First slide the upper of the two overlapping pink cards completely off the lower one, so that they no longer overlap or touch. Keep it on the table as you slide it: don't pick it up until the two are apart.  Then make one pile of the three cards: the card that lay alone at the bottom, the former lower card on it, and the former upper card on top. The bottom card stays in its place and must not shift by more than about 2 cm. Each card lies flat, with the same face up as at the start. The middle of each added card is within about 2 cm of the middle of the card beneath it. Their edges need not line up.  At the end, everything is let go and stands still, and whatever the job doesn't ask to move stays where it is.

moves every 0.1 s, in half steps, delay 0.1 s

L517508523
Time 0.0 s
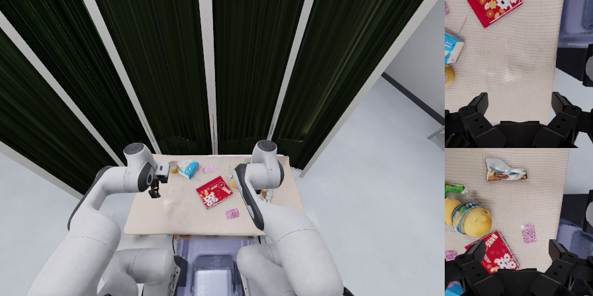C550 R546703354500600503507503400085e553621234 L424704349501600501505500400085e428619233

L532516547
L545524562498496501500
L542522561498494501500
L536516555498494501500
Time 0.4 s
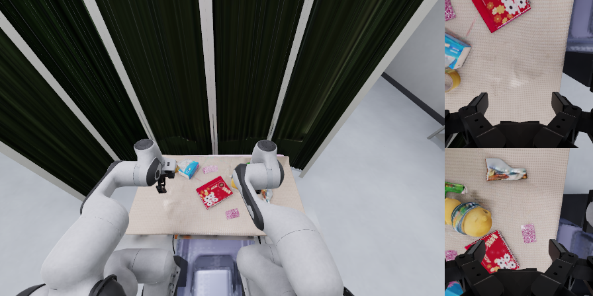C550 R546703354500600503507503400085e553621234 L432708360500600500507500400085e428616243

L538516554500492500500
L539520556500492500500
L539522556499494498500
L539520556499492498500
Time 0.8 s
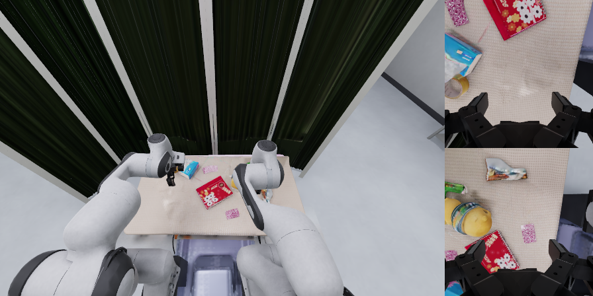C550 R546703354500600503507503400085e553621234 L440712371500600500512500401085e429613257

L538518559500492500500
L541520555500494500500
L538520554498494501500
L536520558498492501500
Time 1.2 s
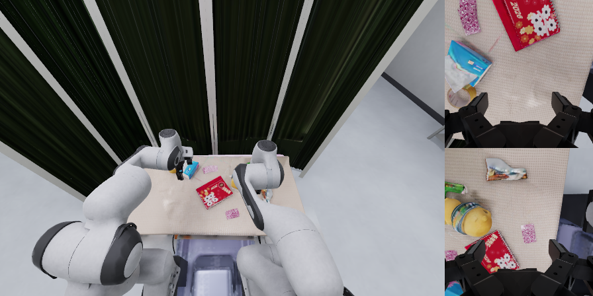C550 R546703354500600503507503400085e553621234 L448716382501600500517500401085e430612271

L536518558500492500500
L537520557500494500500
L536520555501494502500
L539520556499492503500
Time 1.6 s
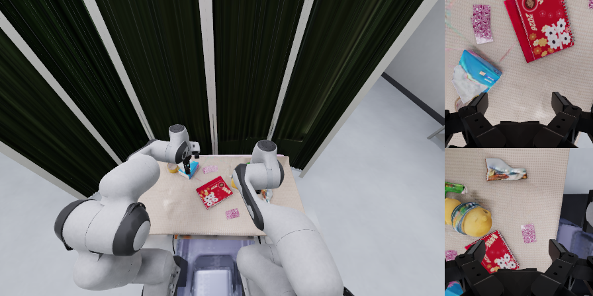C550 R546703354500600503507503400085e553621234 L455720394501600500522500402085e431614285

L540520558498492501500
L537520557498494501500
L535520556500494500500
L536526554500492500500
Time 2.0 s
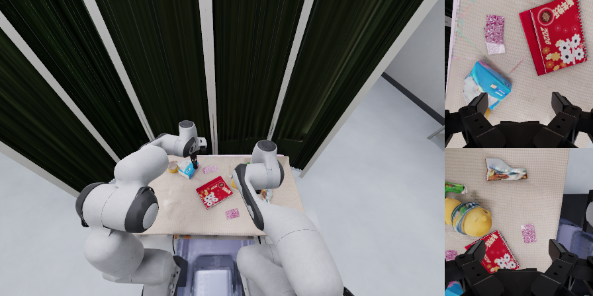C550 R546703354500600503507503400085e553621234 L464724405500600500527500404085e432619298

L535532552500492500500
L533536553498494501500
L528546544498494501500
L522554536501492502500
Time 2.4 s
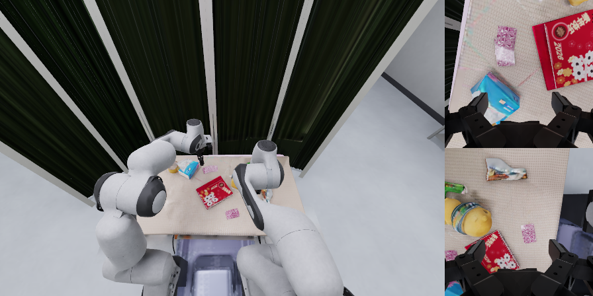C550 R546703354500600503507503400085e553621234 L471732415501600499532499405085e434625310

L519558531501492502500
L515564524500494500500
L509566516500494500500
L501564511501492502500
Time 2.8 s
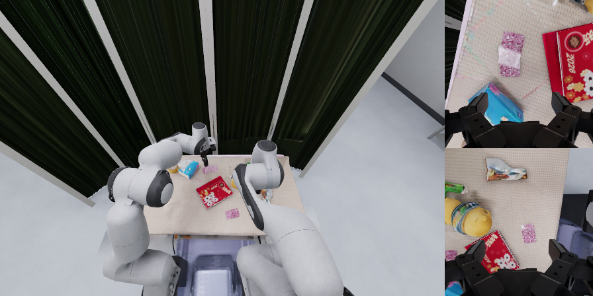C550 R546703354500600503507503400085e553621234 L474745420501600499536499407085e436631318

L503538505
L504528503
L499526503500496500500
L496536502
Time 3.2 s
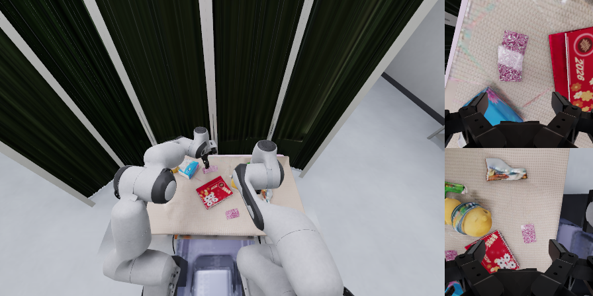C550 R546703354500600503507503400085e553621234 L474752420500600500539500408085e437634321

L499532503
L501520502500498500500
L498514501
L498516501
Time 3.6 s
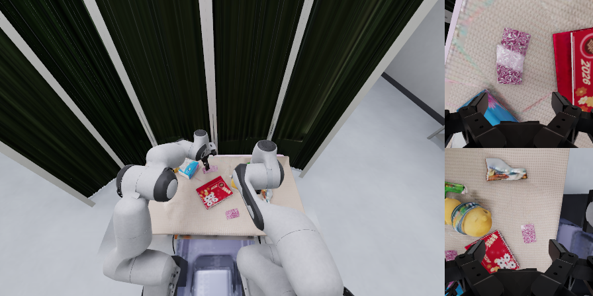C550 R546703354500600503507503400085e553621234 L474757420500600499541499409085e438636324

L501518502501498502500
L501518502
L501516502
L498508501
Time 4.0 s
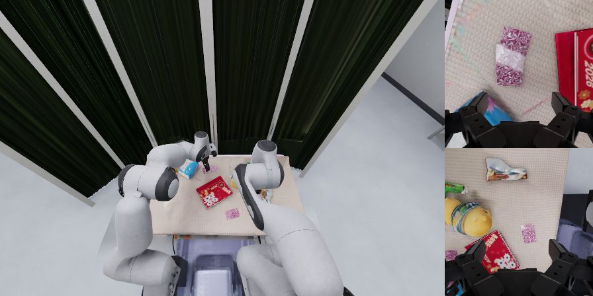C550 R546703354500600503507503400085e553621234 L474761420500600500541500409085e438637325

L498504501
hold
hold
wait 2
L493516513500498500460
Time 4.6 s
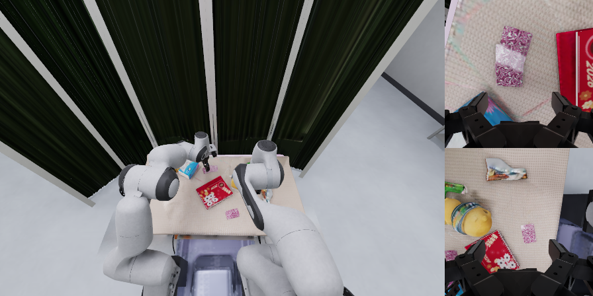C550 R546703354500600503507503400085e553621234 L474761420500600500541500409085e438639326

L489530526500498500460
L489552531500506500460
L493562524499516498460
L498558513501510497460
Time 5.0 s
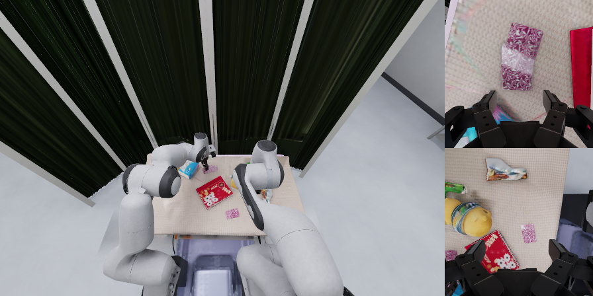C550 R546703354500600503507503400085e553621234 L472770425500600499537500407053e438644330

L499548507502502499464
L503532501500500500474
L502522499500500500483
L499514503500500500493
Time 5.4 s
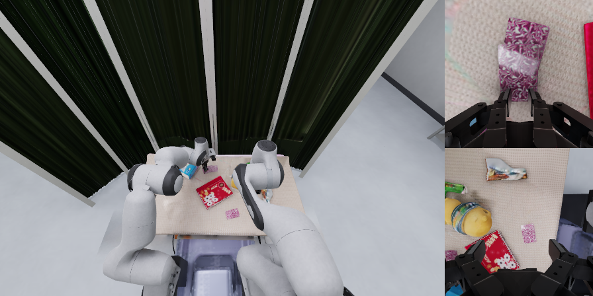C550 R546703354500600503507503400085e553621234 L472778425500600500536500407017e439649333

L497510504
L501508502
L501506502
L496508493
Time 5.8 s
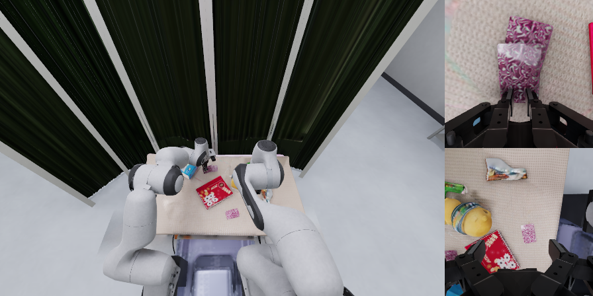C550 R546703354500600503507503400085e553621234 L472779425500600500536500407017e439649334

L493508488
L485508476
L479508466
L477508462
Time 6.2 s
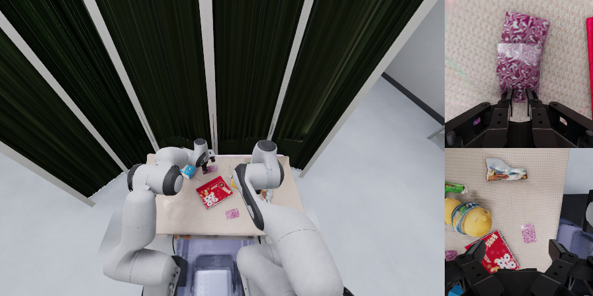C550 R546703354500600503507503400085e553621234 L470779422500600500536500407017e438647333

L477508462
L478506464
L478506464
L478506464
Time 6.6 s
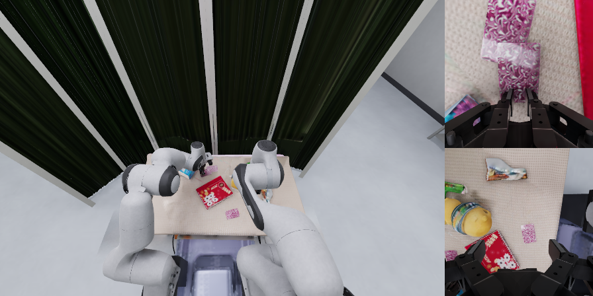C550 R546703354500600503507503400085e553621234 L466779416500600500536500407017e436643330

L480506463
L478506464
L480506467
L486506478
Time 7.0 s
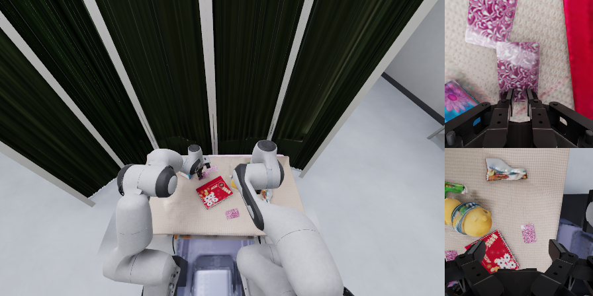C550 R546703354500600503507503400085e553621234 L462780410500600500536500407017e435640327

L490506481
L490506481
L488504477
L489506479
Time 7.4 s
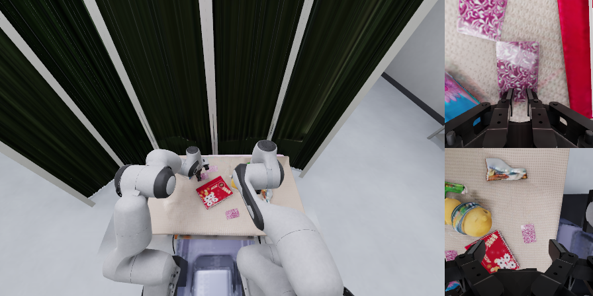C550 R546703354500600503507503400085e553621234 L460780407500600500536500407017e434638326

L493504488
L493504488
L490504485
L489504483
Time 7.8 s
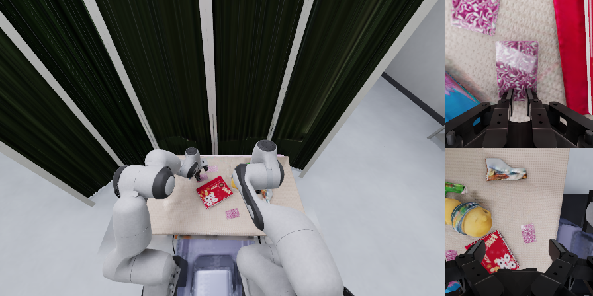C550 R546703354500600503507503400085e553621234 L459780405500600500536500407017e434637325

L492504489
L497504495
L498504496
L498504496
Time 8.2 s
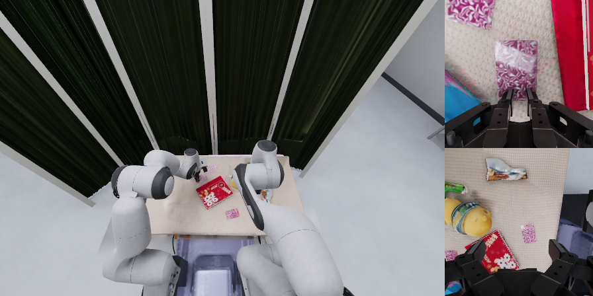C550 R546703354500600503507503400085e553621234 L459780404500600500536500407017e433636324

L498504496
L498504496
L498504496
L498504496
L498504496
L498504496
L498504496
L498504496
L498504496
L501482497
L501462497
L520438516500506500540
L538428537500514500540
L553458549499514498540
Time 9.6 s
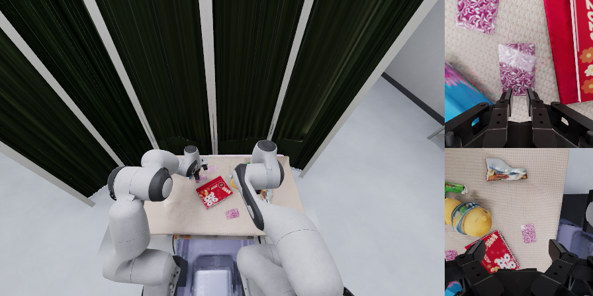C550 R546703354500600503507503400085e553621234 L462770406500600500531500405029e434635322

L554488550499510498539
L551506548500510500530
L552500550500510500521
L551490552500510500512
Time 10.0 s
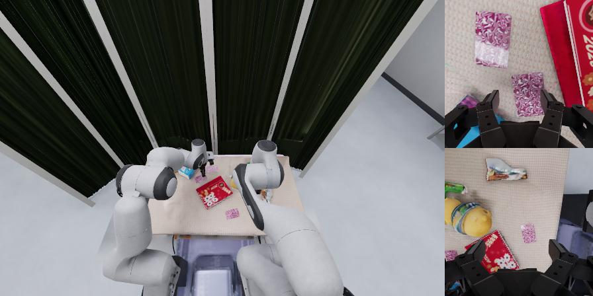C550 R546703354500600503507503400085e553621234 L473769416500600500524500403065e437639326

L544492549500510500500
L528498531
L524496523500504500500
L521494523500504500500
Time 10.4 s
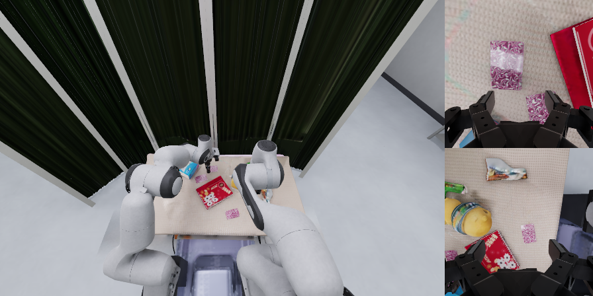C550 R546703354500600503507503400085e553621234 L479769422500600499519499402068e440645330

L526494527500506500500
L523498522
L517494518
L513494516503502501500
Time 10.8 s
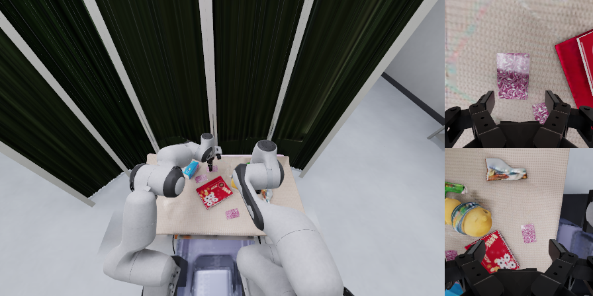C550 R546703354500600503507503400085e553621234 L483769426501600499516499401068e441648332

L512494514
L514496513500504500500
L513496516
L512494514
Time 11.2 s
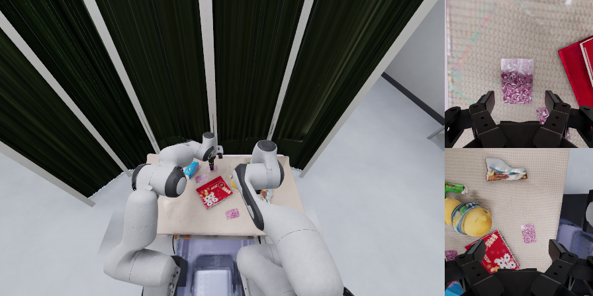C550 R546703354500600503507503400085e553621234 L485769428500600499514499401068e442649333

L508494507
L504494503
L502494504
L502494504
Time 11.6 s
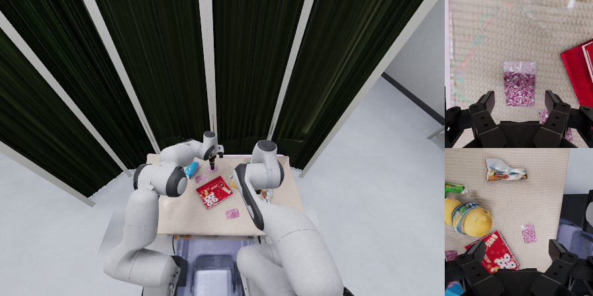C550 R546703354500600503507503400085e553621234 L486769429500600499513499401068e443650334

L504494503
L503496501
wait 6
L499528498
L499556498500502500500
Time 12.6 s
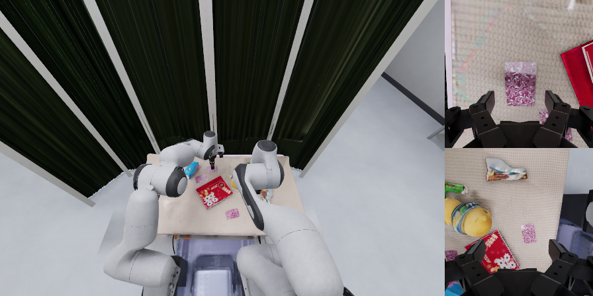C550 R546703354500600503507503400085e553621234 L486769429500600499514499401068e443652334

L498566501
L500552504
L500522504
L500514504
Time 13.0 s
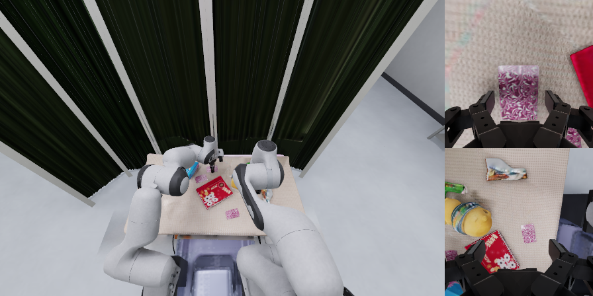C550 R546703354500600503507503400085e553621234 L486780429501600499513499401068e444656337

L499514503
L498512505
L499504503503502501494
L499500503503502501494
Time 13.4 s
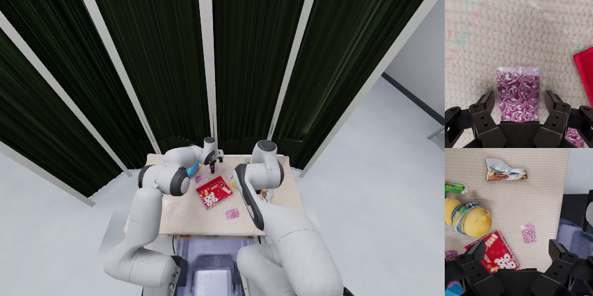C550 R546703354500600503507503400085e553621234 L486782429501600499513499401068e444657337

L500500500501502502489
L498500501500500500494
L498500501500500500488
L500502500500500500493
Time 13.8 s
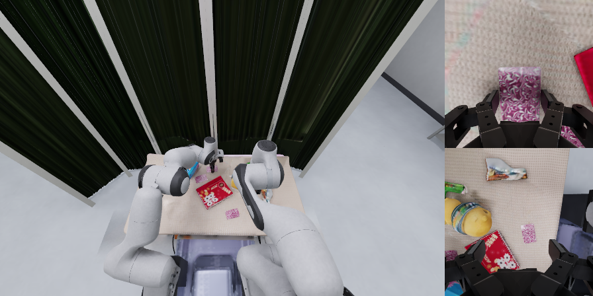C550 R546703354500600503507503400085e553621234 L486781429500600500512500401055e444657337

L500500500500500500484
L500498500500500500487
L500488500500500500486
L500478500500500500486
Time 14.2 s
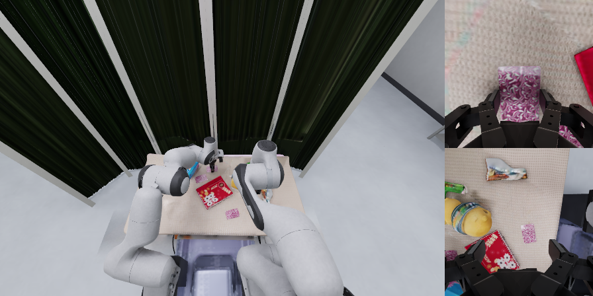C550 R546703354500600503507503400085e553621234 L486781429500600500512500401052e444656337

L500456500
L501444497
L501462497
L501488497
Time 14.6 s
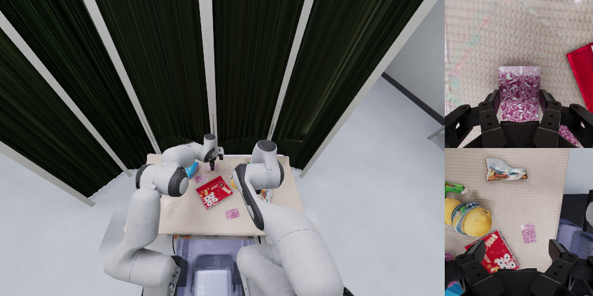C550 R546703354500600503507503400085e553621234 L486772429500600500512500401052e444653335

L500506500
hold
L501494502
hold
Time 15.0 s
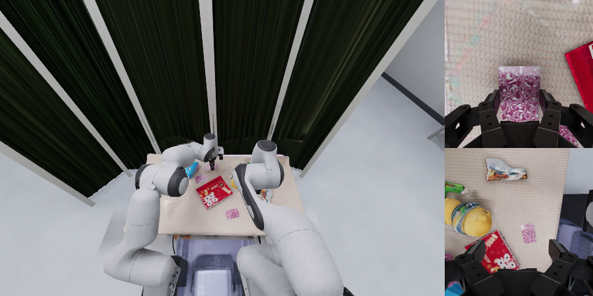C550 R546703354500600503507503400085e553621234 L486773429500600500512500401052e443652335

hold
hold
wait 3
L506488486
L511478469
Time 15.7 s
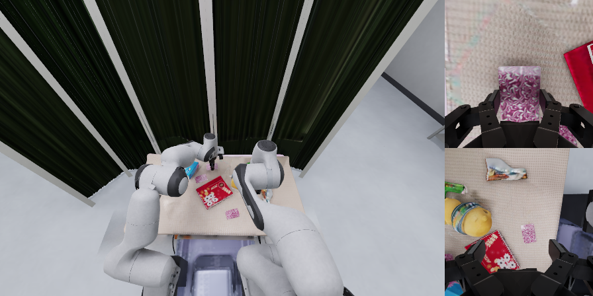C550 R546703354500600503507503400085e553621234 L486772428500600500512500401052e443650333

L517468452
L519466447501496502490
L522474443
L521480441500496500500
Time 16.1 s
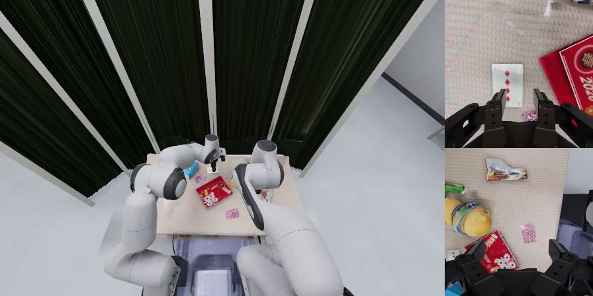C550 R546703354500600503507503400085e553621234 L491765418500600500513500401038e444644329

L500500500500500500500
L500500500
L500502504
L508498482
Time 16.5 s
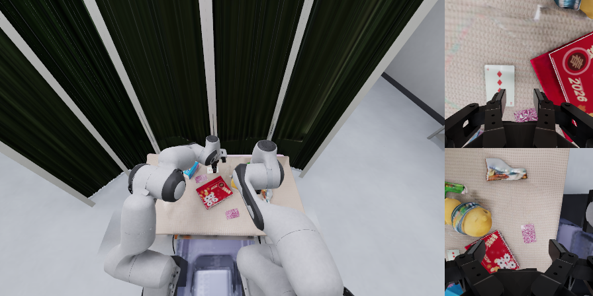C550 R546703354500600503507503400085e553621234 L492765415500600499513499401038e444641326

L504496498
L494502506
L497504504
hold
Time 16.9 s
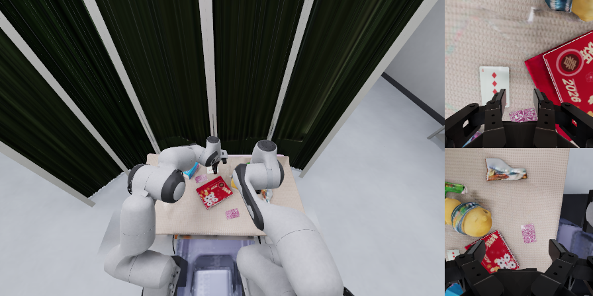C550 R546703354500600503507503400085e553621234 L492764414500600500513500401038e444640325

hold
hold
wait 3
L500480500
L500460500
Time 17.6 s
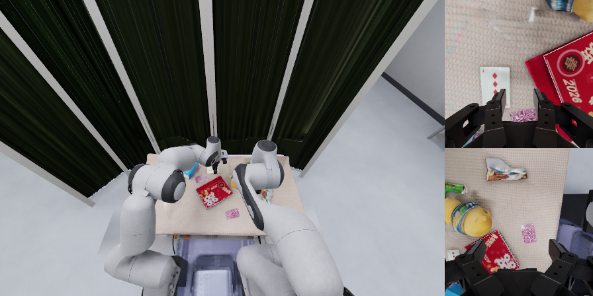C550 R546703354500600503507503400085e553621234 L492764415500600500513500401038e444639324

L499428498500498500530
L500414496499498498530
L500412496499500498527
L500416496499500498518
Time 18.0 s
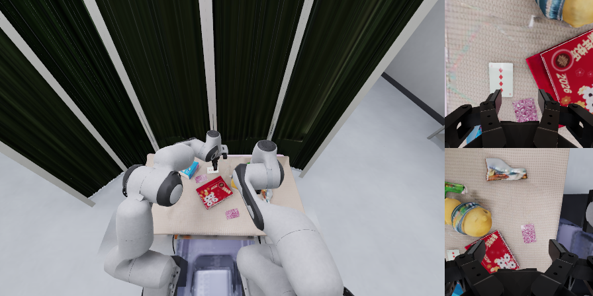C550 R546703354500600503507503400085e553621234 L492747415500600501514501401059e443634320

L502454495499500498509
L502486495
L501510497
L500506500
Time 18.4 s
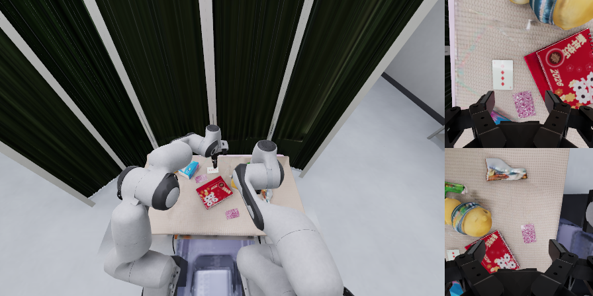C550 R546703354500600503507503400085e553621234 L492742415500600500514500401068e442631317

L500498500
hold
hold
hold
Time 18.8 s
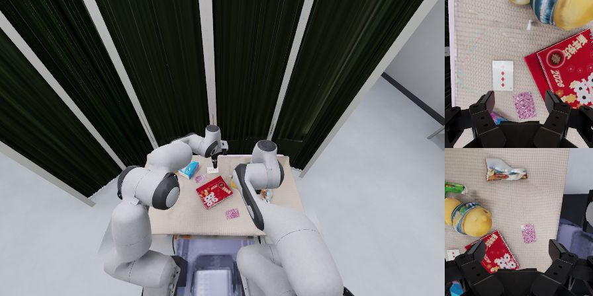C550 R546703354500600503507503400085e553621234 L492742415500600500514500401068e442632318

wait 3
L495518507
L490534515498502501500
L485552524
L487556530
L486552528503502501500
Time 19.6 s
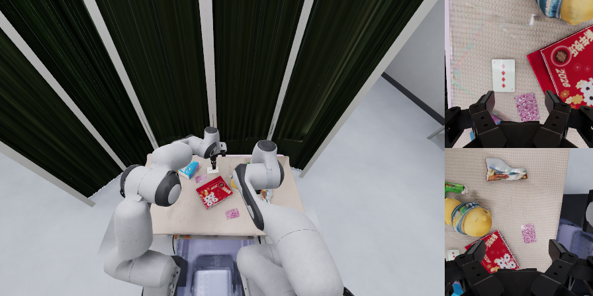C550 R546703354500600503507503400085e553621234 L489751418500600499513499401068e442636322

L486552525
L485548524
L489542522
L492532518501502502500
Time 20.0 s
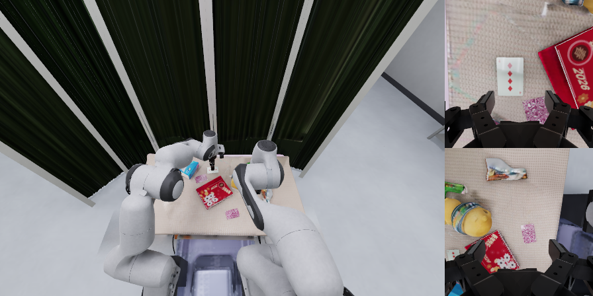C550 R546703354500600503507503400085e553621234 L486761422500600500513500401068e442641327

L495516512
L496514509
L494514510
L495520512
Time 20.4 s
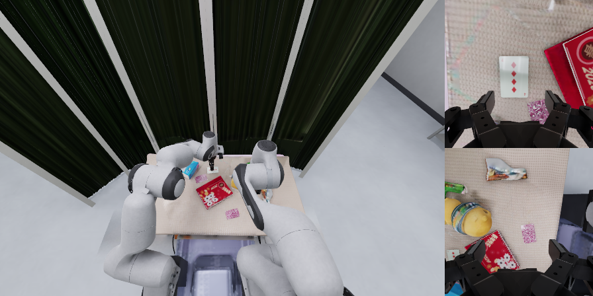C550 R546703354500600503507503400085e553621234 L485764424500600500512500401068e442644329

L497518511
L496514509
L496512509
L494514510
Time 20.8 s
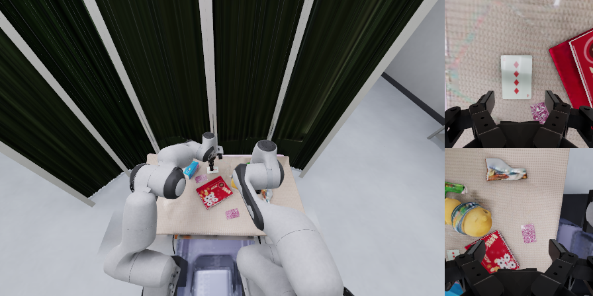C550 R546703354500600503507503400085e553621234 L485767425500600500512500401068e443646330

L498512508
L498506505
hold
hold
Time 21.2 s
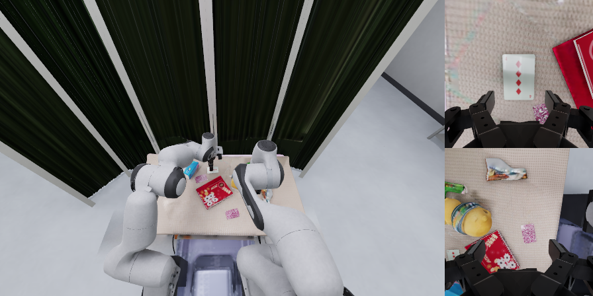C550 R546703354500600503507503400085e553621234 L484768426500600500512500401068e443647331

hold
hold
hold
hold
hold
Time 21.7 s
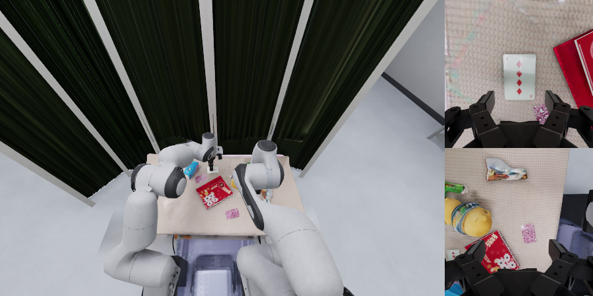C550 R546703354500600503507503400085e553621234 L484768426500600500512500401068e443648332

hold
L497530499
L493560499500502500500
L495568503
L497550504
L499518503
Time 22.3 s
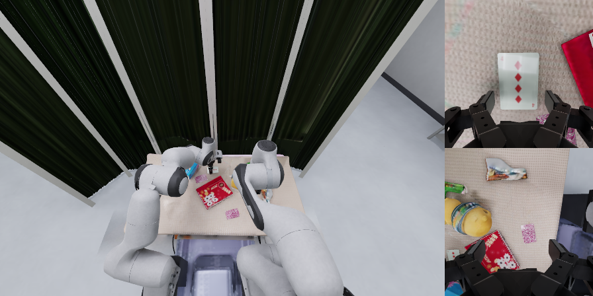C550 R546703354500600503507503400085e553621234 L483779426500600500511500401068e443652335

L500512500
L501510502
L501510502
L501502502500500500494
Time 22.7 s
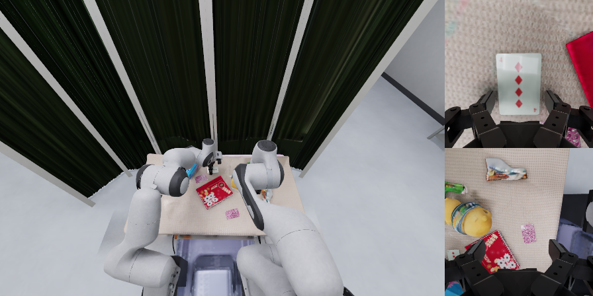C550 R546703354500600503507503400085e553621234 L483782426500600500511500401068e444654336

L500500500500500500494
L500498500500500500489
L499500498499500498494
L500500500499500498488
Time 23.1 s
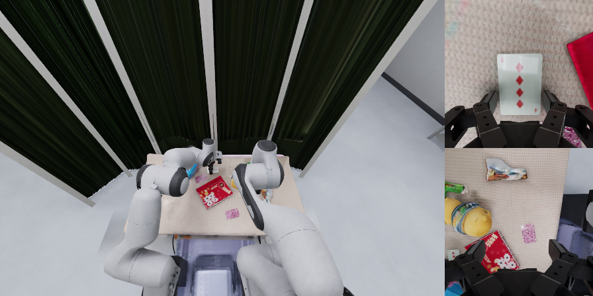C550 R546703354500600503507503400085e553621234 L483781426499600500511500401057e444654336

L501502497499500498493
L501500497500500500484
L501500497500500500487
L501490497500500500486
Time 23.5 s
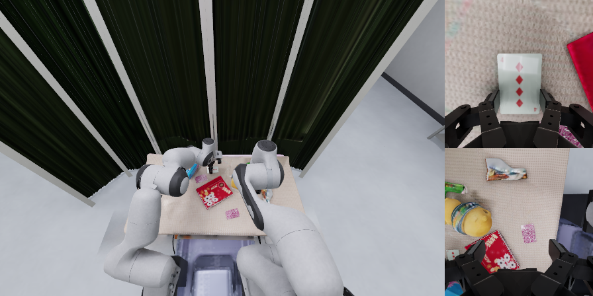C550 R546703354500600503507503400085e553621234 L483781426500600500511500401052e444654335

L501480497500500500486
L499458498
L499444498
L500462496
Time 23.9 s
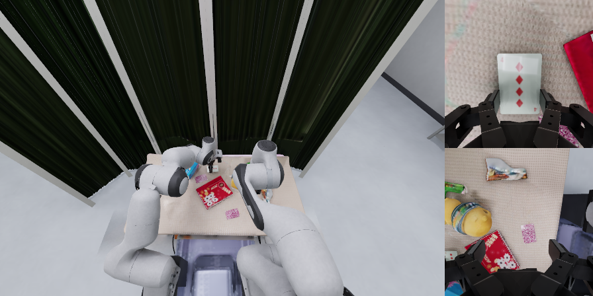C550 R546703354500600503507503400085e553621234 L483774427499600500511500401052e443651334

L502490495
L501508497
hold
L501494502
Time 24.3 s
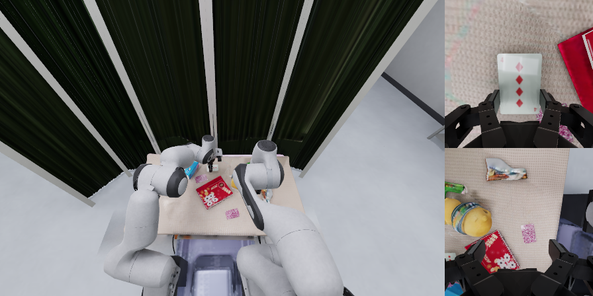C550 R546703354500600503507503400085e553621234 L483774426499600500511500401052e443650333

L502494499
hold
hold
hold
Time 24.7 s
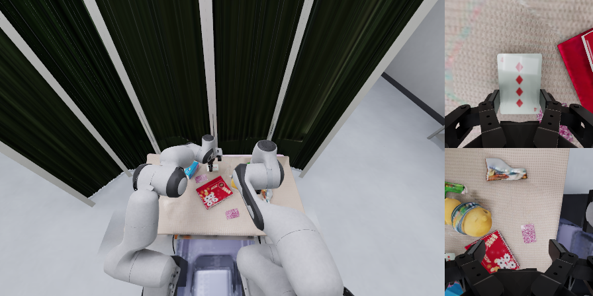C550 R546703354500600503507503400085e553620235 L483773426500600500511500401052e442648332

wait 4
R488504511500500504500 L501484497500500496490
R476508522498500510500 L501468493502500490490
R459514538497498520495 L499446485503500480490
R453516543496498527495 L499438478502500474490
R451514544497498533494 L501438472503500467490
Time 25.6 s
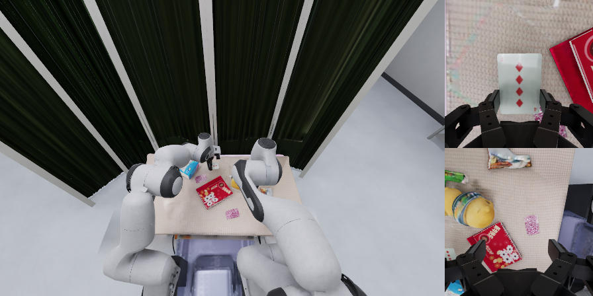C550 R539705360488599501507502400080e554617242 L484763424512599501511500401052e437642328

R451512540497498536500 L503442471503502464490
R453512539497500538495 L504446466505502463490
R455512538497498538500 L503446464503500464490
R455512535497498538495 L505444463504500461490
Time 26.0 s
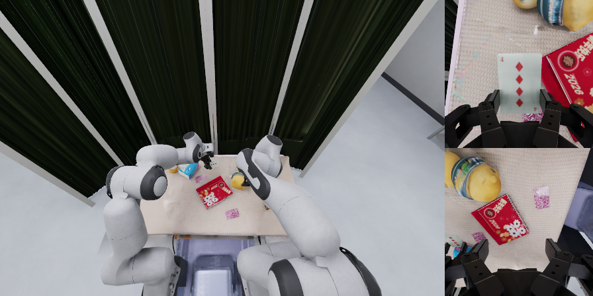C550 R529708367462593499507502400074e557614254 L484751418537593504511500401052e427633321

R455510535495498537500 L507446462504500461490
R457510534495498537495 L503450460505500463490
R459508533497498536500 L505450459505500463490
R461508530497498538500 L507450458504500461490
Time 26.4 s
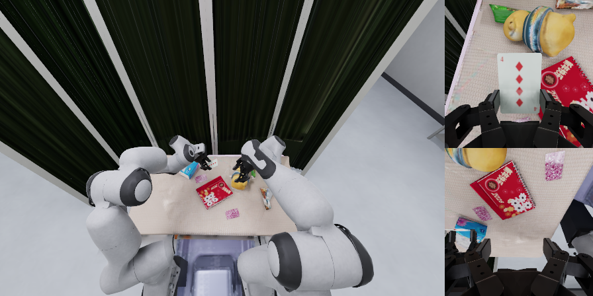C550 R520710374439579495508500400068e558612267 L485740410561579507512500401052e418627313

R462508527497498538500 L504454457504502461490
R464508526497500538500 L504458457505502463490
R464508526497500536500 L507460458505500463490
R465506523497498536500 L506462456503500464490
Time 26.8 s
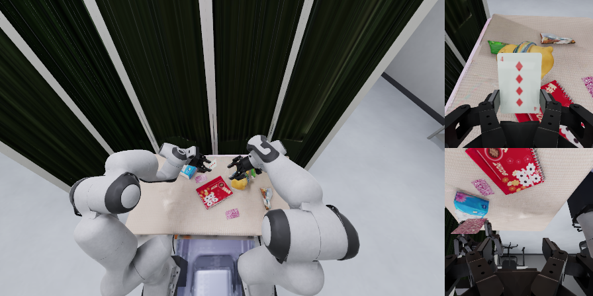C550 R512711378420560493509500400068e556613280 L486731401580559509511500401052e413623305

R468506524497498536500 L504466457503500464490
R468506521497498538500 L502470461505500463490
R471504518497498536500 L503474462506498465490
R484504513498500522500 L503484476502500478490
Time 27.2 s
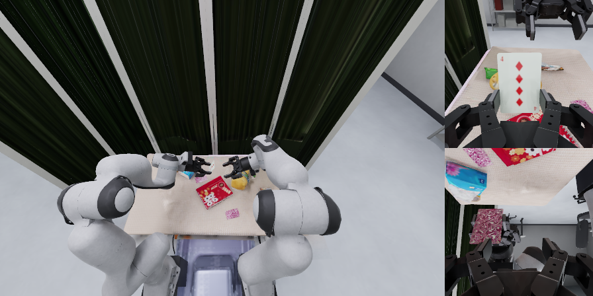C550 R505712382407536490510499401068e553615293 L487725392593536510511500401052e410621301

R486502512499500519500 L503486480503500480490
R484496509498500522500 L507484483504500478490
R484504509497500524500 L501488477503500476490
R494510510499500512500 L498496488501500488490
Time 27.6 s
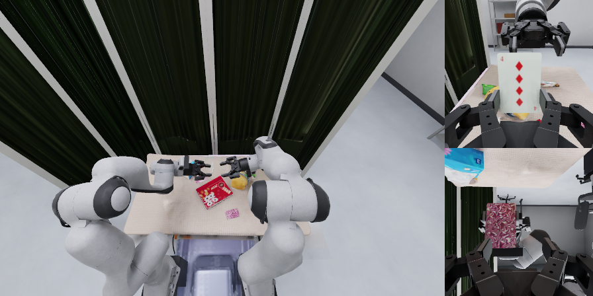C550 R502713383403522489511499401068e551618301 L487723387597522511511500401052e407622301

R492500506500500513500 L502492495502500487490
R489494506500500516500 L504492491502500483490
R489504506497500520500 L501496486502500478490
R492510506498500517500 L497498490501500481490
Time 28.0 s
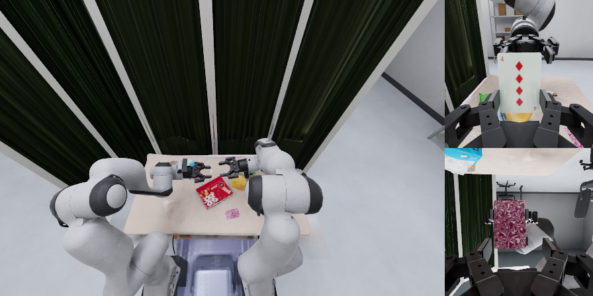C550 R500713384401511489511499401068e549621307 L487722385599512511512500401052e403624303

R490500507499500519500 L502494490502500483490
R491500505499500519500 L503494489503502480490
R496504505499500512500 L499498494502500487490
R500504504
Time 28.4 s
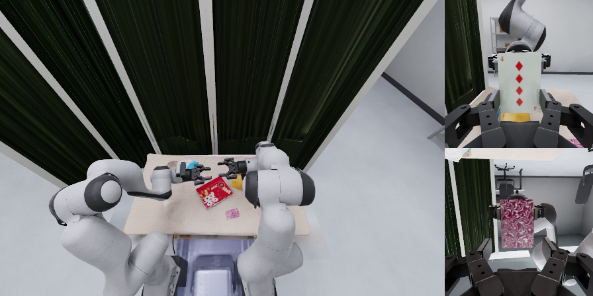C550 R498713384401500488512499401068e549624313 L487721383599499512512500401052e398628305

R502496504
L504496500
hold
hold
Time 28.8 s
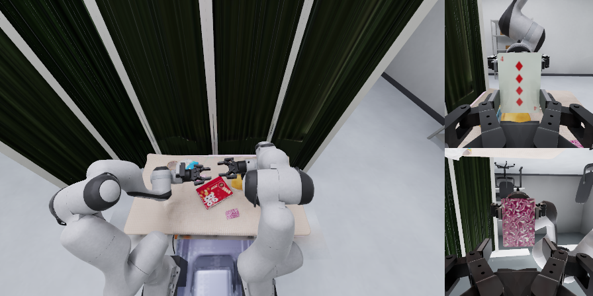C550 R498713385401500489511500401068e548624314 L487721383599500512512500401052e397628306

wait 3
R480502497
R463500495
R461500496
R471498497
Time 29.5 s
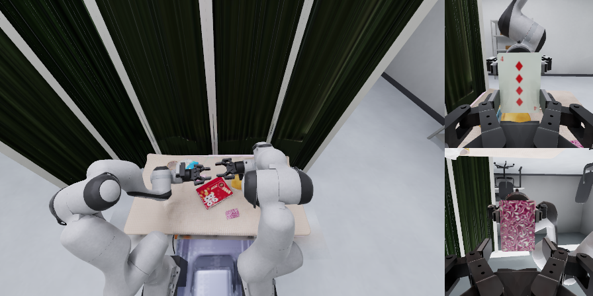C550 R492713384401500488512500401068e548624313 L487721383599500511511500401052e397629306

R483498498
R480500497
R480500497
R486498499
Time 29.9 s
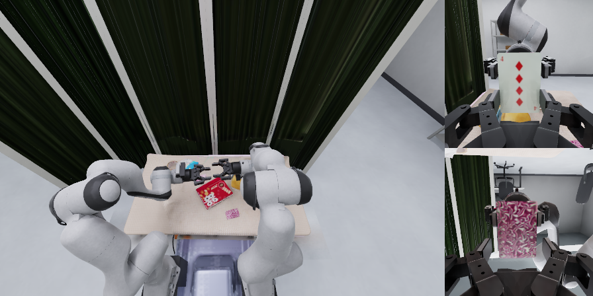C550 R489713383401500488512500401068e546624312 L487721383599500511511500401052e397629306

R488498499
R486498499
R486500499
R491500500
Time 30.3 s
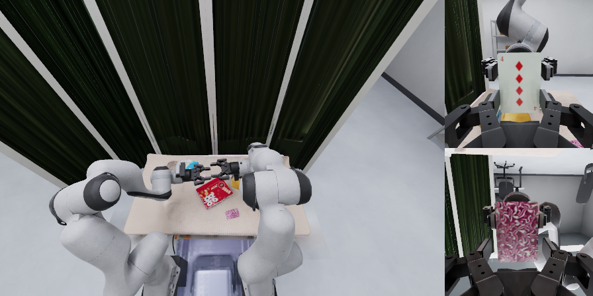C550 R486713383401500488512500401068e546624312 L487721383599500511511500401052e397629306

R496498502
R498498501500500500493
R498498501500500500493
R498498501500500500495
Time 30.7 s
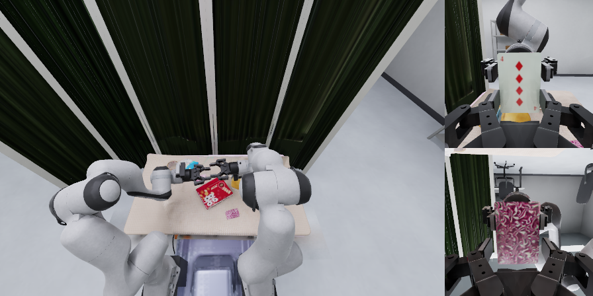C550 R486713383401500488512500401061e546623312 L487721383599500511511500401052e396629306

hold
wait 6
R500500500500500500495
R500500500500500500495
hold
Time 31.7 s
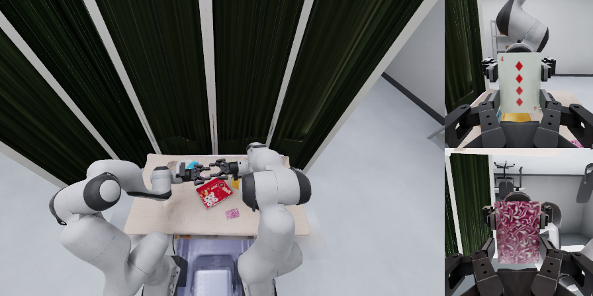C550 R486713383401500488512500401056e546623312 L487721383599500512512500401052e396629306

hold
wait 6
R500500500500500500493
R500500500500500500493
R500500500500500500484
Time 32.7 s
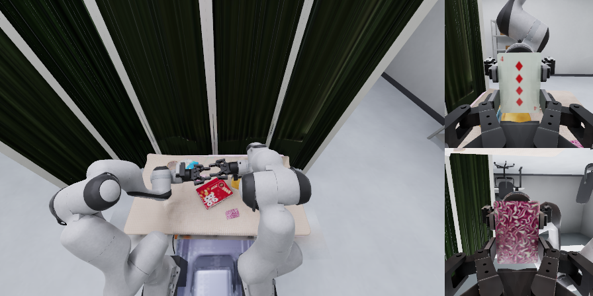C550 R486713383401500488512500401053e546623312 L487721384599500512512500401052e396629306

R500500500500500500485
R500500500500500500485
R500500500500500500485
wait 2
L502500499500500500516
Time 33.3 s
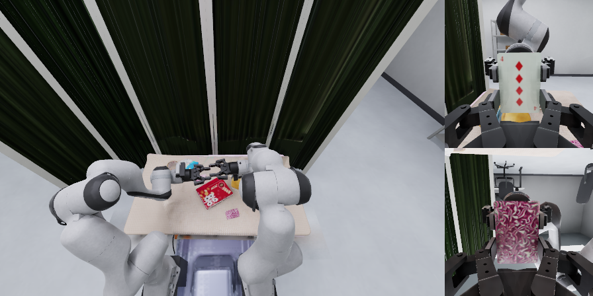C550 R486713383401500488512500401053e546623312 L487721383599500512512500401052e396629306

L502500499500500500516
L500500500500500500516
L496500505500500500508
L494498506
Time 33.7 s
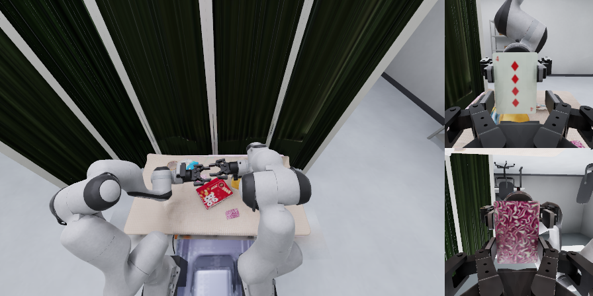C550 R486713383401500488512500401053e546623312 L488721383599500511511500401069e397629306

L497498504
L498500501
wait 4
R512500501 L486500499
R522500502 L469500496
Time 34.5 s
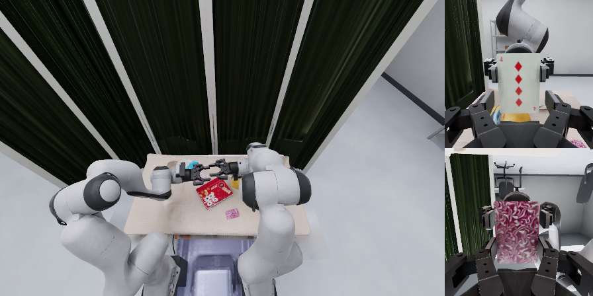C550 R486713383401500488512500401053e546623311 L487721383599500511511500401069e397628305

R531502490502500495490 L457500500498498505500
R532504476502500487490 L462500505498498513500
R529506466505498475490 L473502510494498526500
R529506464507498467490 L477504512491496534500
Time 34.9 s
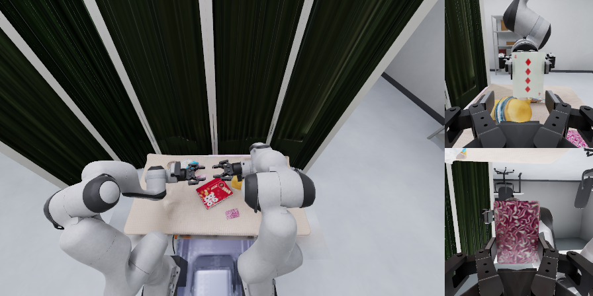C550 R493714379401509488512500401053e548621306 L478722385599509512512499401069e400625301

R526512468507496462490 L476506515490496537500
R524518464508498464490 L480508513492496536500
R524524464508498464490 L481512519492496536500
R523522463506498465490 L483512523490494537500
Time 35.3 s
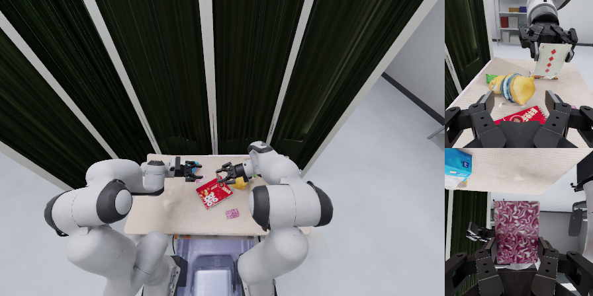C550 R498718372408536487515503401053e552615292 L473724388592536514516497401069e413618295

R520524465505496463490 L487514523490496537500
R518528465507496462490 L487518523492496536500
R518534465507498462490 L488520524492496536500
R519534463508498464490 L489522526490494537500
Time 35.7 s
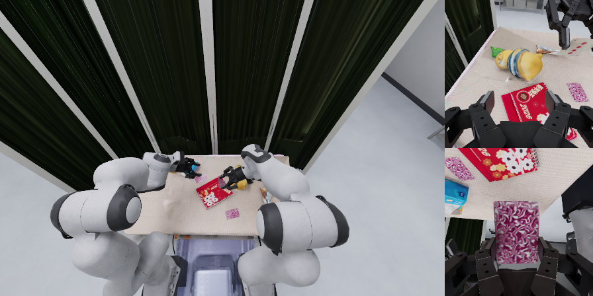C550 R503724365421560487519503402053e554613279 L470727394579560514521495402069e420616292

R517536464508498464490 L494524526490494537500
R515538465508498464490 L494528526492496536500
R513540466507498462490 L494534526491496534500
R513542466507498462490 L494536526489494535500
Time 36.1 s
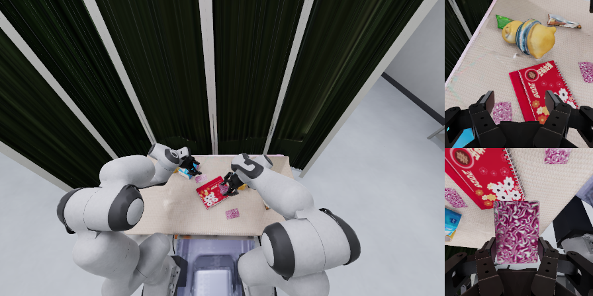C550 R506732358440580489522503403053e555612270 L469733399560579512525495403069e421617295

R512544467508498464490 L495538525490494537500
R512546467508498464490 L498540526491496539500
R512548467508498464490 L497546524490496537500
R511548469507498462490 L495548525490494537500
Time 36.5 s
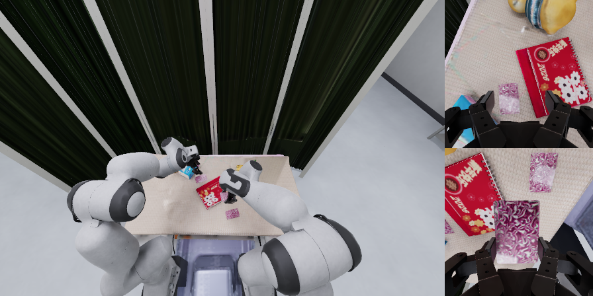C550 R508742351464593493525502403053e553612265 L468742403536593507530496405069e421621303

R510550472507498462490 L494552523492494536500
R511552474509498461490 L497554520493496538500
R507556476508498468490 L500558516493496533500
R507552478507500476490 L500556516494496526500
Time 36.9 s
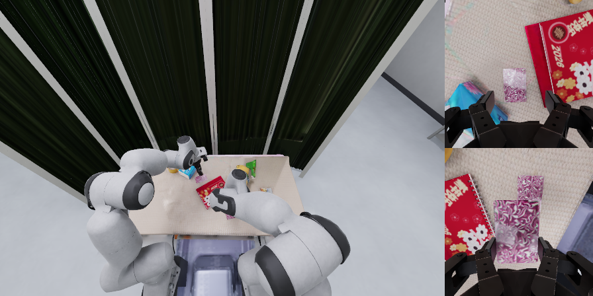C550 R510753344489599497528501404053e548612266 L468754406511599502534498406069e424627313

R506534490503500485490 L498536513497498515500
R504524495502500490490 L496528509498498510500
R502520495501500493490 L497524504499498507500
R502524492502500495490 L504528503498500505500
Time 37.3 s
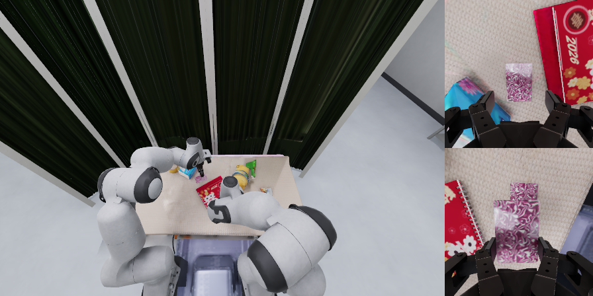C550 R511759342497600499529500404053e545612271 L467761408502600500535499406069e427631319

R501522493502500495490 L505524504500500504500
R502512499 L500510504
R500508500 L499508503
R499508498 L501510502
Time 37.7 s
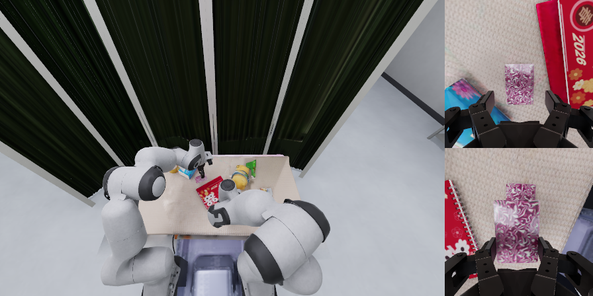C550 R511762341500600499529499404053e543612274 L468765408500600500535500406069e428634322

R500512496 L501514502
R500514496 L503514501
R499512498 L503512501
R500508500 L501508502
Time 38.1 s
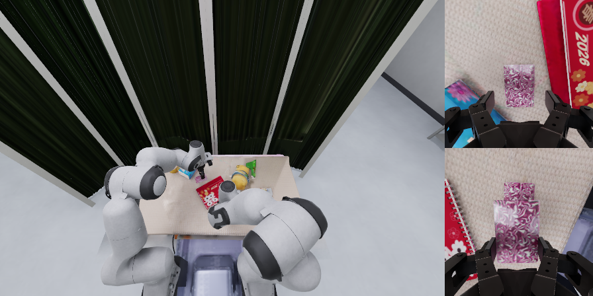C550 R511764340500600499529499404053e543613276 L468768408500600500535499406069e428635323

hold
L502496504
L503496501
hold
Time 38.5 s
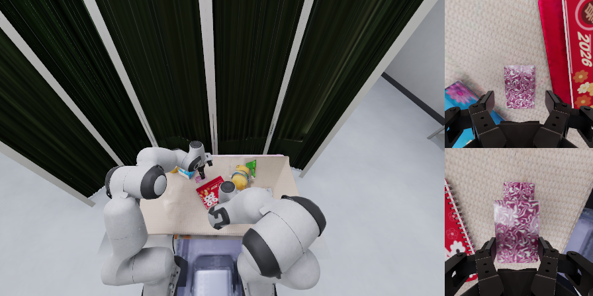C550 R511764340500600499529499404053e542613277 L468768409500600500535500406069e428635323

hold
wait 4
R516510505
R533522507
R539538509502504499490
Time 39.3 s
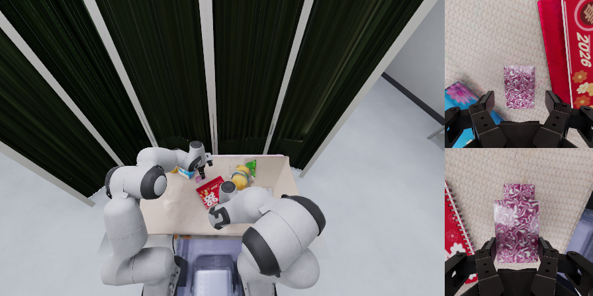C550 R514766340500600499529499404053e542613280 L468768408500600500535500406069e428635323

R526540506502508499490
R514536504500508500490
R508518502
R505514504
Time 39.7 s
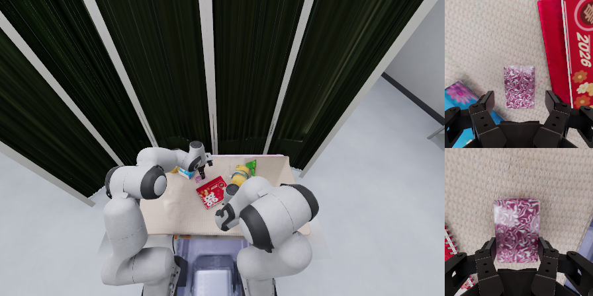C550 R518773341500600500524500403053e542615291 L468768408500600500535500406069e428635323

R501516502
R501522502
R502518504
R500510504
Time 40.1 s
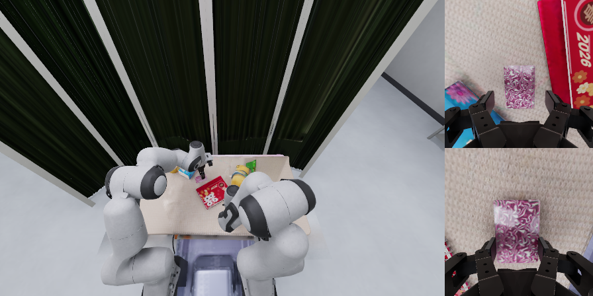C550 R518777341500600500524500403053e543617296 L468768408500600500535500406069e428635323

R498510501
R501514502
R501512502
R501508502
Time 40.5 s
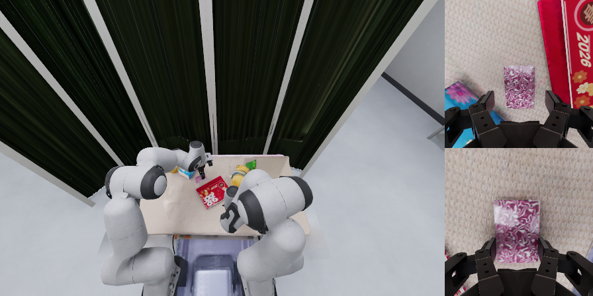C550 R518779341500600499524500403053e542618300 L468768408500600500535500406069e428635323

R501500502502500499515
R501498502502500499515
R501500502500500500515
R501500502500500500507
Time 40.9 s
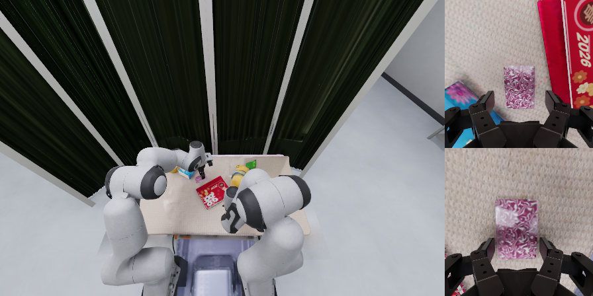C550 R518780341500600500524500403068e542618301 L468768408500600500535500406069e428635323

hold
hold
hold
hold
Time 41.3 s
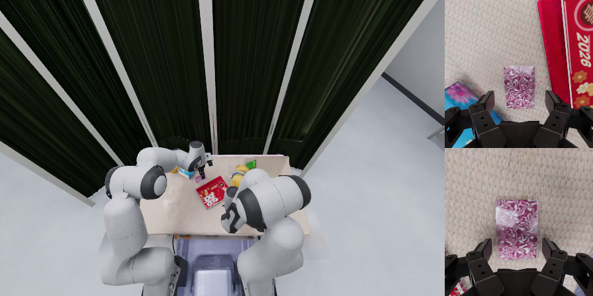C550 R518780341500600500524500403068e542618299 L468768408500600500535500406069e428635323

hold
R501480502
R502460504
R511426521500500500517
R517410532499498498517
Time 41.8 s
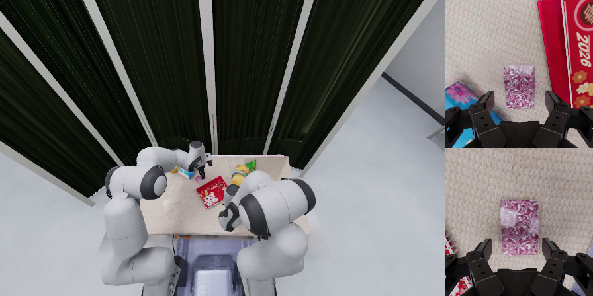C550 R519772344500600501524501403071e543615290 L468768408500600500535500406069e428635323

R521404543498498501514
R527408547498500501505
R546422539
R558426532
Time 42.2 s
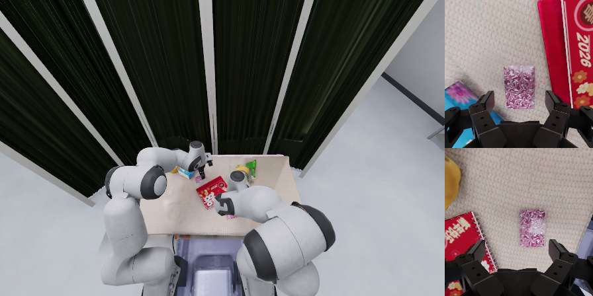C550 R523755352500600500524500403085e544612271 L468768408500600500535500406069e428635323

R567442519
R564458509
R558472503
R561472504
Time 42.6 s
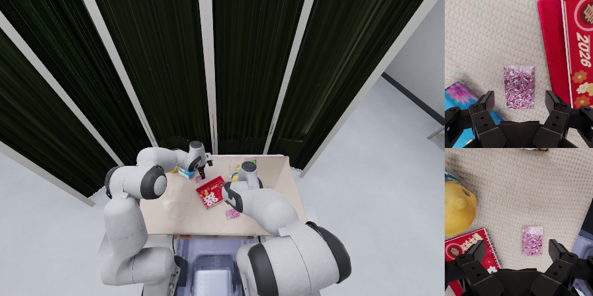C550 R538743356500600500524500403085e546613260 L468768408500600500535500406069e428635323

R564468502
R566470501
R566470501
R564472502
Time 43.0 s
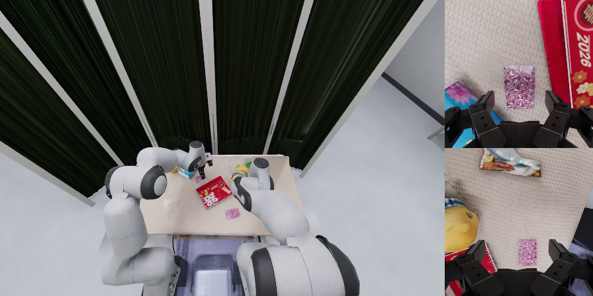C550 R551737357500600500524500403085e547613256 L468768408500600500535500406069e428635323

R557474501
R536484499
R527486499
R527486499
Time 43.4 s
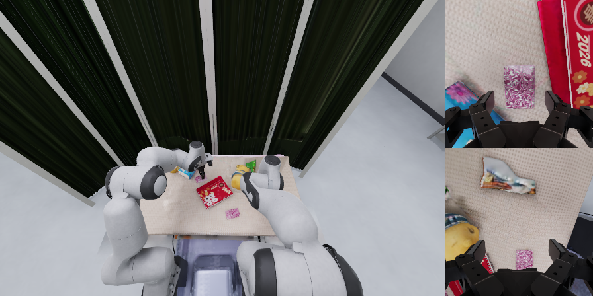C550 R560734357500600500524500403085e547614254 L468768408500600500535500406069e428635323

R534484500
R527488499
R518492499
R515494499
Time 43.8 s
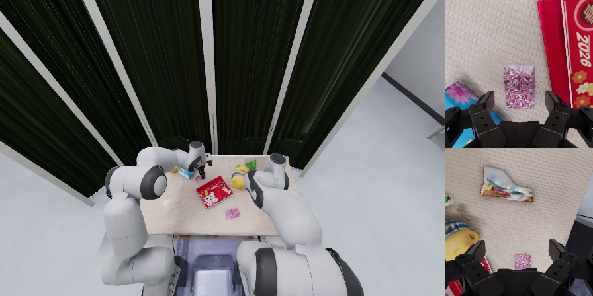C550 R565731358500600500524500403085e547614253 L468768408500600500535500406069e428635323

R515494499
R514492497
R512492498
R512492498
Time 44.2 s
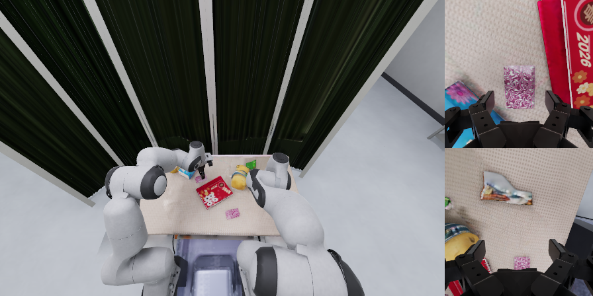C550 R568730358500600500524500403085e547614253 L468768408500600500535500406069e428635323

R508496498
R504498498
hold
hold
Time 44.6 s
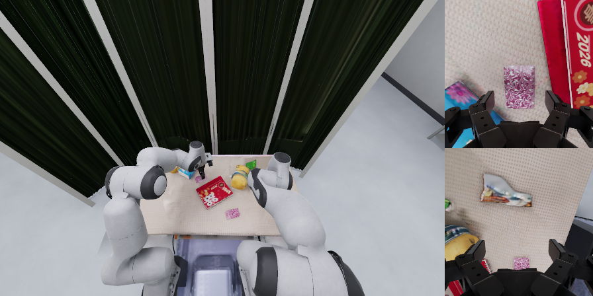C550 R569729358500600500524500403085e547614253 L468768408500600500535500406069e428636324

L504530503
L506558503
L507568505
L504552507
L499522507
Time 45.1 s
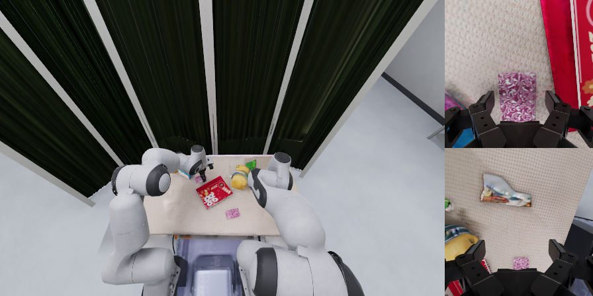C550 R569729357500600500524500403085e547614253 L469779408501600500535499406069e429641328

L501516502
L501514502
L499512503
L500504504501500502494
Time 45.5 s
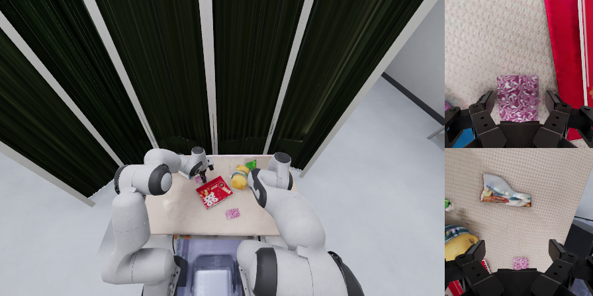C550 R569729357500600500524500403085e547614252 L469782408501600500535500406069e430642330

L502500504500500500494
L501500502500500500490
L499502503500500500494
L500502500498500501488
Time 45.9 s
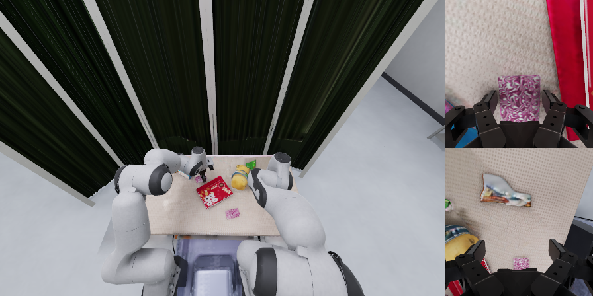C550 R569729357500600500524500403085e547614252 L469781409500600500535500406057e430642330

L500502500500500500493
L500498500500500500484
L499496498500500500487
L500484500500500500486
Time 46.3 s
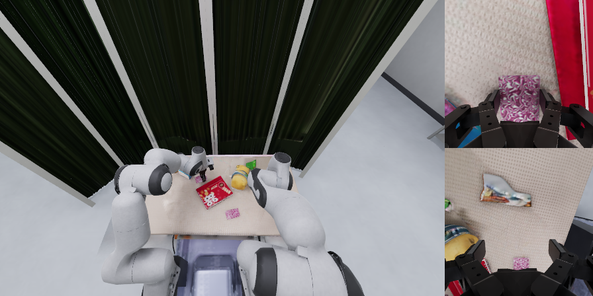C550 R569729357500600500524500403085e547614252 L469781409500600500535500406052e430642329

L499474498500500500486
L501458497
L501450497
L499468498
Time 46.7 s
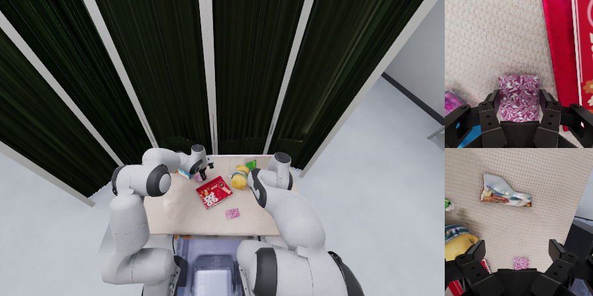C550 R569729358500600500524500403085e547614252 L469774409500600500535500406052e430639327

L498490496
L501508497
L503504501
hold
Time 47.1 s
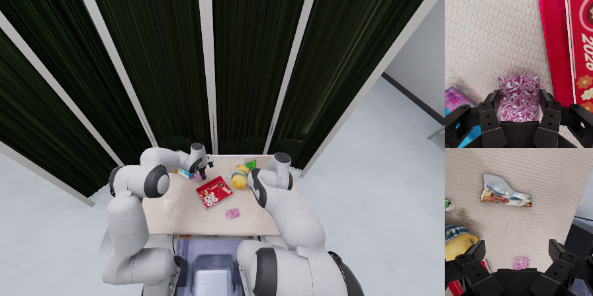C550 R569729358500600500524500403085e547614252 L469772409500600500535500406052e429637325

hold
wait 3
L510488488
L521476475
L533466455
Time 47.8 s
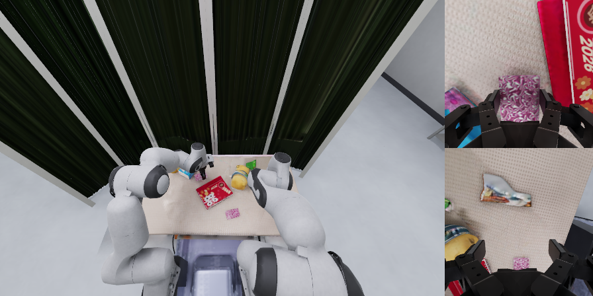C550 R569729358500600500524500403085e547614252 L471770407501600500535500406052e430636324

L538466448498502501490
L535474452
L536482453
L538488448502502499490
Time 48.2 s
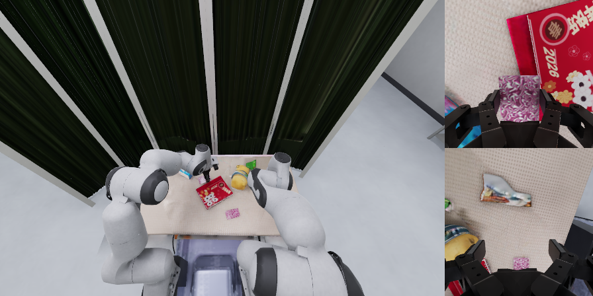C550 R569729358500600500524500403085e547614252 L479765397500600499533499406052e433630317

L541490446
L540494447500502500490
L538498448
L539502450
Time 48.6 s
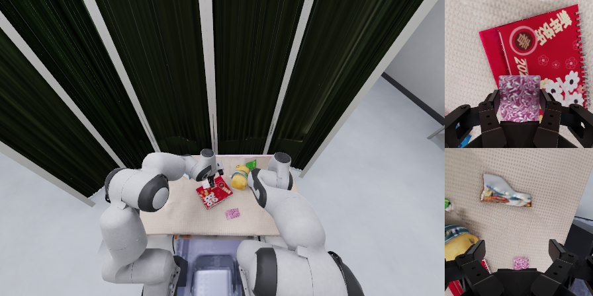C550 R569729358500600500524500403085e547614252 L487764386500600499531499405052e436627312

L541500449503502501490
L541498449
L539500450
L539500450500502500490
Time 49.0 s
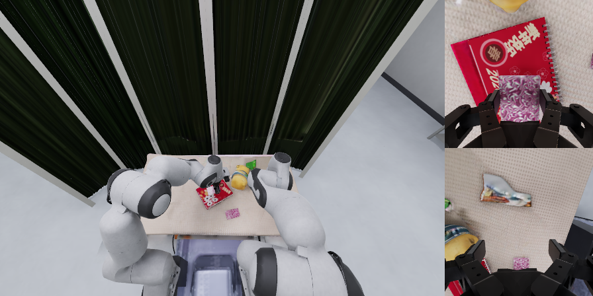C550 R569729358500600500524500403085e547614252 L497764375500600499530499405052e439625309

L539500450
L539500450
L541500449502502499490
L541500449
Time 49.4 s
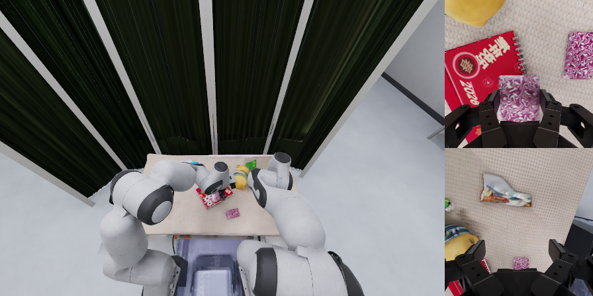C550 R569729358500600500524500403085e547614252 L505764365500600499528499404052e442624306

L537500451
L539500450500502500490
L539500450
L536500453502502499490
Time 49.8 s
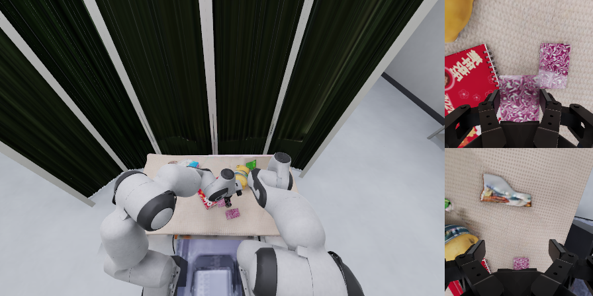C550 R569729358500600500524500403085e547614252 L514764354500600499526499404052e445623303

L522500473
L515500481
L513500482
L520502473
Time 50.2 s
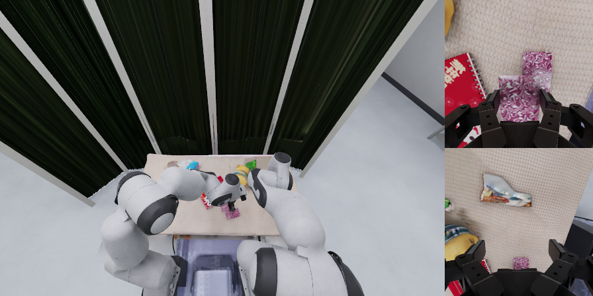C550 R569729358500600500524500403085e547614252 L518764348500600499525499403052e447623302

L516500480
L510500488501500502490
L509500491
L510500488
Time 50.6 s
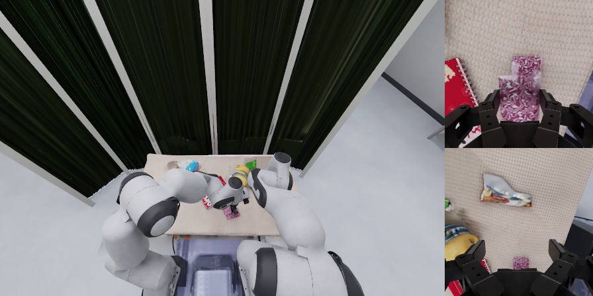C550 R569729358500600500524500403085e547614252 L521764345500600499525499403052e448623301

L510502488
L508502489
L507502492
L504500495
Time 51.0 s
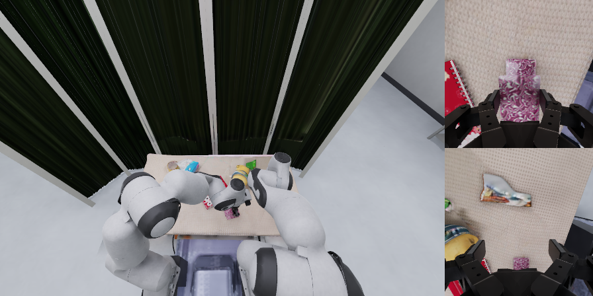C550 R569729358500600500524500403085e547614252 L523764342500600499525499403052e449623300

hold
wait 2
L504526503502502499490
L506544503
L511554503
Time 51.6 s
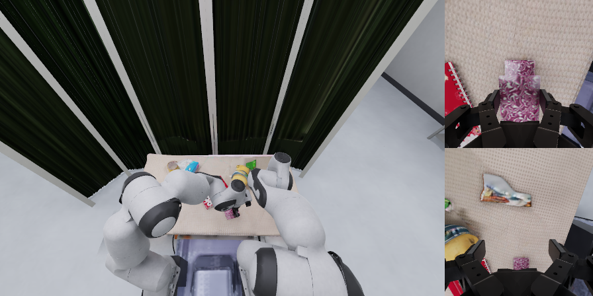C550 R569729358500600500524500403085e547614252 L523768342500600500524500403052e450624302

L509536504
L506520506
L503518501
L503522501
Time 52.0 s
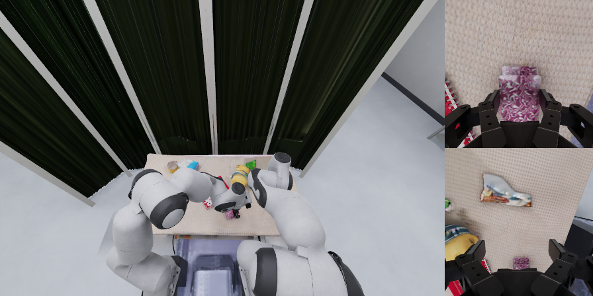C550 R569729358500600500524500403085e547614252 L524774343500600500524500403052e453629307

L504520503
L504514503
L503512501
L502514499
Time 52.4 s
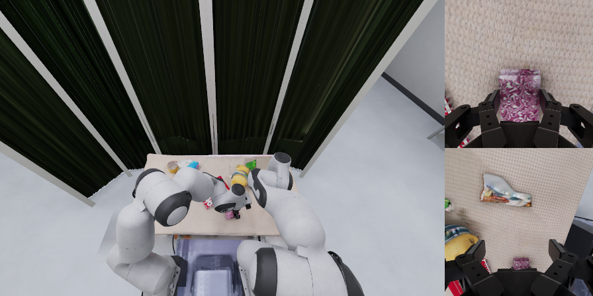C550 R569729358500600500524500403085e547614252 L525778343500600500524500403052e455630309

L502512499
L503508501
L501502502500500500516
L501500502500500500516
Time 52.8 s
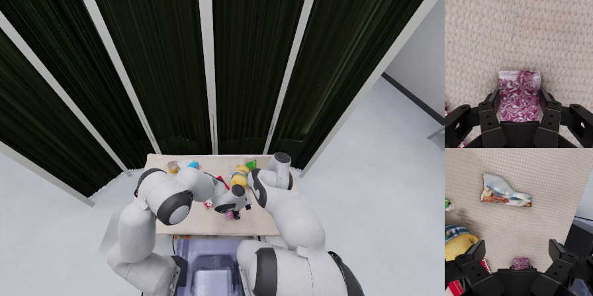C550 R569729358500600500524500403085e547614252 L525779343500600500524500403052e456631310

L500500500500500500516
L500500500500500500508
hold
hold
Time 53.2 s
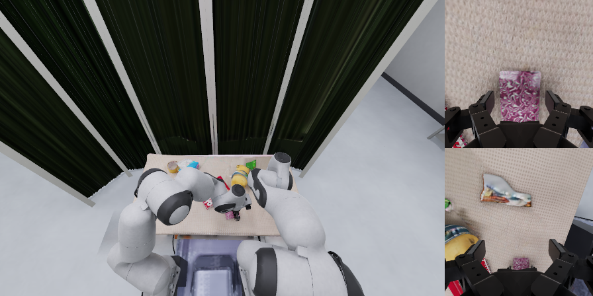C550 R569729358500600500524500403085e547614252 L525779343500600500524500403069e455630309

L500478500
L500456500
L497422499500500500516
L495406496500500500516
L495408496500500500514
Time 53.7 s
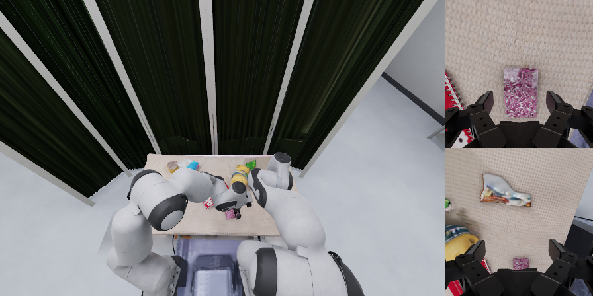C550 R569729358500600500524500403085e547614252 L525766343500600500524500403080e452626304

L498450496
L498490496
L498510496
L500504500
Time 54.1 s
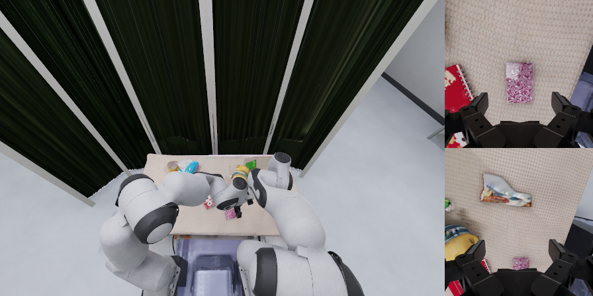C550 R569729358500600500524500403085e547614252 L525760343500600500524500403085e448621297

L501496502
hold
hold
hold
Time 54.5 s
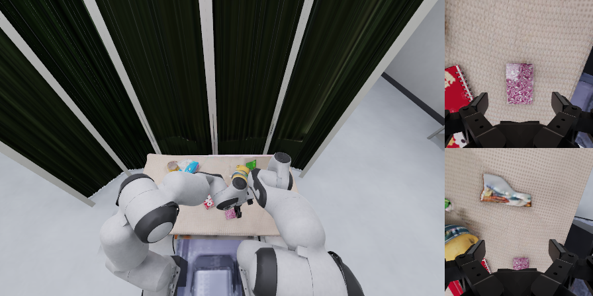C550 R569729358500600500524500403085e547614252 L525760343500600500524500403085e448622298

hold
hold
hold
hold
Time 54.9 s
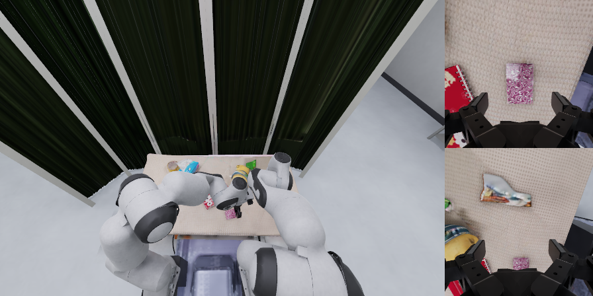C550 R569729358500600500524500403085e547614252 L525760343500600500524500403085e448621298

hold
hold
hold
hold
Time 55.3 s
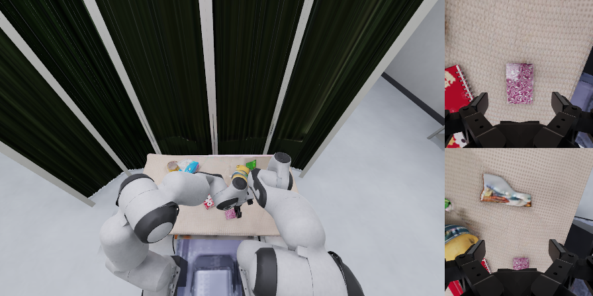C550 R569729358500600500524500403085e547614252 L525760343500600500524500403085e448621298

hold
hold
hold
hold
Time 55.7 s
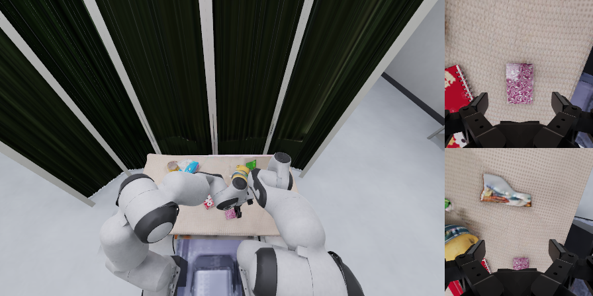C550 R569729358500600500524500403085e547614252 L525760343500600500524500403085e448621298

done
